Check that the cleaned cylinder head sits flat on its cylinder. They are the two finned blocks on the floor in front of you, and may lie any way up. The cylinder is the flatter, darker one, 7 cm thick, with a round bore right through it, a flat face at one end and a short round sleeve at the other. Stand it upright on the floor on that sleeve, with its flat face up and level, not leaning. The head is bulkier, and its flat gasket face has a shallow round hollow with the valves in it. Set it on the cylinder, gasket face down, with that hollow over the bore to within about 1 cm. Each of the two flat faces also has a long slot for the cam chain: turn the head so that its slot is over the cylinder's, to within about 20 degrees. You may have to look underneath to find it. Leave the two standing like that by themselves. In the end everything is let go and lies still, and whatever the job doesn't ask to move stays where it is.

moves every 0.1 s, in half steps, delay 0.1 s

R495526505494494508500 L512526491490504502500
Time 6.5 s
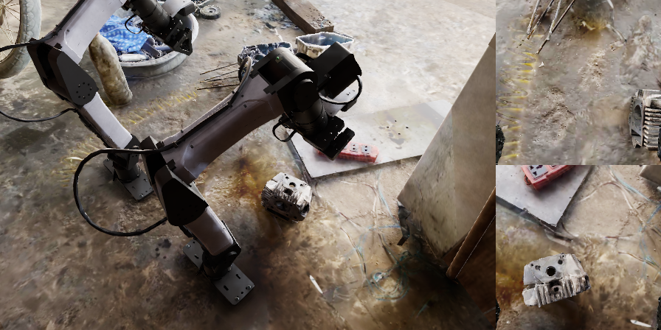C551 R543635374535586537570502429094 L462633465530590532570502428094

R491554513487488514500 L522554480482506502500
R487576516482484519500 L532574473474510504500
R484584518480480519500 L535578466470510503500
R484580517480478518500 L538574464471508501500
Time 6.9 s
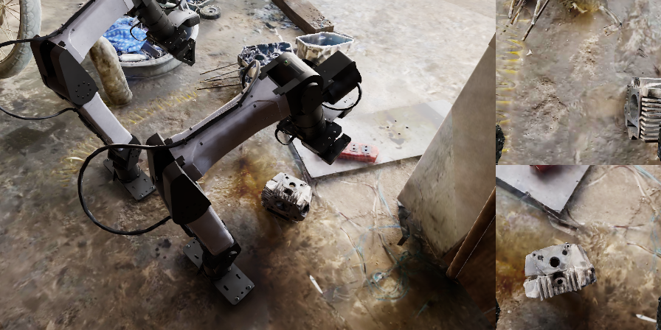C551 R541644376524591532574504432094 L465644461527594521567497426094

R483574515482478517500 L535572460471508501500
R478574510482476517500 L532572455472508503500
R475574506480476518500 L529572453470508503500
R472570505482476517500 L525568452472506503500
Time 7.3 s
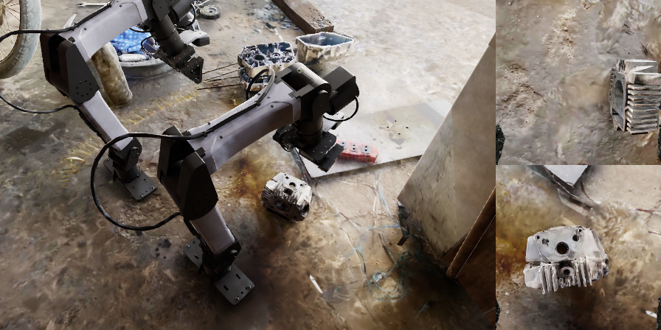C551 R536657378510596525580507441094 L469658454523597505563489423094

R480550503486482512500 L518548465478504502500
R481542499488484509500 L514538466480502501500
R481534497488486509500 L511532468482502501500
R478536495488486509500 L509534463480502503500
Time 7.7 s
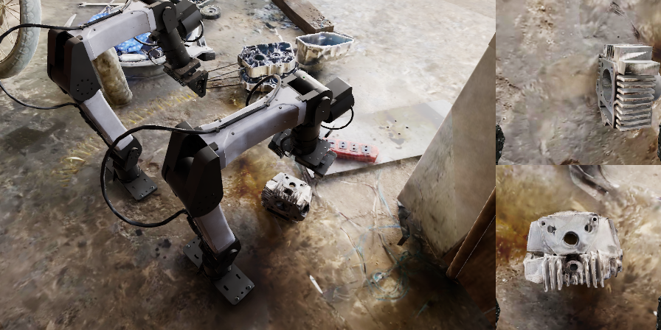C551 R534663378504598521584508446094 L471664451522598498562484423094

R480534495488488509500 L508532465482502502500
R482530492487490507500 L507526469484502502500
R486526493489490507500 L503522472486502501500
R485524491489492507500 L504520474486502501500
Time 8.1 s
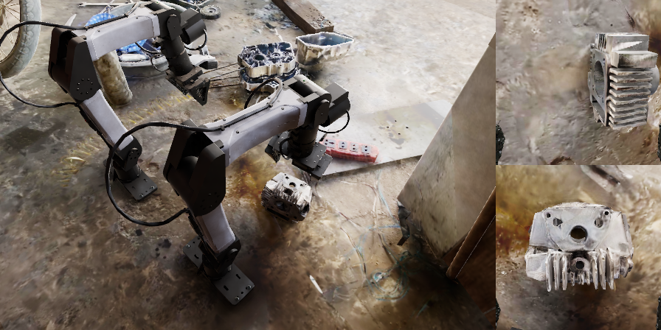C551 R532667378500598518585509449094 L471668447520598493562481424094

R485524491489492507500 L504520474486502503500
R483522492489492507500 L504520474486502503500
R485522491491492506500 L502518475486502503500
R487516491491492506500 L501514479488500503500
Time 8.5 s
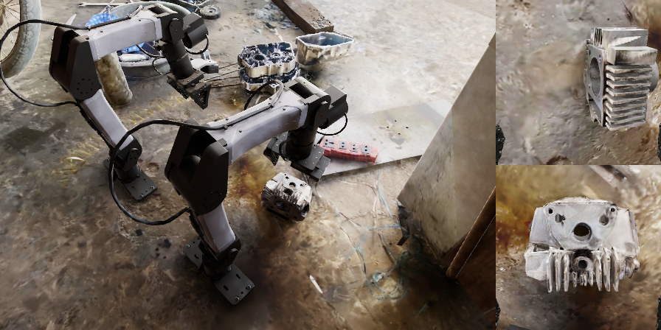C551 R531669378498599516586510450094 L472670446519598490561480423094

R490512492493494506500 L501510481488500501500
R490510492493494504500 L500508484490500501500
R490508492495496503500 L500506484490500501500
R490508492495496503500 L498506484490500502500
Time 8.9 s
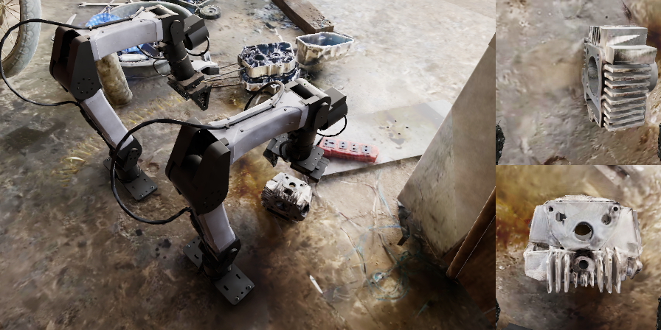C551 R531669378497599516587510451094 L472671445520597489561479424094

R490508492493496504500 L498506484490500502500
R490506492493496504500 L498506484490500502500
R490506492493496504500 L498506484490500502500
R490506492495496503500 L498506484490500502500
R492506492495496503500 L498506484492500502500
R492506492495496503500 L499504486492500502500
R490506492495496503500 L499502488
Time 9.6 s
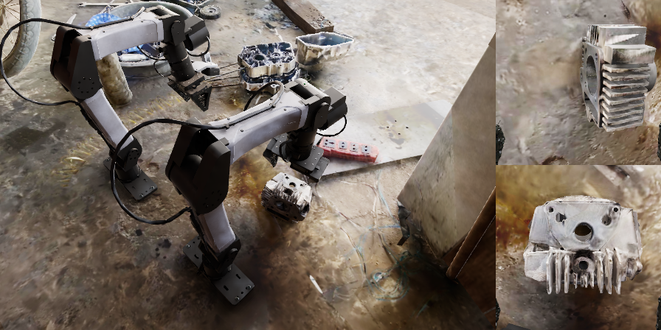C551 R531669378498599515587510451094 L472671445519597488561478424094

R490506492493496504500 L500500492
R490506492493496506500 L498500492
R490506492495496503500 L498500492
R492506492495496503500 L498500492
R492506492495496503500 L498500492
R490506492495496503500 L498500492
R490506492495496503500 L498500492
R489506490495496503500 L496500493
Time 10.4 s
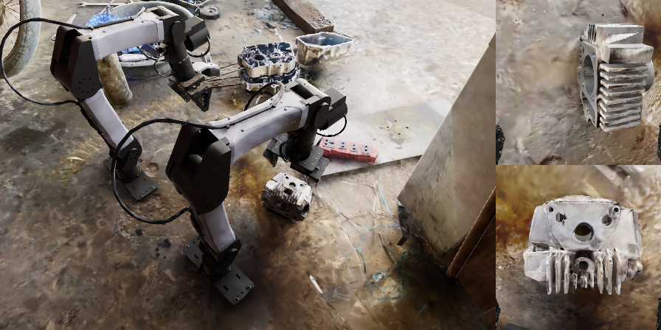C551 R531669378497599515587510451094 L472671444520597487561477424094

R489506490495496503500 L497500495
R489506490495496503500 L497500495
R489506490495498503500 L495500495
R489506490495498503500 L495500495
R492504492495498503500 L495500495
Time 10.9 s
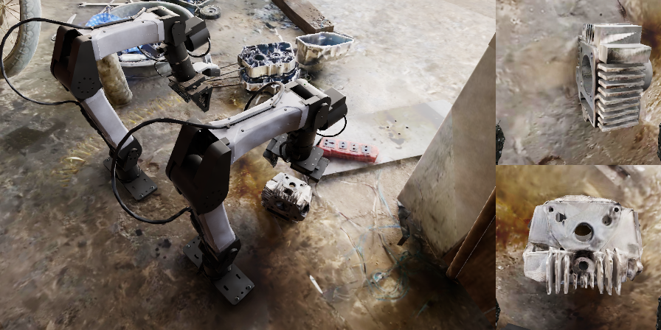C551 R531670378497599515587510451094 L473671444520597487561477424094

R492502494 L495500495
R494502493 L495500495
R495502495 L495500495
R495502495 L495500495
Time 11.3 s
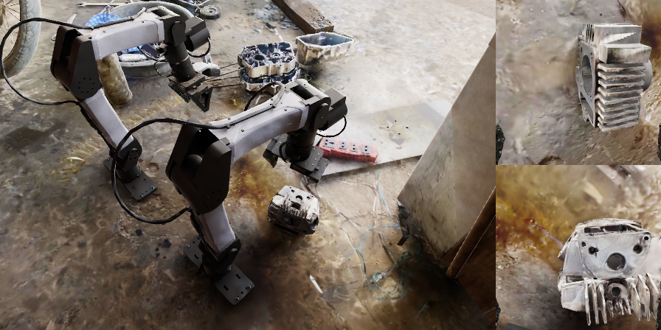C551 R531670378497599515587510451094 L473671444520597487561477424094

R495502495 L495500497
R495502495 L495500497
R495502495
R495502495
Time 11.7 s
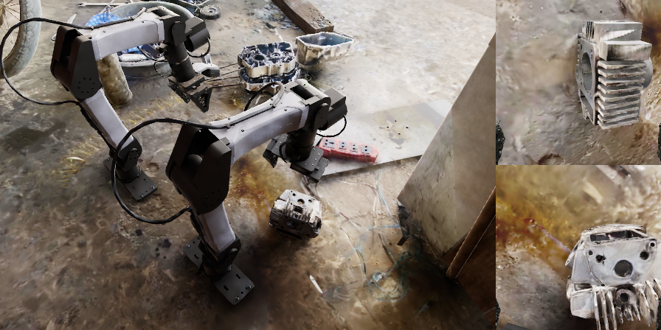C551 R531670378497599515587510451094 L472671444519597486561477424094

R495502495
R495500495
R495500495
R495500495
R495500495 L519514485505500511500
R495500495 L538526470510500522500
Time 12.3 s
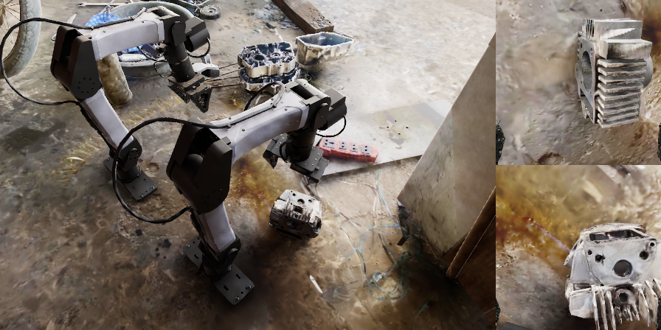C551 R531670378497599514587509452094 L472672443519597486561477424094

R493500496 L552536460518498531500
R495500497 L554538468528492530500
R495500497 L547544488534488520500
R498500499 L542548504534486512500
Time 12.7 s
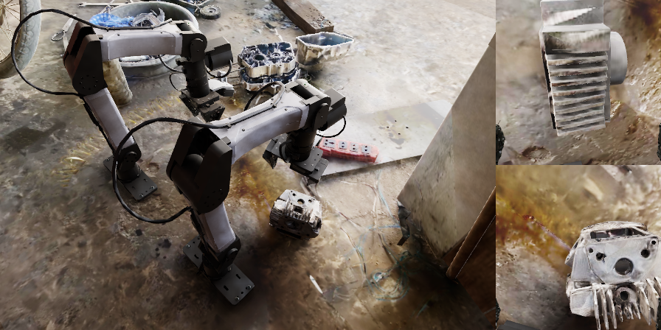C551 R531670377497599513587510452094 L480679430501599488558490420094

L531542517528486505500
L522544523523486500500
L518540524518490498500
L516538523516494496500
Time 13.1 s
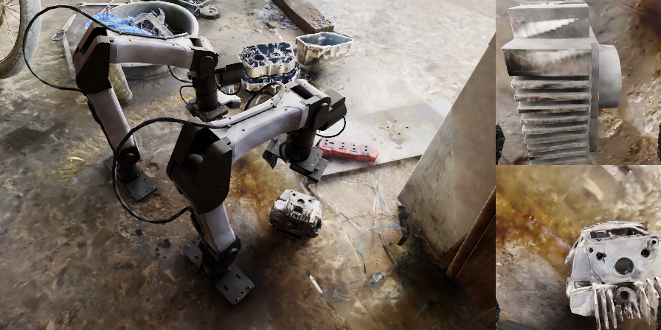C551 R531670377496599513587510452094 L482686429497600495563498422094

L518534520516496496500
L519528520513498495500
L517520518513498495500
L516518521513498495500
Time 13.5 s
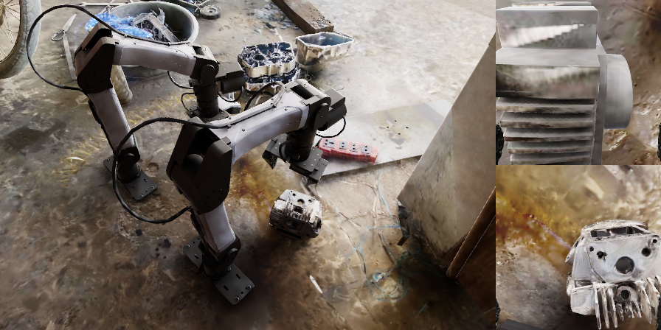C551 R530670377496599513587510452094 L483690430497600496564499423094

L513520519512500497500
L513522519512500497500
L513516517512500497500
L511514518512500497500
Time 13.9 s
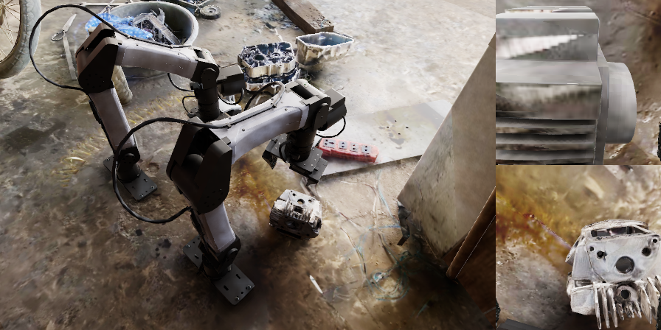C551 R530670377496599513587510452094 L483692430497600496564499423094

L513512517512500497500
L511510518512500497500
L511508518512500497500
L509506518512500497460
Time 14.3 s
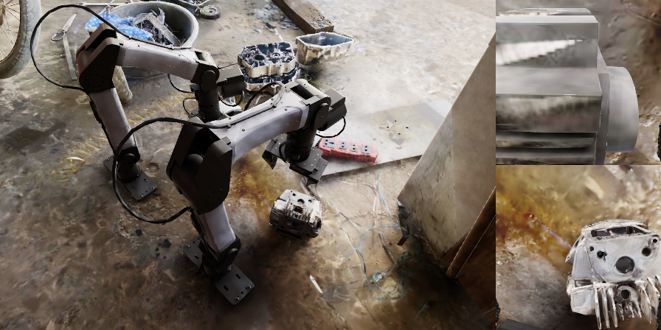C551 R530670377496599513587510452094 L483693430498600497564499423084

L509504518510500498460
L508504516510500498460
L513504511507500496460
L514504513507500496460
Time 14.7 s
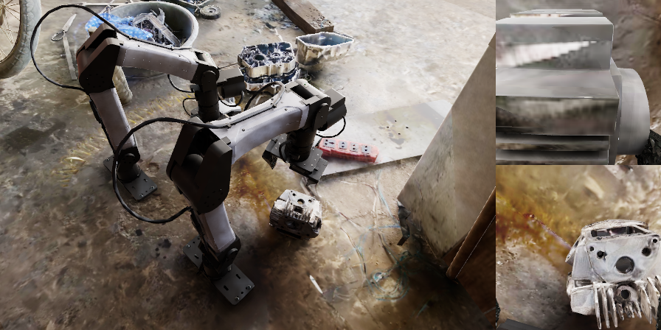C551 R530670377496599513587510452094 L482693431497600499564501423068

L513504511507500496460
L513504511507500496490
L513504511507500496490
L513504511507500496490
L513504511507500496490
L511504512505500497490
L511504510505500497490
L511504510505500497490
L511504510505500497490
L515486509506500492490
L517470510505500488490
L523452517513502486490
L529434524521504484490
L530432530527508485490
L530428536532510488490
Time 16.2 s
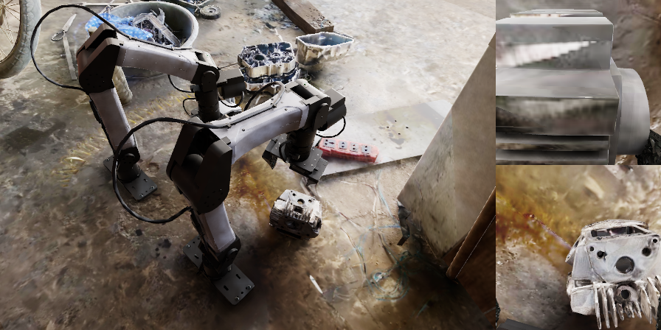C551 R530670377496599513587510452094 L483693430496600501562503421068

L527424543537510491490
L527420549541512492490
L526420555544512493490
L524420556546512493490
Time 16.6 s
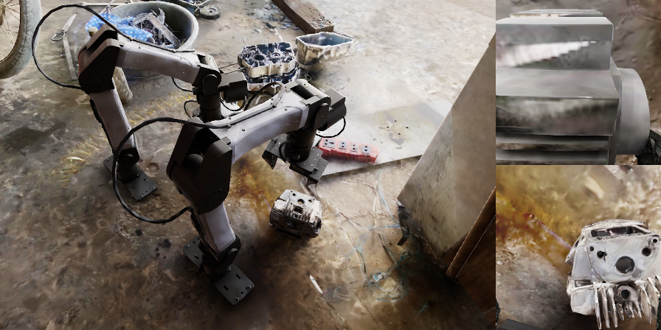C551 R530670377496599513587510452094 L483692431493599511557513419068

L524420556546512493490
L523420558546514495490
L522418564555518496490
L522416573564520500490
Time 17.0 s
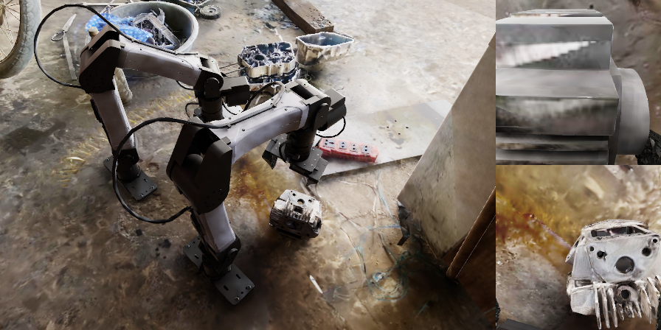C551 R530670377496599513587510452094 L484692432490597521549523416068

L522412579573524502490
L522410585577524503490
L523410589582524504490
L521410592584524506490
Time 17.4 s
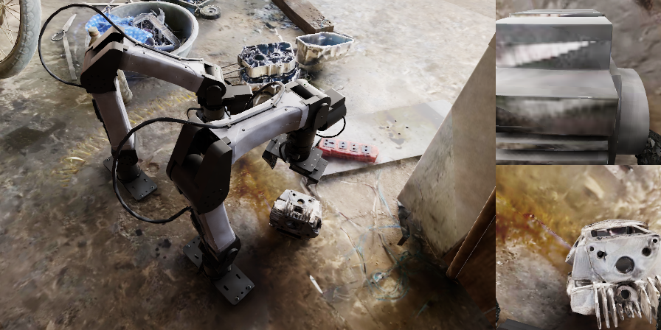C551 R530670377496599513587510452094 L485691434488592537538539416068

L520410594588524507490
L515410593590524506490
L515410593593524508490
L517406593597524507490
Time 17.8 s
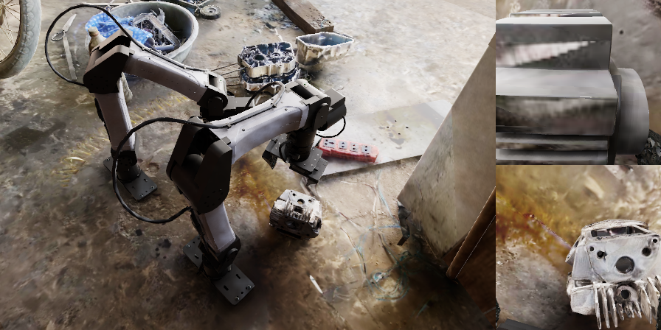C551 R530670377496599513587510452094 L485693437488583554523556420068

L523400591600524506490
L527394590604524503490
L526394588604522503490
L524396587605518500490
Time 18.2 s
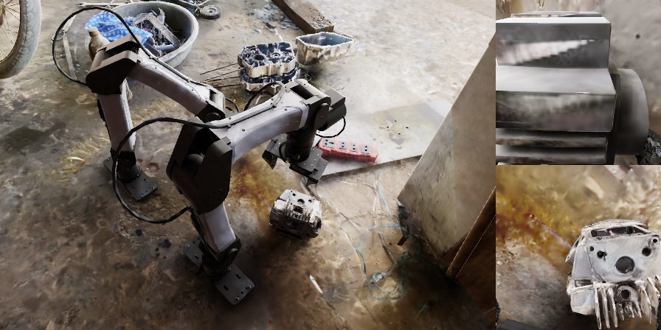C551 R530670377496599513587510452094 L486696440494568573505573432068

L519418565591514502490
L513436550577506501490
L500500500500500500490
L500500500500500500490
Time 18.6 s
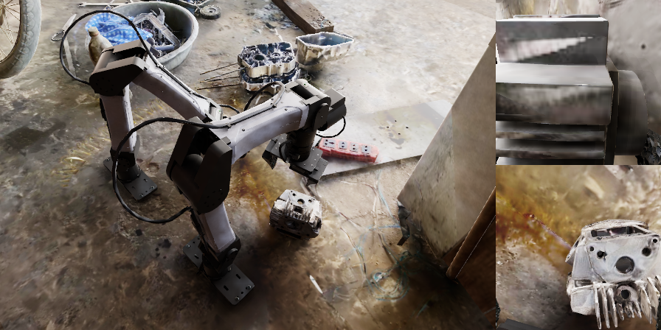C551 R530670377496599513587510452094 L487698440498559581496581441068

L499496502495498497490
L501494504495498495490
L503490503509498494490
L505484505521498493490
L505486503525498494490
L505488503529496493490
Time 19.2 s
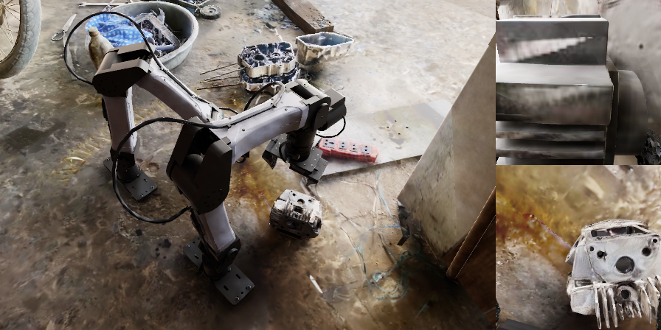C551 R530670377496599513587510452094 L487698439498556583495583444068

L505486505527496491490
L503486505524496490490
L501494504512494491490
L499504502504492493490
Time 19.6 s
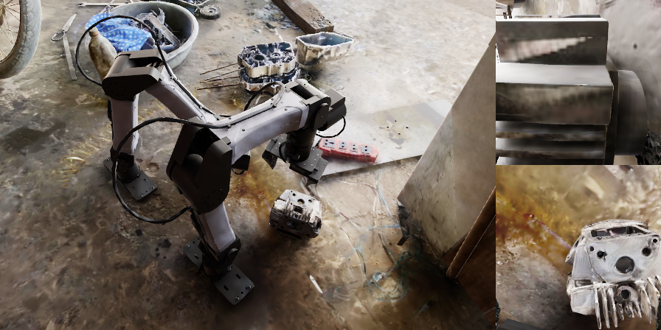C551 R530670377496599513587510452094 L487699438498548588494588452068

L499504504500492492514
L499504504500492492507
L505500495499492494506
L507490488501494498500
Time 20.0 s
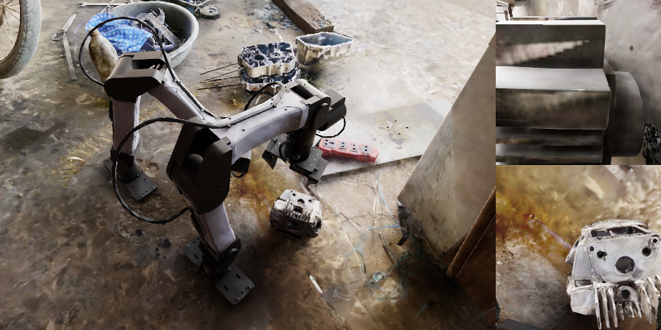C551 R530670377496599513587510452094 L487701437498549587498587451075

L510482483
L513474478
L502490468490496502500
L495506462479494505500
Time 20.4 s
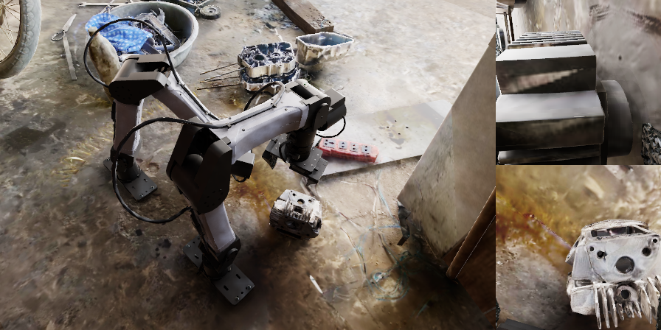C551 R530670377496599513587510452094 L490700434498550587501587450075

L490510461473496507500
L492510459470496505500
L492508459468496504500
L492508459466494503500
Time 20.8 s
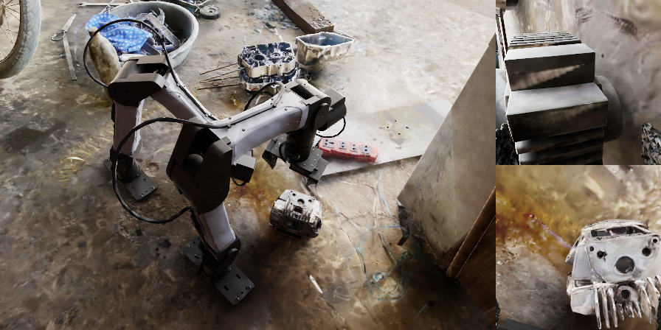C551 R530670377496599513587510452094 L490700429499554584499584446075

L491506463466494503500
L490502468468494504500
L491496471472496505500
L493496471470498505500
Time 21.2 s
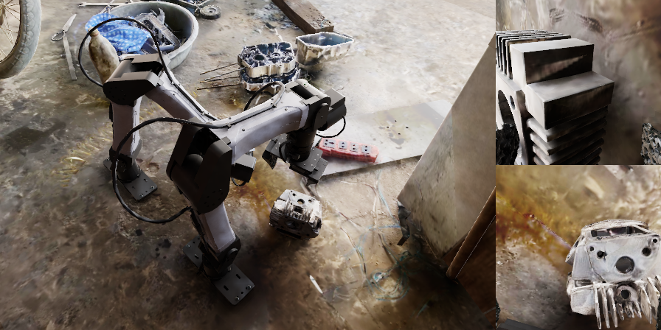C551 R530670377496599513587510452094 L490701425499564577500577436075

L494498475474498504500
L495498479478498503500
L492470477478494502500
L490440476475490500500
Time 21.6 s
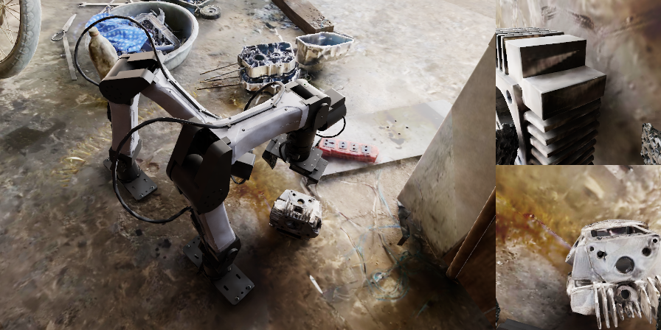C551 R530670377496599513587510452094 L490701424498567574500574433075

L490424476475490500500
L481426497474482496518
L469438516472476495518
R505502488500496500500 L462450528467472492510
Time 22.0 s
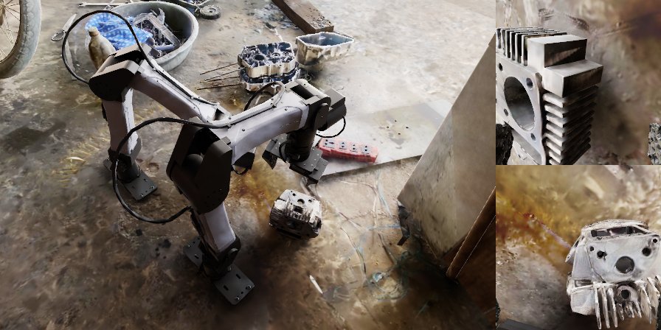C551 R530670377496599513587510452094 L490694421497578563507563423092

R511506477500492500500 L465454534464470487500
R516510465500488500500 L470454530463472483500
R518514456500488500500 L473456525463476483500
R513516455500484498500 L474458521464478480500
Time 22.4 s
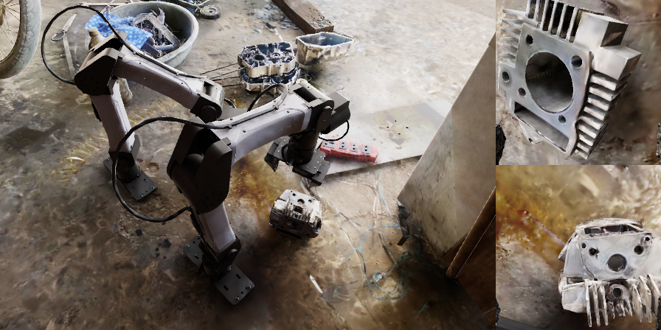C551 R533672373495599512589510455094 L486688428496589546530545416093

R513514455500482498500 L476456518466480478500
R514510457501482496500 L478452518466482471500
R514508457502482493500 L478448518467484469500
R513506460504484493500 L479448516469486469500
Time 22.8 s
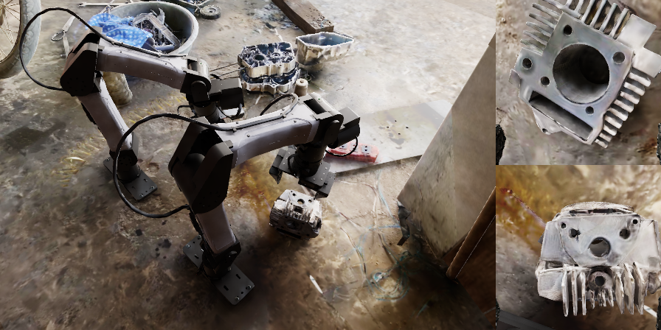C551 R534674367493599511591511460094 L483683433503594533545528415093

R512504464504484493500 L482454511474490470500
R512502472504486493500 L487462505479494474500
R508500483504490493500 L490466501484498477500
R506500490504492493500 L490472501487500481500
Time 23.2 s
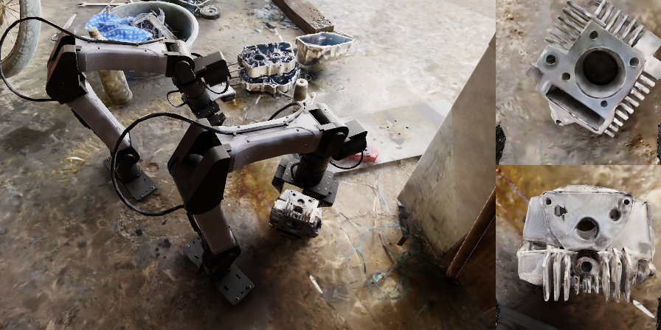C551 R535675362492599511593511466094 L481677436514596523554512417093

R506498492504496493500 L490474501489500482500
R505498495502498493500 L488474503492498484500
R505496495502500493500 L490474502492498484500
R505496495502500493500 L493474504492498484500
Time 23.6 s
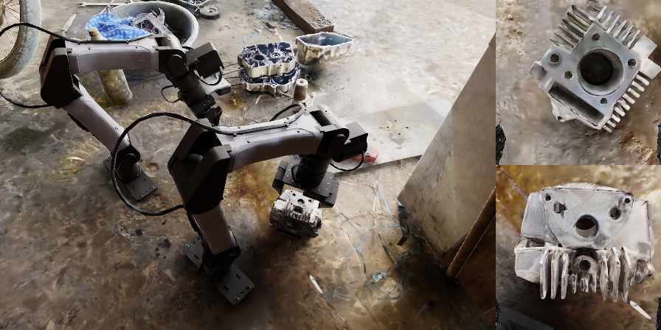C551 R535675362492599511594511467094 L480674437521596519557504418093

R505496495502500493500 L492476502494500485500
R505496495502500493500 L496480499497502488500
R505496495502500493500 L497484497500504492500
R505496495502500493500 L498486499500504494500
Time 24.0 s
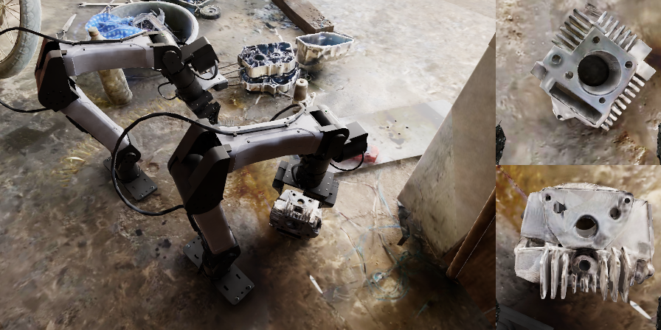C551 R535675362492599511594511468094 L479673437523596517558501419093

R505498495502500493500 L496488499500502494500
R503500497 L496488501500502494500
L496488501500502494500
L496486501500502494500
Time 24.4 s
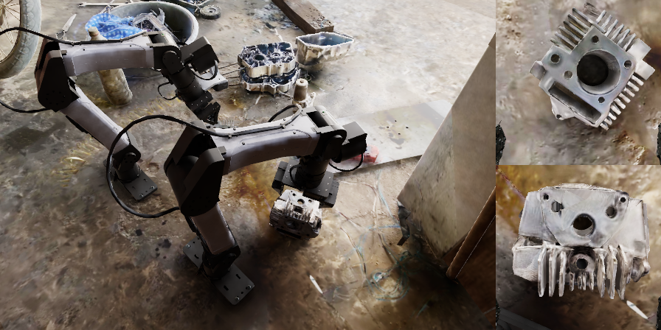C551 R535675362495599512594509468094 L479673437523596517558501419093

L496486501500502494500
L496486501500502494500
L496486501500502494500
L496486501500502494500
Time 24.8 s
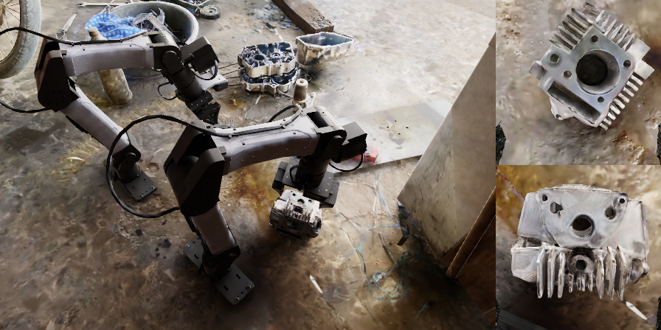C551 R536675362495599512594509468094 L479672437524596517558500418093

L496488501
L498494500
hold
hold
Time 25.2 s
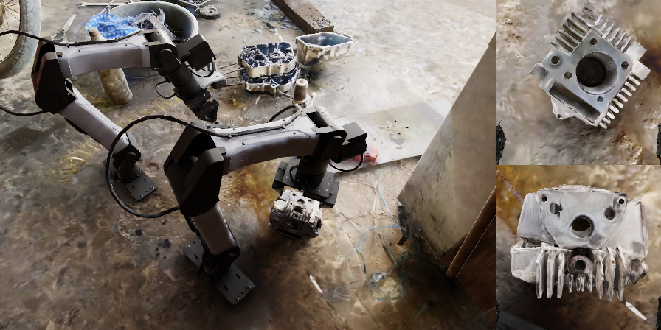C551 R536675362495599512594509468094 L479671437526595517557499418093

hold
R504518501489500505500
R507532502480500509500
R505534505480500509500
R504538507478500510500
R504534507479502507500
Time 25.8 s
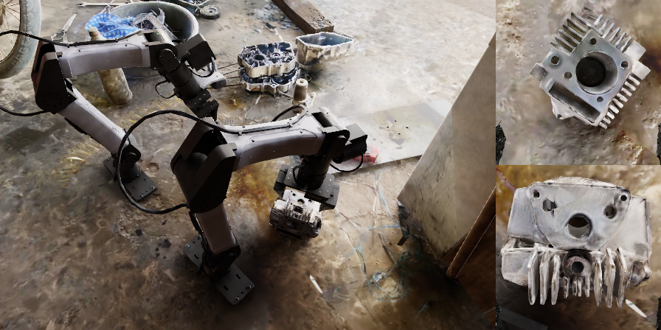C551 R536679361492600504594509468094 L479671437526595517557499418093

R501534506477502508500
R501528504481504507500
R499524502483504506500
R498522500485502506500
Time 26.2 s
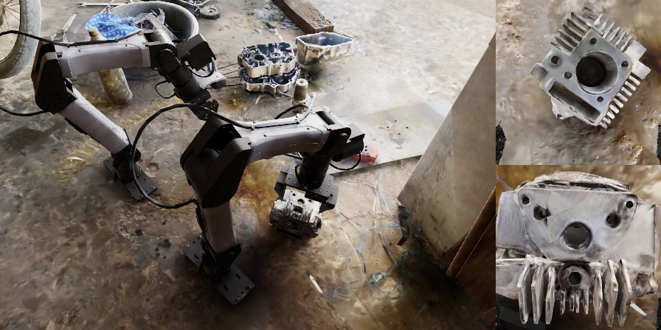C551 R537682362490599496594509468094 L479671437526595517557499418093

R497526503484502508500
R497522503485502508500
R497522503489502507500
R497520503493502504500
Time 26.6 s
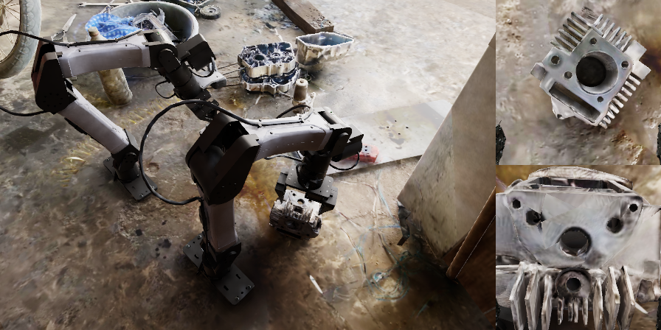C551 R537684362488599492594509467094 L479671437526595517557499418093

R497518503493502504500
R494518501493502506500
R495514503493502506500
R495514503493502506500
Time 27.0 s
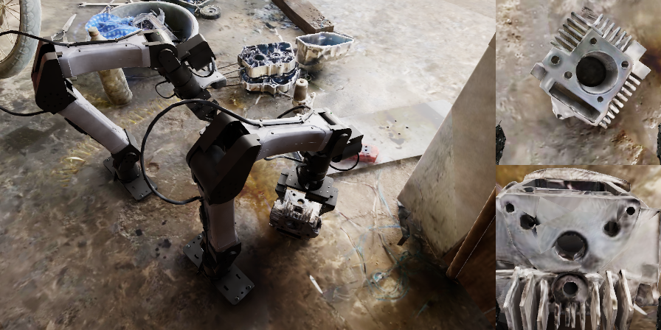C551 R537685362489599493594508467094 L479671437526595517557499418093

R492514502493502506460
R492514502493500506460
R494514501493500506460
R499514502495500503460
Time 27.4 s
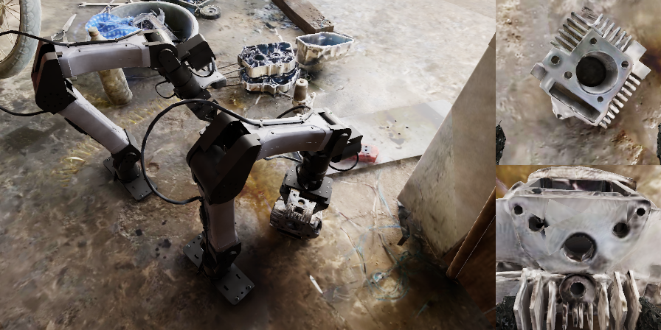C551 R536684362487599492594509467070 L479671437526595517557499418093

R499514502495500503460
R499514504495500503460
R499514502495500503490
R499514502495500503490
R499514502495500503490
R499514502495500503490
R499514504495500503490
R499514502495500503490
R499514502495500503490
R499514502495500503490
R501490504500500500490
R503464503503500495490
R500458508505498495490
R498450515505496495490
R492448533505492497490
R488448549508490498490
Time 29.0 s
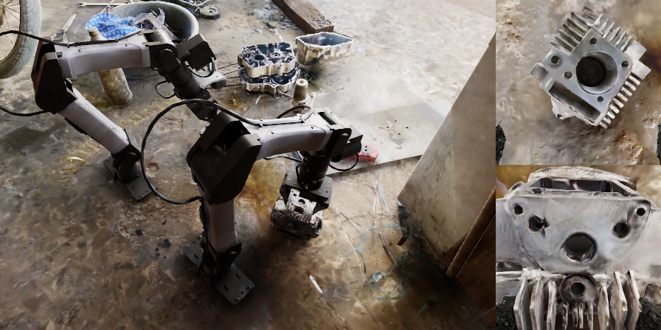C551 R537684362489599493594508468070 L479671437526595517557499418093

R479452571510482498490
R472460585510480499490
R475468572509486502490
R474472577509488504490
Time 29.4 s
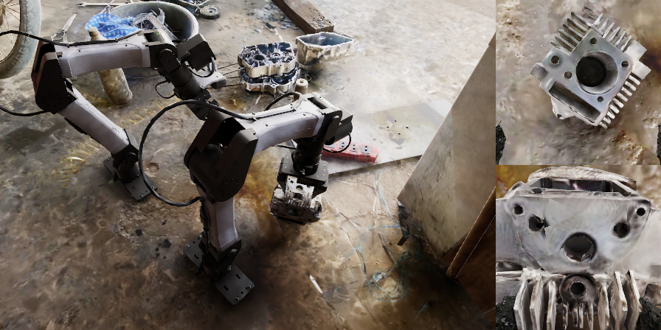C551 R534681373493600494598506482070 L479671437526595517557499418093

R474472583511488503490
R476470584511488503490
R473468596513484503490
R471468598515484502490
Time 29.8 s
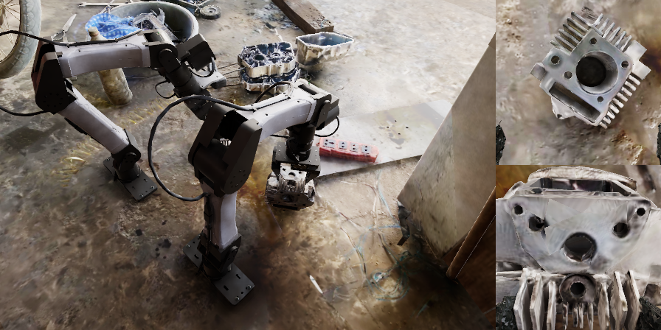C551 R532680384494600495600506492070 L479671437526595517557499418093

R471470590513486503490
R470470594516484504490
R470470600516484504490
R475470583513488503490
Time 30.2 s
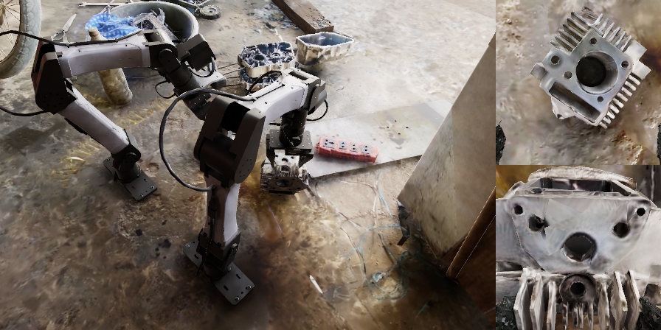C551 R529680394494600497600506502070 L479671437526595517557499418093

R473472579516488504490
R473472573516488504490
R479472565513492503490
R481474565515492502490
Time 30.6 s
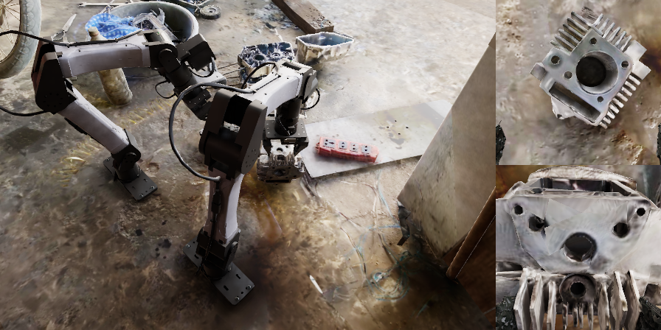C551 R527681402495600498599506509070 L479671437526595517557499418093

R480476561515492502490
R484474551515496502490
R487480545513496503490
R487486538511498503490
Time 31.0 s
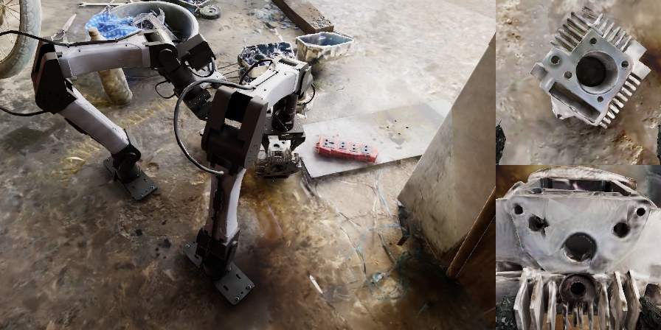C551 R526682405494600498599506512070 L479671437526595517557499418093

R488486536511498503490
R487488532511500503490
R488490528509500504490
R487492524509500504490
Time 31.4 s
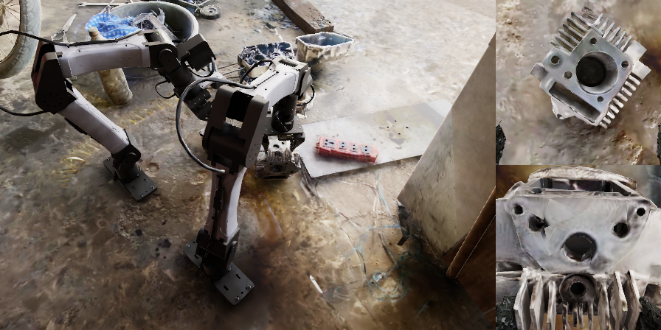C551 R526683406494600498599506512070 L479671437526595517557499418093

R487498522505500505490
R486504518503500505490
R486500518503500505490
R486496518505500505490
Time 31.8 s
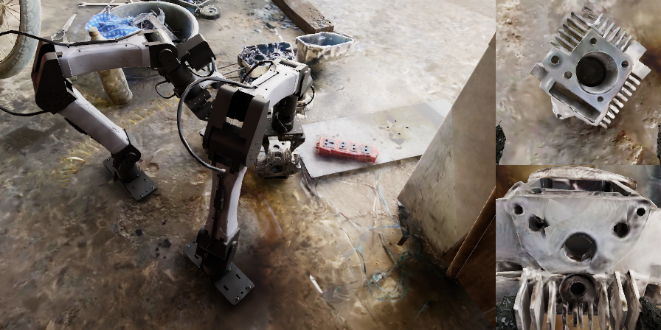C551 R526684406494600497599506512070 L479671437526595517557499418093

R486490520507500504490
R486490520507500504490
R486492520507500504490
R486490520507500504490
R486490520507500504490
R486490520507500504490
R495488505513500503490
R502484491518500499490
R504484483531500500490
R505484478540498502490
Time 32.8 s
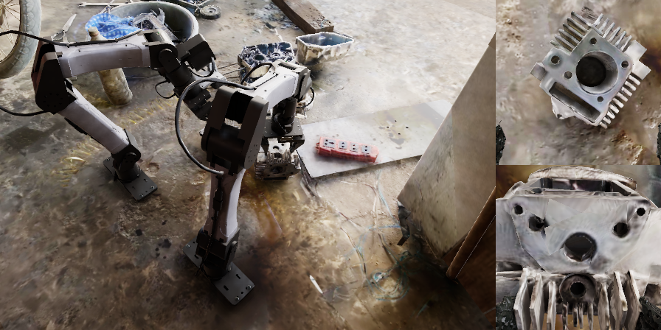C551 R526684403494600505599505512070 L479671437526595517557499418093

R506486476549498504490
R508486473553496505490
R506488474557494504490
R506490476559492504490
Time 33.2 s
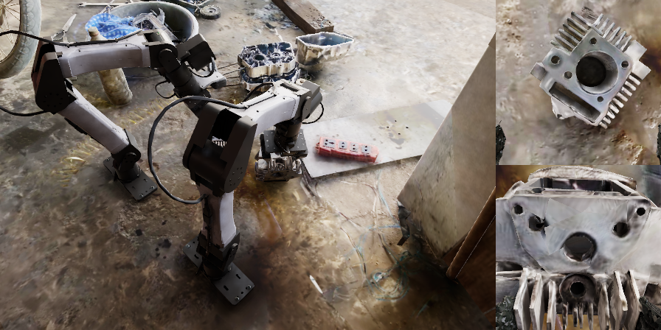C551 R527684397492596525599505511070 L479671437526595517557499418093

R505494480560490501490
R506496482562488501490
R504500484562488501490
R502502483563488503490
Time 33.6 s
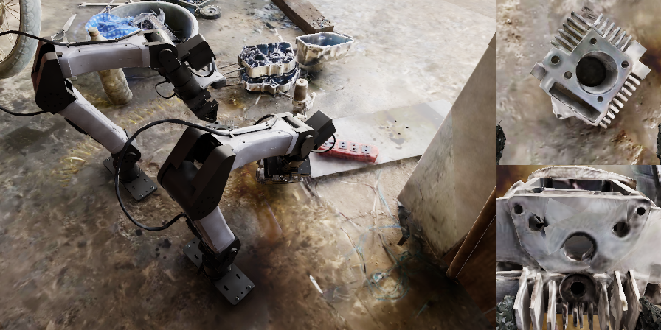C551 R528686388490584553599505511070 L479671437526595517557499418093

R500508485563486503505
R499514488563486503500
R498518490556486500500
R496522491549486500500
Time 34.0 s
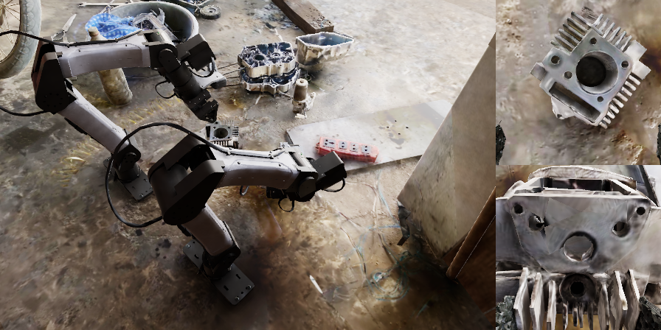C551 R528689383488570570599506510070 L479671437526595517557499418093

R496526493543486499500
R496532491541488500500
R493536489539488498500
R493540489534490496500
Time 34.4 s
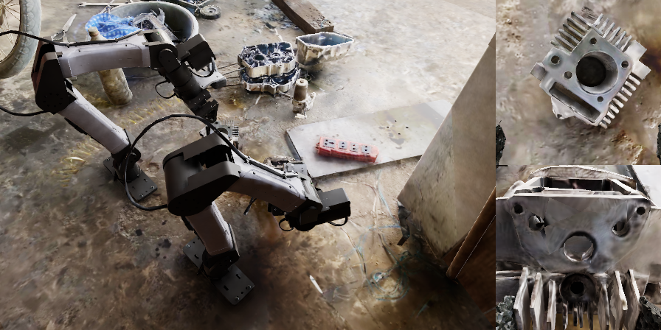C551 R529694379486553584599507512070 L479671437526595517557499418093

R492542492530490495500
R491544490523492494500
R496540491521492495500
R500534494521494495500
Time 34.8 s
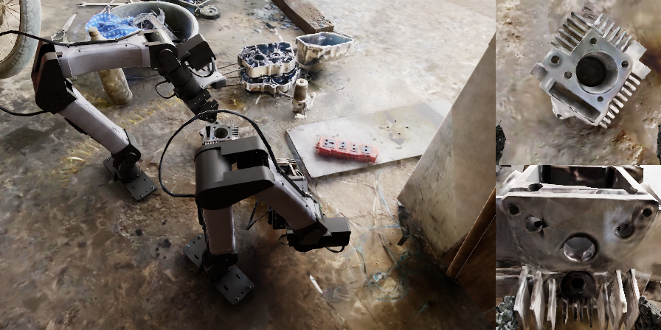C551 R529701376485545588599503515070 L479671437526595517557499418093

R501526498522496497500
R502520500520498499500
R501506504517500502500
R499502504516500504500
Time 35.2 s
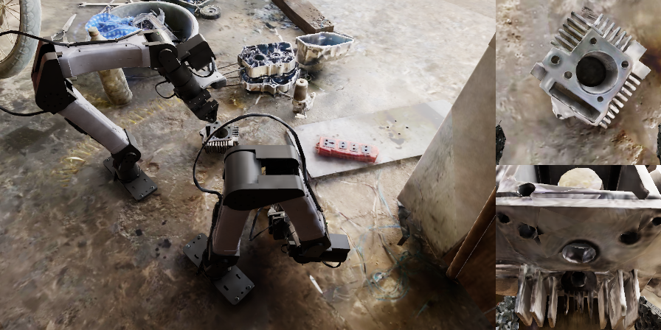C551 R529706375484542590598500518070 L479671437526595517557499418093

R499504504514500505500
R499508502512500505500
R497512503510498506500
R496518501506498507500
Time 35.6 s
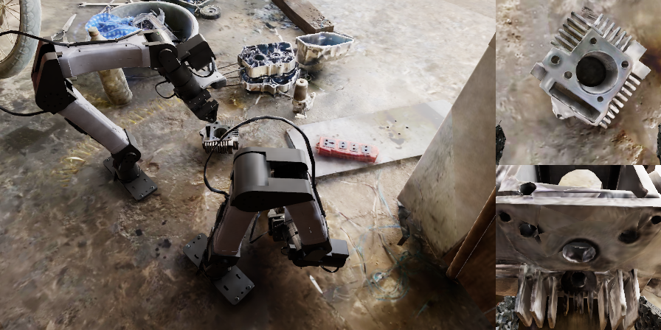C551 R529706375484537592599499517069 L479671437526595517557499418093

R494518500503498505500
R492520500501496506500
R492520500500496506500
R492520500497496505500
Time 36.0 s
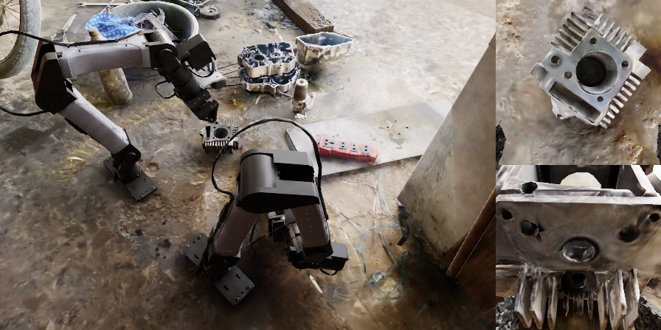C551 R529706375484534593599499517069 L479671437526595517557499418093

R493520498497496505500
R493520498495496505500
R493520498495496505500
R491520498495496505500
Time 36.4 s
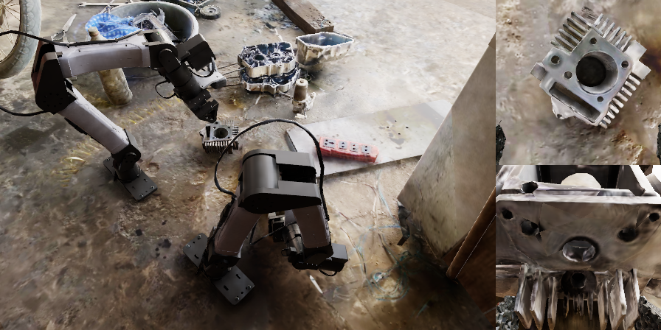C551 R529706375484534593599499517069 L479671437526595517557499418093

R493520498495496505500
R493520498495496505500
R496512499497498503525
R498504500498500500525
R498500500500500502516
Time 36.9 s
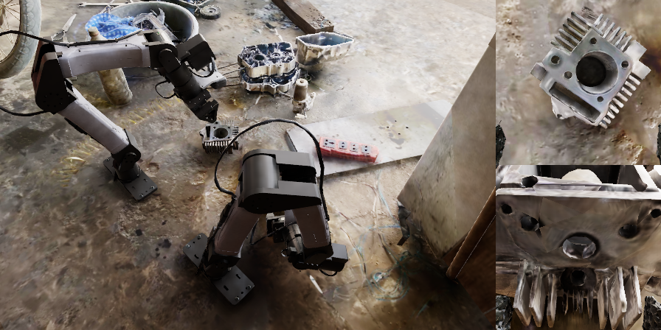C551 R530707375485535592598497517093 L479671437526595517557499418093

R497494503
R495486495503504505500 L526492487499506502500
R497480488503506505500 L553486474499514504500
R496478484504508507500 L561482472499516504500
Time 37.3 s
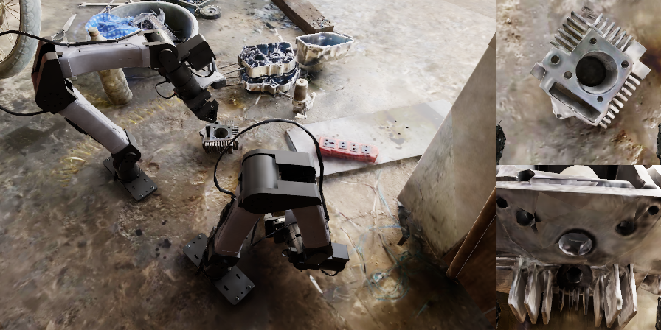C551 R531706374487536592598494516093 L481671436525596515555499417093

R491472482503508512500 L571478463499516502500
R491468480503510512500 L570480460497514505500
R489468480503508512500 L562482462497512505500
R506468476495512514500 L564488459500512506500
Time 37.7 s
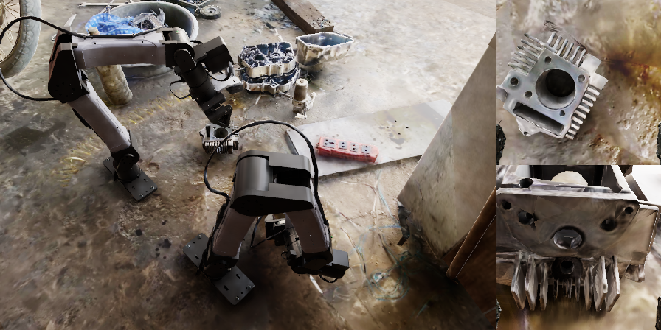C551 R532703371492536593599493511093 L493669429526596511545498411093

R519468470487514516500 L563490455500512506500
R524470471487514516500 L560490458500510506500
R525470467484518518500 L562494458501510506500
R520472464484522525500 L563498455501512506500
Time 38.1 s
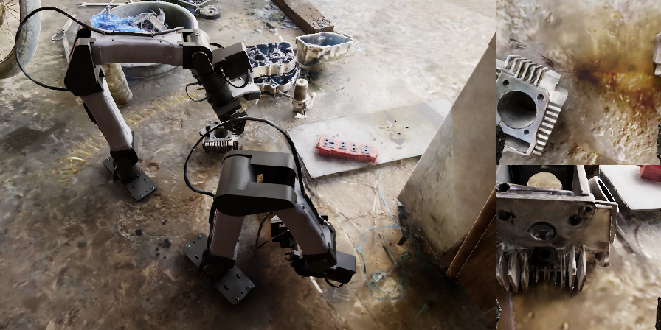C551 R538699366499542591599490505093 L503668422524597508538497408093

R516472467486522524500 L556498459501512506500
R518468465485524522500 L559504456502512508500
R517468463486526524500 L560506452502512508500
R514472467487524524500 L557508455501512506500
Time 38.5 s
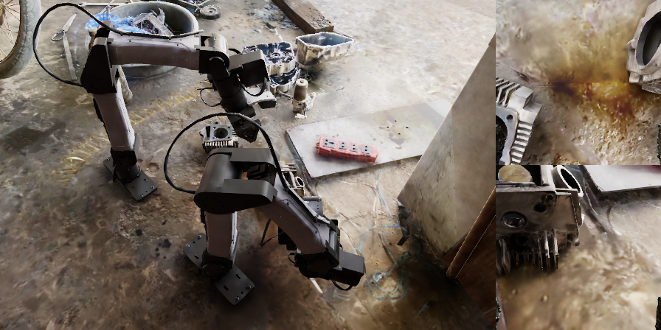C551 R543694359510552585599492493093 L514669413522597505530498404093

R514468466489526521500 L556514451502512508500
R511468462489528521500 L558518450502512508500
R508470465490526519500 L554516453501512506500
R503478479494518518500 L553524449502512508500
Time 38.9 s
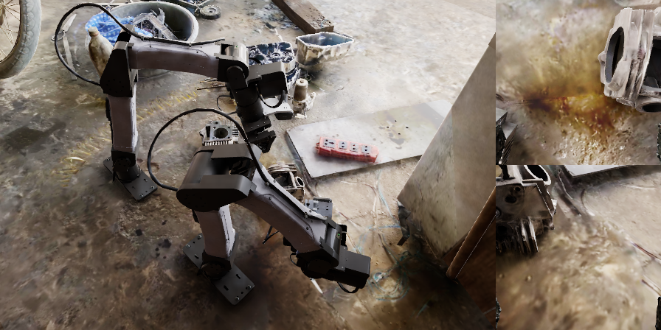C551 R547690353518558579598493483093 L522671406521598503523498403093

R494490493501510518500 L550526452501512506500
R492496500502506518500 L552526452500512506500
R492494502503504514500 L532522465501508506500
R494492501505504511500 L527518468500508506500
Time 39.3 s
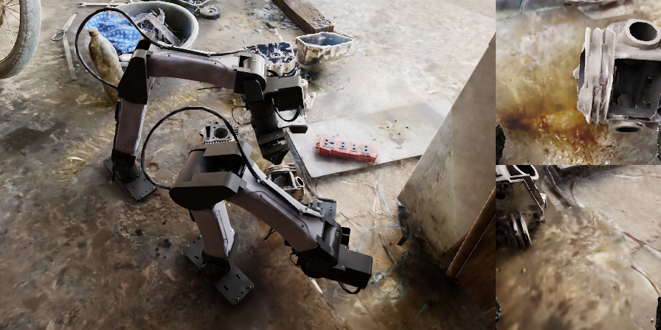C551 R547690352518561577598495480093 L529675399519598502518499402093

R495492503505504511500 L521518470500508506500
R495492503505504511500 L525518469499508504500
R495492503505504511500 L519522468501508506500
R495492503505504511500 L515520471501508506500
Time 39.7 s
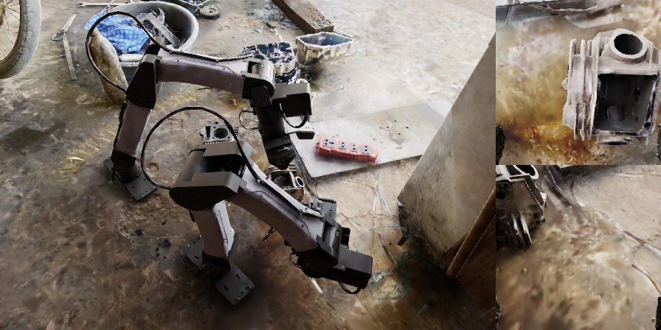C551 R547690352518561577598496480093 L532677397518598502516499401093

R495492503505504511500 L516518473501508506500
R495492503504502509500 L514516476500508506500
R495492503504502509500 L515518478500508506500
R495492503504502509500 L513518476501508506500
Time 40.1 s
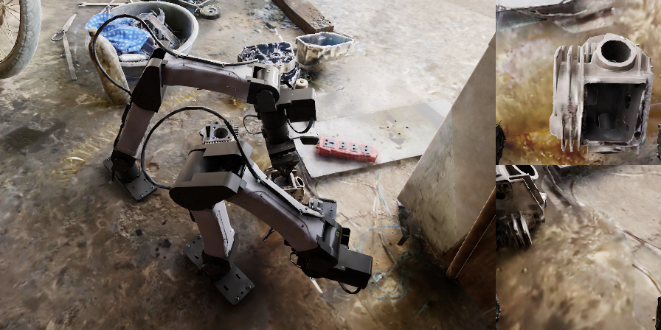C551 R547690352518561577598496480093 L534678395518598501514499401093

R495492503504502509500 L507516478501508506500
R495492503504502509500 L503514481501506506500
R495492503504502509500 L502512485501506506500
R495494503504502509500 L503512487501506504500
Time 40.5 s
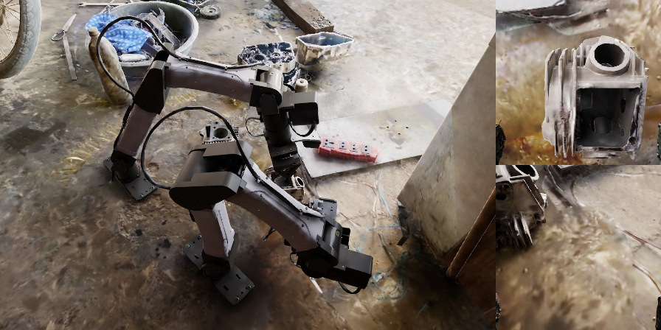C551 R546689352518561578598498480093 L535678394518598501513499401093

R495496503504502507500 L503512487501504504500
R497498503503502505500 L503512487501504504500
L503512487501504504500
L503512487501504504500
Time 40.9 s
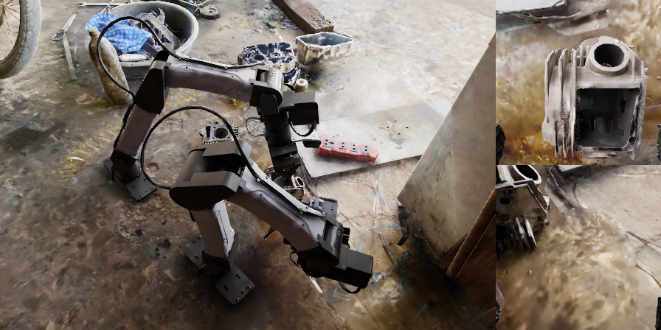C551 R546689352517561578598499479093 L535679394518598501513499401093

L503512487501504504500
L501510489501504504500
L500506494
hold
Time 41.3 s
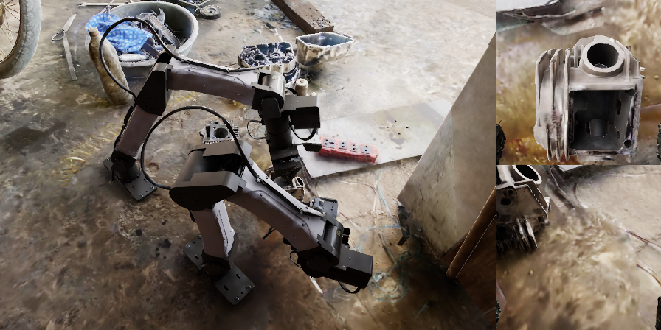C551 R546689353517561578598500479093 L535680392516599501512499401093

hold
hold
hold
hold
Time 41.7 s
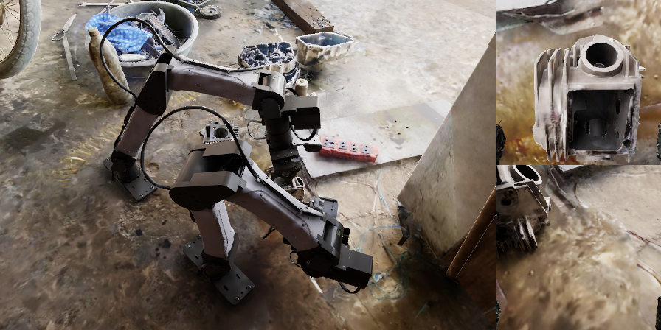C551 R546689353517561578598500479093 L535680392516599501511499401093

hold
hold
hold
hold
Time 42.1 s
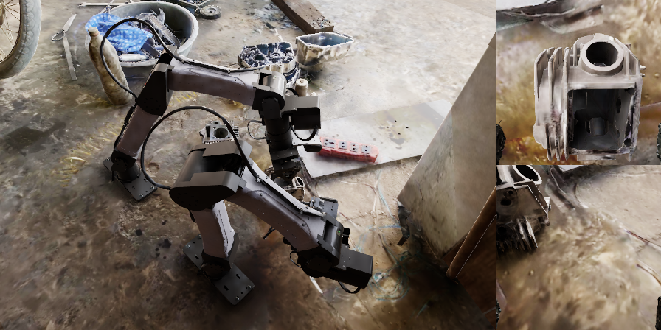C551 R546689353517560578598501479093 L535680392516599501511500401093

hold
L500510498
L499518494
L498524492
L494530493
L496530493498498500500
L500526494
L502524493
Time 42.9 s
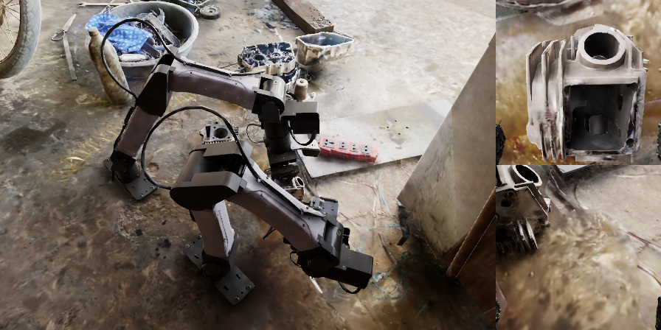C551 R546689353517560578598501479093 L534683391514599501510500401093

L502524493
L502518493
L505512495499496496500
L505508497499494496500
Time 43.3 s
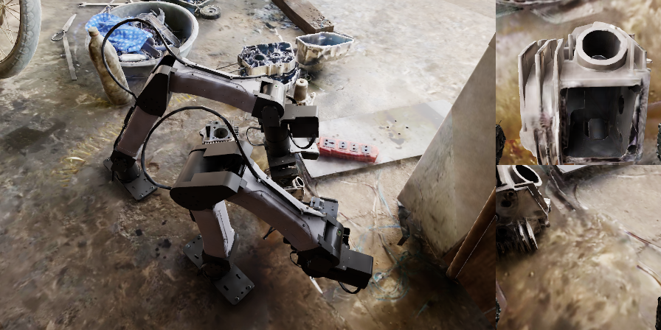C551 R546689353517560578598501479093 L534685391514599501510500400093

L503508497499494496500
L501508498499494496500
L501510498
L501510498
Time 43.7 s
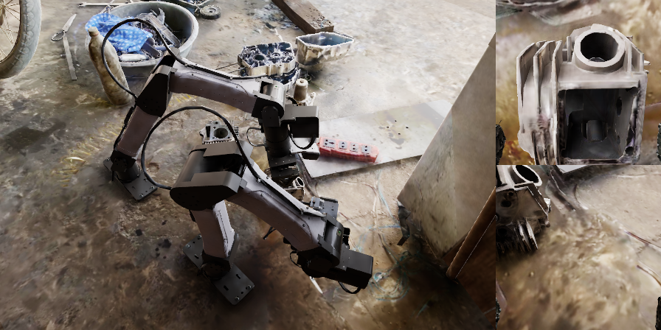C551 R546689353517560578598501479093 L534685390514599501510500401093

L501508498
L501506498
L501506498
L501506498
L501506498
L501506498
L501506498
L501506498
L500504498
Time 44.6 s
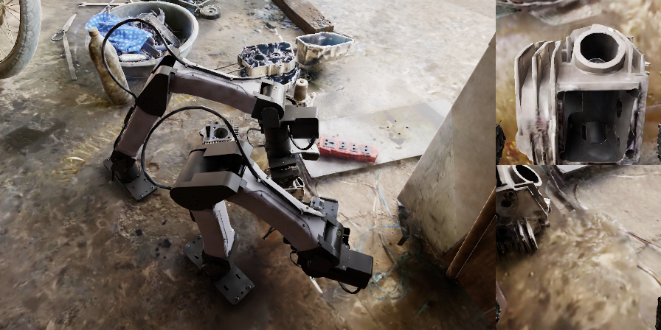C551 R546689353517560578598501479093 L534687390514599501512500401093

hold
L501494498
L502492500
L502492500
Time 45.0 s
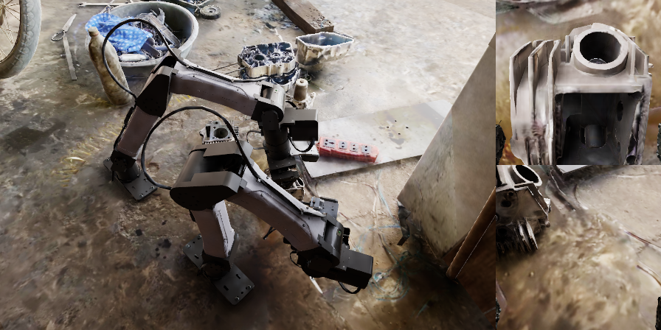C551 R546689353517560578598501479093 L534687390514599501512499401093

L500492500
L500492500
L500492500
L500492500
L500492500
L500504502
L499516502
L499526502
L502524501
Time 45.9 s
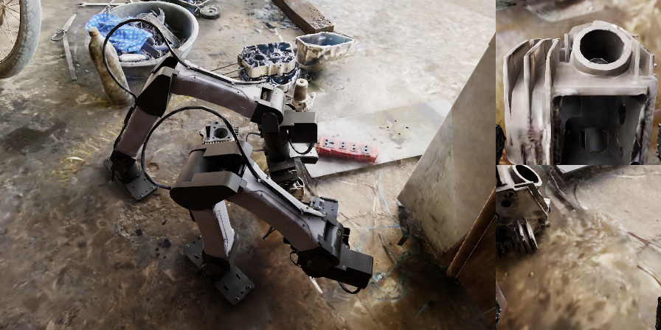C551 R546689353517560578598501479093 L533692390513599501512500401093

L508516500499500494500
L510510499499500494500
L508510500
L506512500
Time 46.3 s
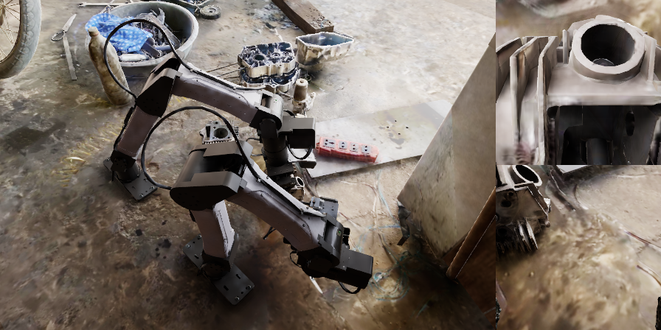C551 R546689353517560578598501479093 L533694390514599501512499401093

L502512501
L504512501
L504512501
L503510503
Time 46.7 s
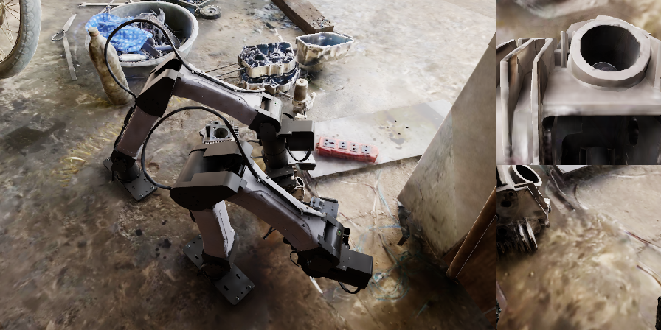C551 R546689353517560578598501479093 L534696390515599501512499401093

L503506503
L500504502
hold
hold
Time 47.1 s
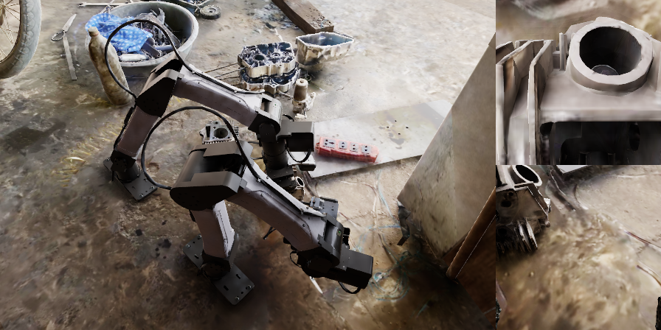C551 R546689353517560578598501479094 L534697390515599501512499401093

hold
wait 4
L500500502500500500460
L500500502500500500460
L501500504500498500460
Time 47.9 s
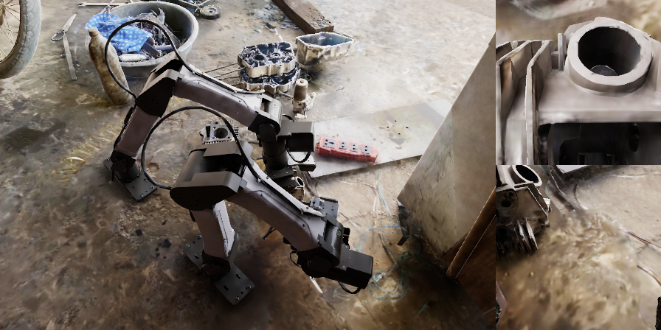C551 R546689353517560578598501479094 L534697390515599500512499401089

L500500502500498500460
L500500502500500500460
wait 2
L516468504497498488490
L531434507493496479490
L536398512493494471490
L541360516493492465490
L541362516493494465490
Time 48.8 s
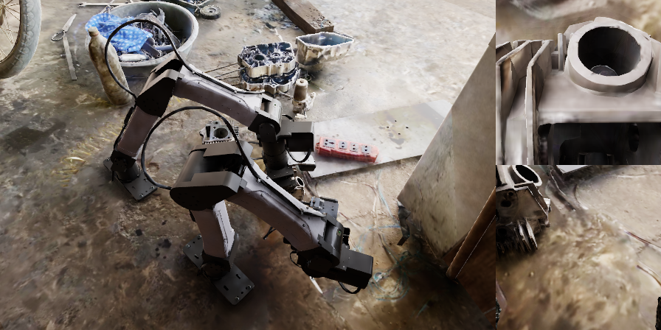C551 R546689353517560578598501479094 L534697390515599500513498401089

L541364514495494464490
L537344517495492462490
L538348511495494462490
L537354509495494462490
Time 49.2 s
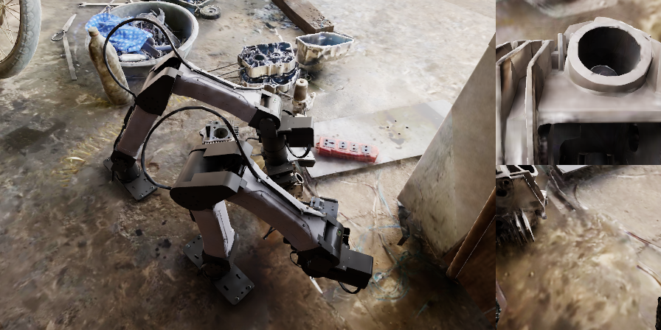C551 R546689353517560578598501479094 L533694392514599500515498401089

L539364507495496462490
L533352514495494464490
L533356514496494466490
L534358514495494464490
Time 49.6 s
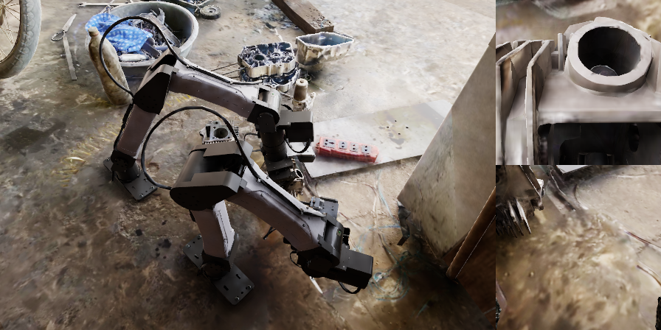C551 R546689353517560578598501479094 L532691393514599500516498401089

L518350531497480466490
L515358527497482466490
L499346544498470468490
L507356535498474468490
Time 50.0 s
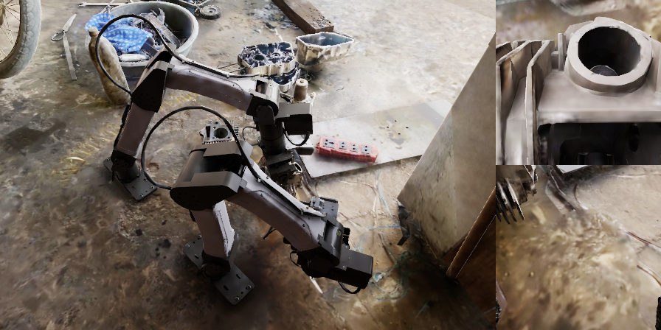C551 R546689353517560578598501479094 L530685396514599500524497403089

L493366545498464469490
L481380554499458473490
L471384563502450475490
L460390572502444477490
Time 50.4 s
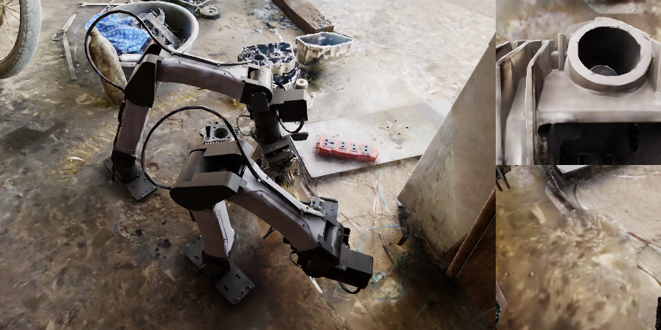C551 R546689353517560578598501479094 L527680402515599501538495408089

L455400573503442479490
L455408573503442481490
L456414571505442480490
L456416569505442480490
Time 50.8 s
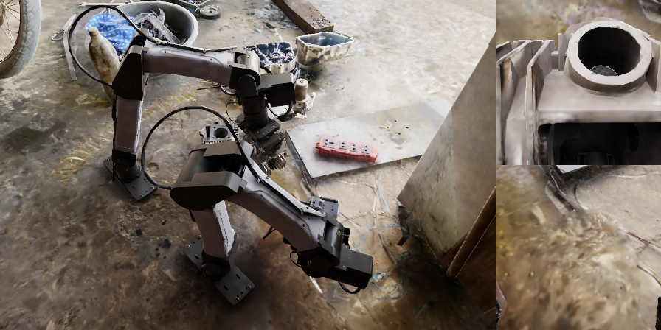C551 R546689353517560578598501479094 L517676413512599506564497424089

L454418569507442480490
L450420570508442482490
L447424569510442481490
L445428569510442483490
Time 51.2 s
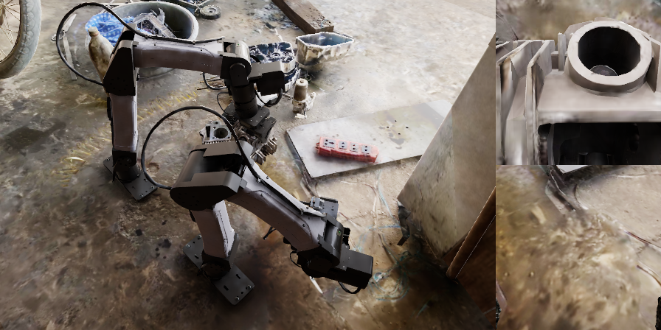C551 R546689353517560578598501479094 L508673422509599509583497444089

L443432568511442485490
L442436566511442485490
L440440567513442486490
L438442565513444486490
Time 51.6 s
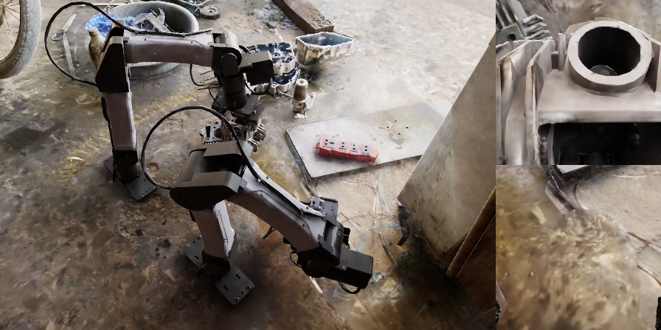C551 R546689353517560578598501479094 L501672429506599510594498465089

L436444564514444488490
L437446559514446488490
L450446548514458488490
L459454543515470488490
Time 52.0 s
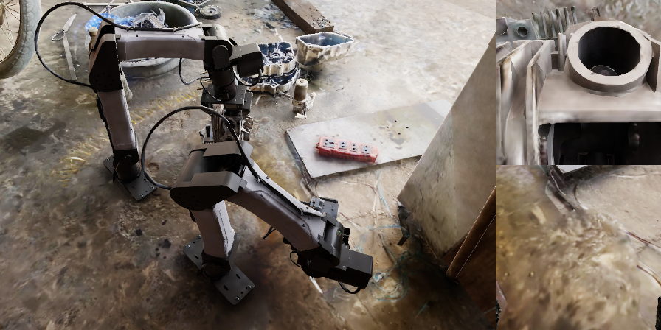C551 R546689353517560578598501479094 L491672436502599512599499489089

L467462541515478488490
L471466542517482487490
L478464545517486485490
L488460542518488483490
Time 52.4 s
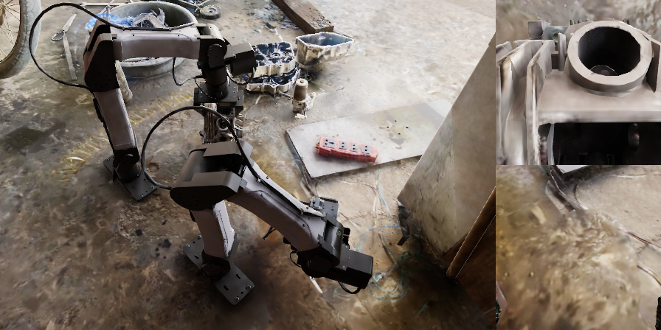C551 R546689353517560578598501479094 L485675439498599511600502499089

L494456541520490481490
L495456538520492481490
L495456536520492482490
L496458534519492485490
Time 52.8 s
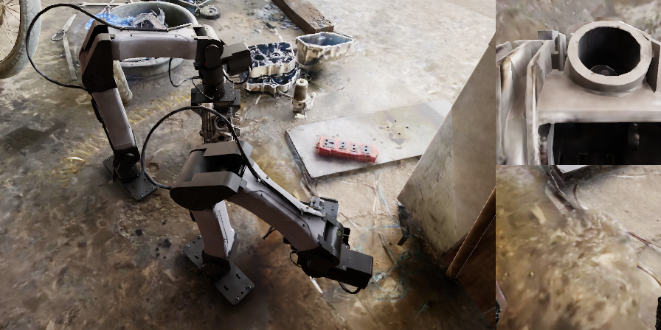C551 R546689353517560578598501479094 L484676441500599512600500501089

L500460531519494485490
L503458528519496485490
L503454528519496485490
L503450528519496485490
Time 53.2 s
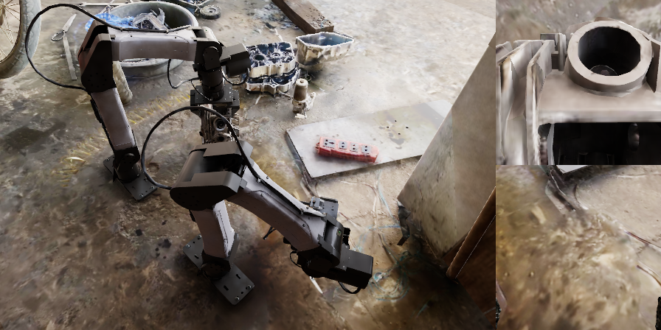C551 R546689353517560578598501479094 L483677441500599512600500502089

L503448528519496485490
L503448528519496485490
L501448529519496485490
L501448529519496485490
L501450529519496485490
L498450525522498488490
L495452522524498490490
L495452520525500492490
L495454520525500492490
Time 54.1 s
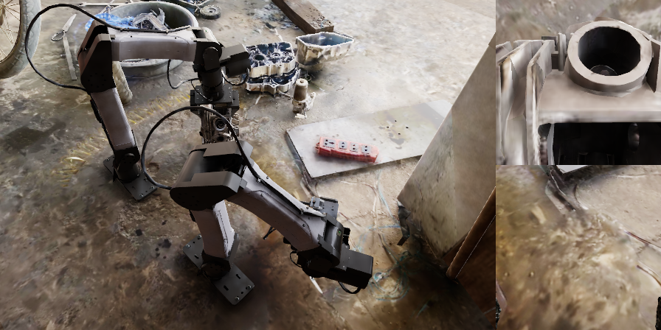C551 R546689353517560578598501479094 L482677442499599514600501502089

L499454519522500490490
L501456520520498489490
L502454522519498487490
L504452524519498487490
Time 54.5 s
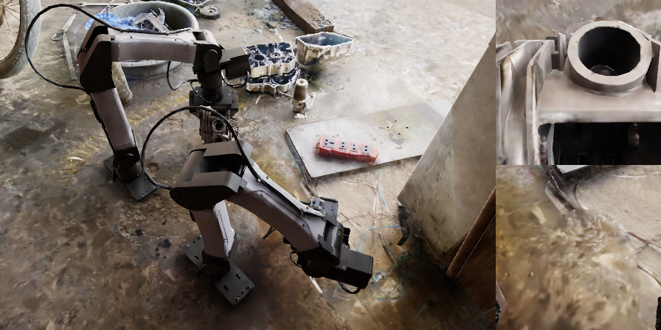C551 R546689353517560578598501479094 L482678441498599514600502501089

L504452524519498487490
L504450524519498487490
L503452522519498487490
L502450522519498487490
L502450524519498487490
L502450522519498487490
L508452523521498484490
L512454524520498482490
L515456525522498482490
L514456523522498482490
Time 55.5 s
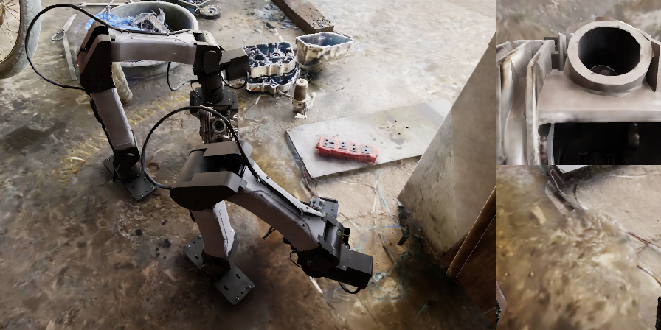C551 R546689353517560578598501479094 L483679441499599515600501501089

L512458524520498482490
L510458522521498484490
L507462519517498487490
L504468517514498490490
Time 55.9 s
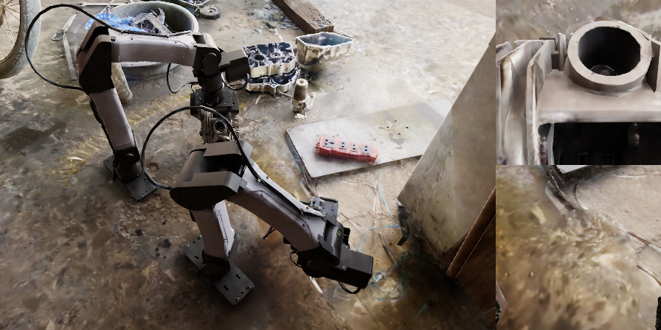C551 R546689353517560578598501479094 L483680441500599515600500502089

L503474514511498493490
L501480510509500496490
L500482508508500498490
L498488507504500499490
L495492503502500501490
L494498501501500504490
L494496501
L496496501
L496496501
L496496501
L496496501
L496496501
L497496503
L497496503
L496496501
L496496501
L496496501
L497496503
L496496501
L497496503
L497496503
L496496501
L496496501
L497496503
L497496503
L496496501
L496496501
L496496501
L497496503
L496496501
L497496503
L499498502500500502514
L499498502500500500505
hold
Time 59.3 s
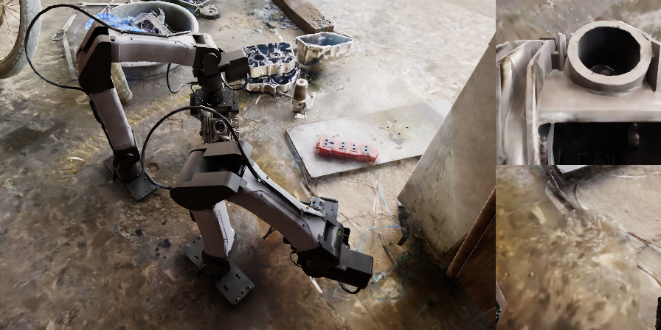C551 R546689353517560578598501479094 L483680441500599515600500502093

hold
L498488500
L500478500
L500464500
L500454500
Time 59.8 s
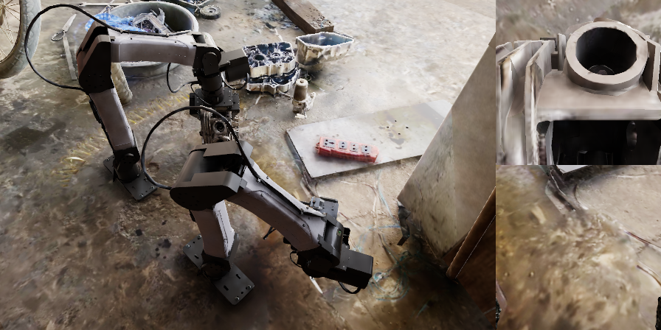C551 R546689353517560578598501479094 L483678442500599516600500502093

L498450499
L498448499499500502500
L492442494506502490500
L487438489513502478500
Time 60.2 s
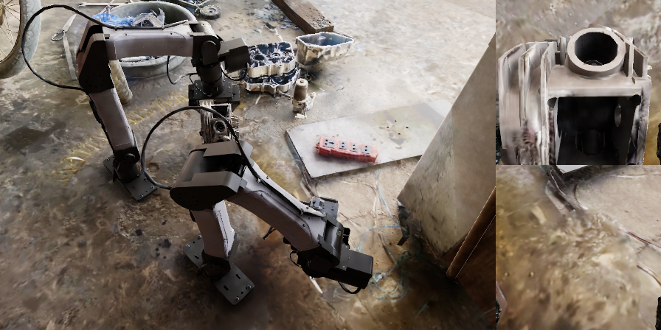C551 R546689353517560578598501479094 L483670442501599516600499502093

L478434485517502469500
L470430487520500464500
L471440493520498464500
L474450494520498464500
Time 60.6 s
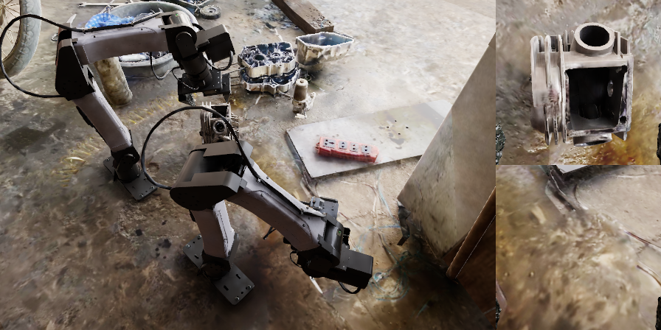C551 R546689353517560578598501479094 L478658438519595524598480499093

L487470499514498476500
L501482506510498483500
L511494510506498492500
L513500509505498495500
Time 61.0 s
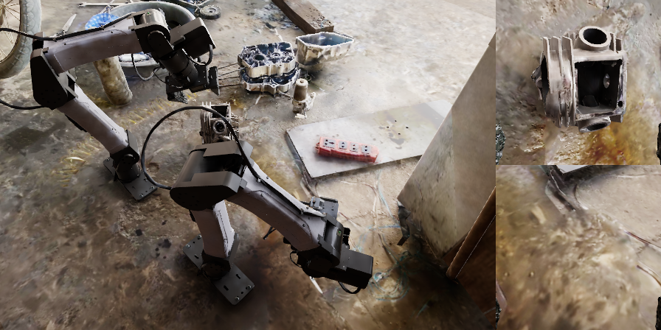C551 R546689353517560578598501479094 L475655437526593527596474499093

L511500510505498495500
L511500510505498495500
L511500510505498495500
L510502508505498495500
L510502508505498495500
L508500508505498497500
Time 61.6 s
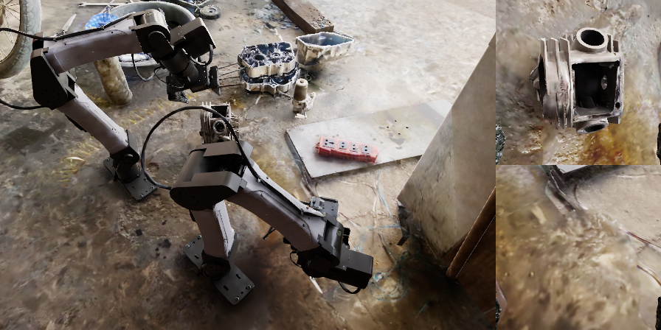C551 R546689353517560578598501479094 L476655437526592528596473499093

L508498506
L507498504
L507498504
L507500504
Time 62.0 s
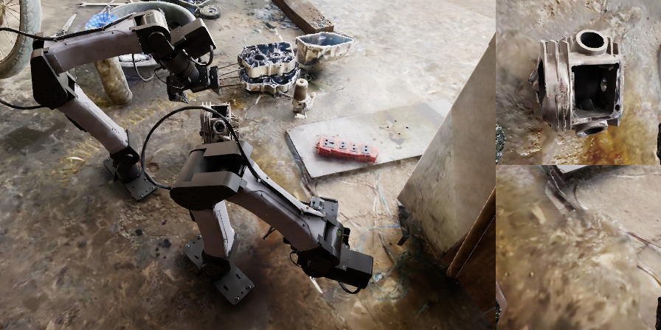C551 R546689353517560578598501479094 L476655438526592528596473499093

L507500504
L507498504
L507500504
L507500504
L507500504
L507500504
L507500504
L505500503
hold
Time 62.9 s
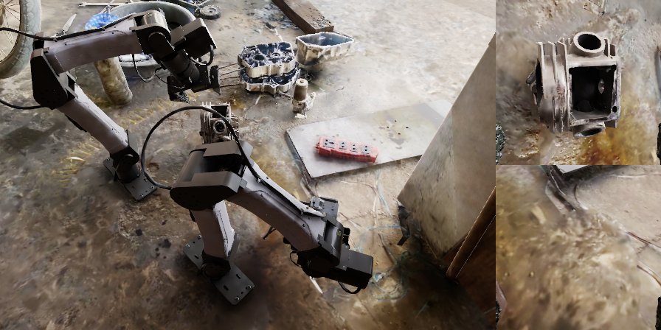C551 R546689353517560578598501479094 L477655438527592530596472499093

hold
hold
hold
hold
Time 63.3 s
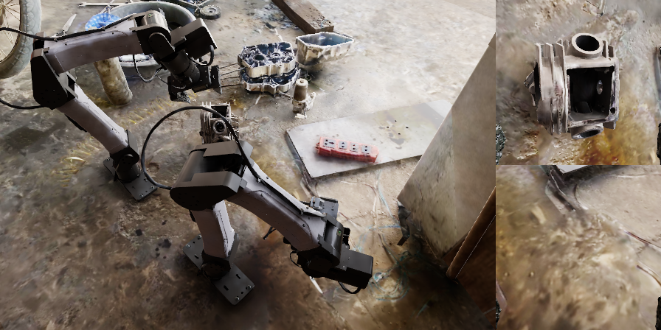C551 R546689353517560578598501479094 L477655438527591530596472499093

hold
hold
hold
hold
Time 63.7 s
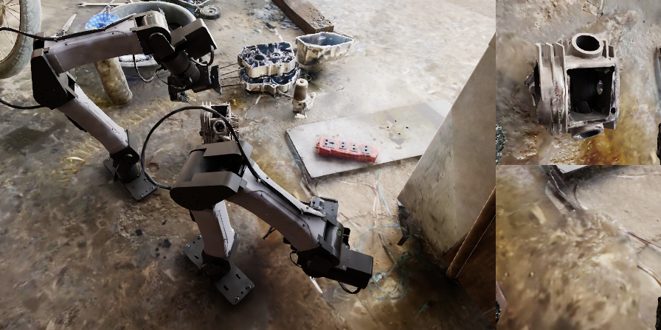C551 R546689353517560578598501479094 L477655438527592530596472499093

hold
hold
hold
hold
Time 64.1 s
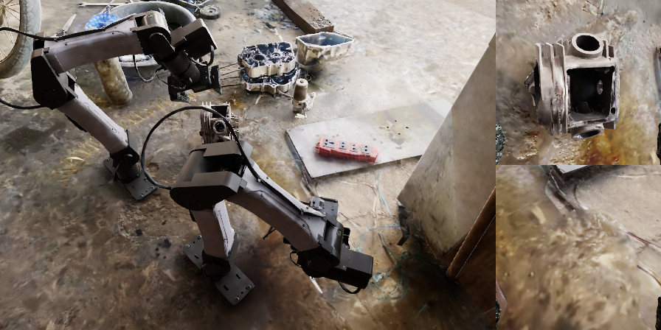C551 R546689353517560578598501479094 L477655438527592530596472499093

hold
hold
hold
hold
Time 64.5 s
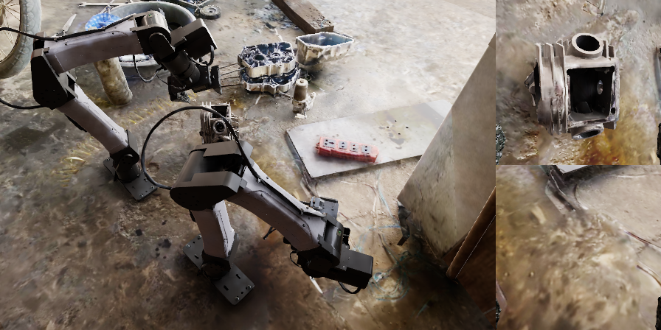C551 R546689353517560578598501479094 L477655438527592530596472499093

done
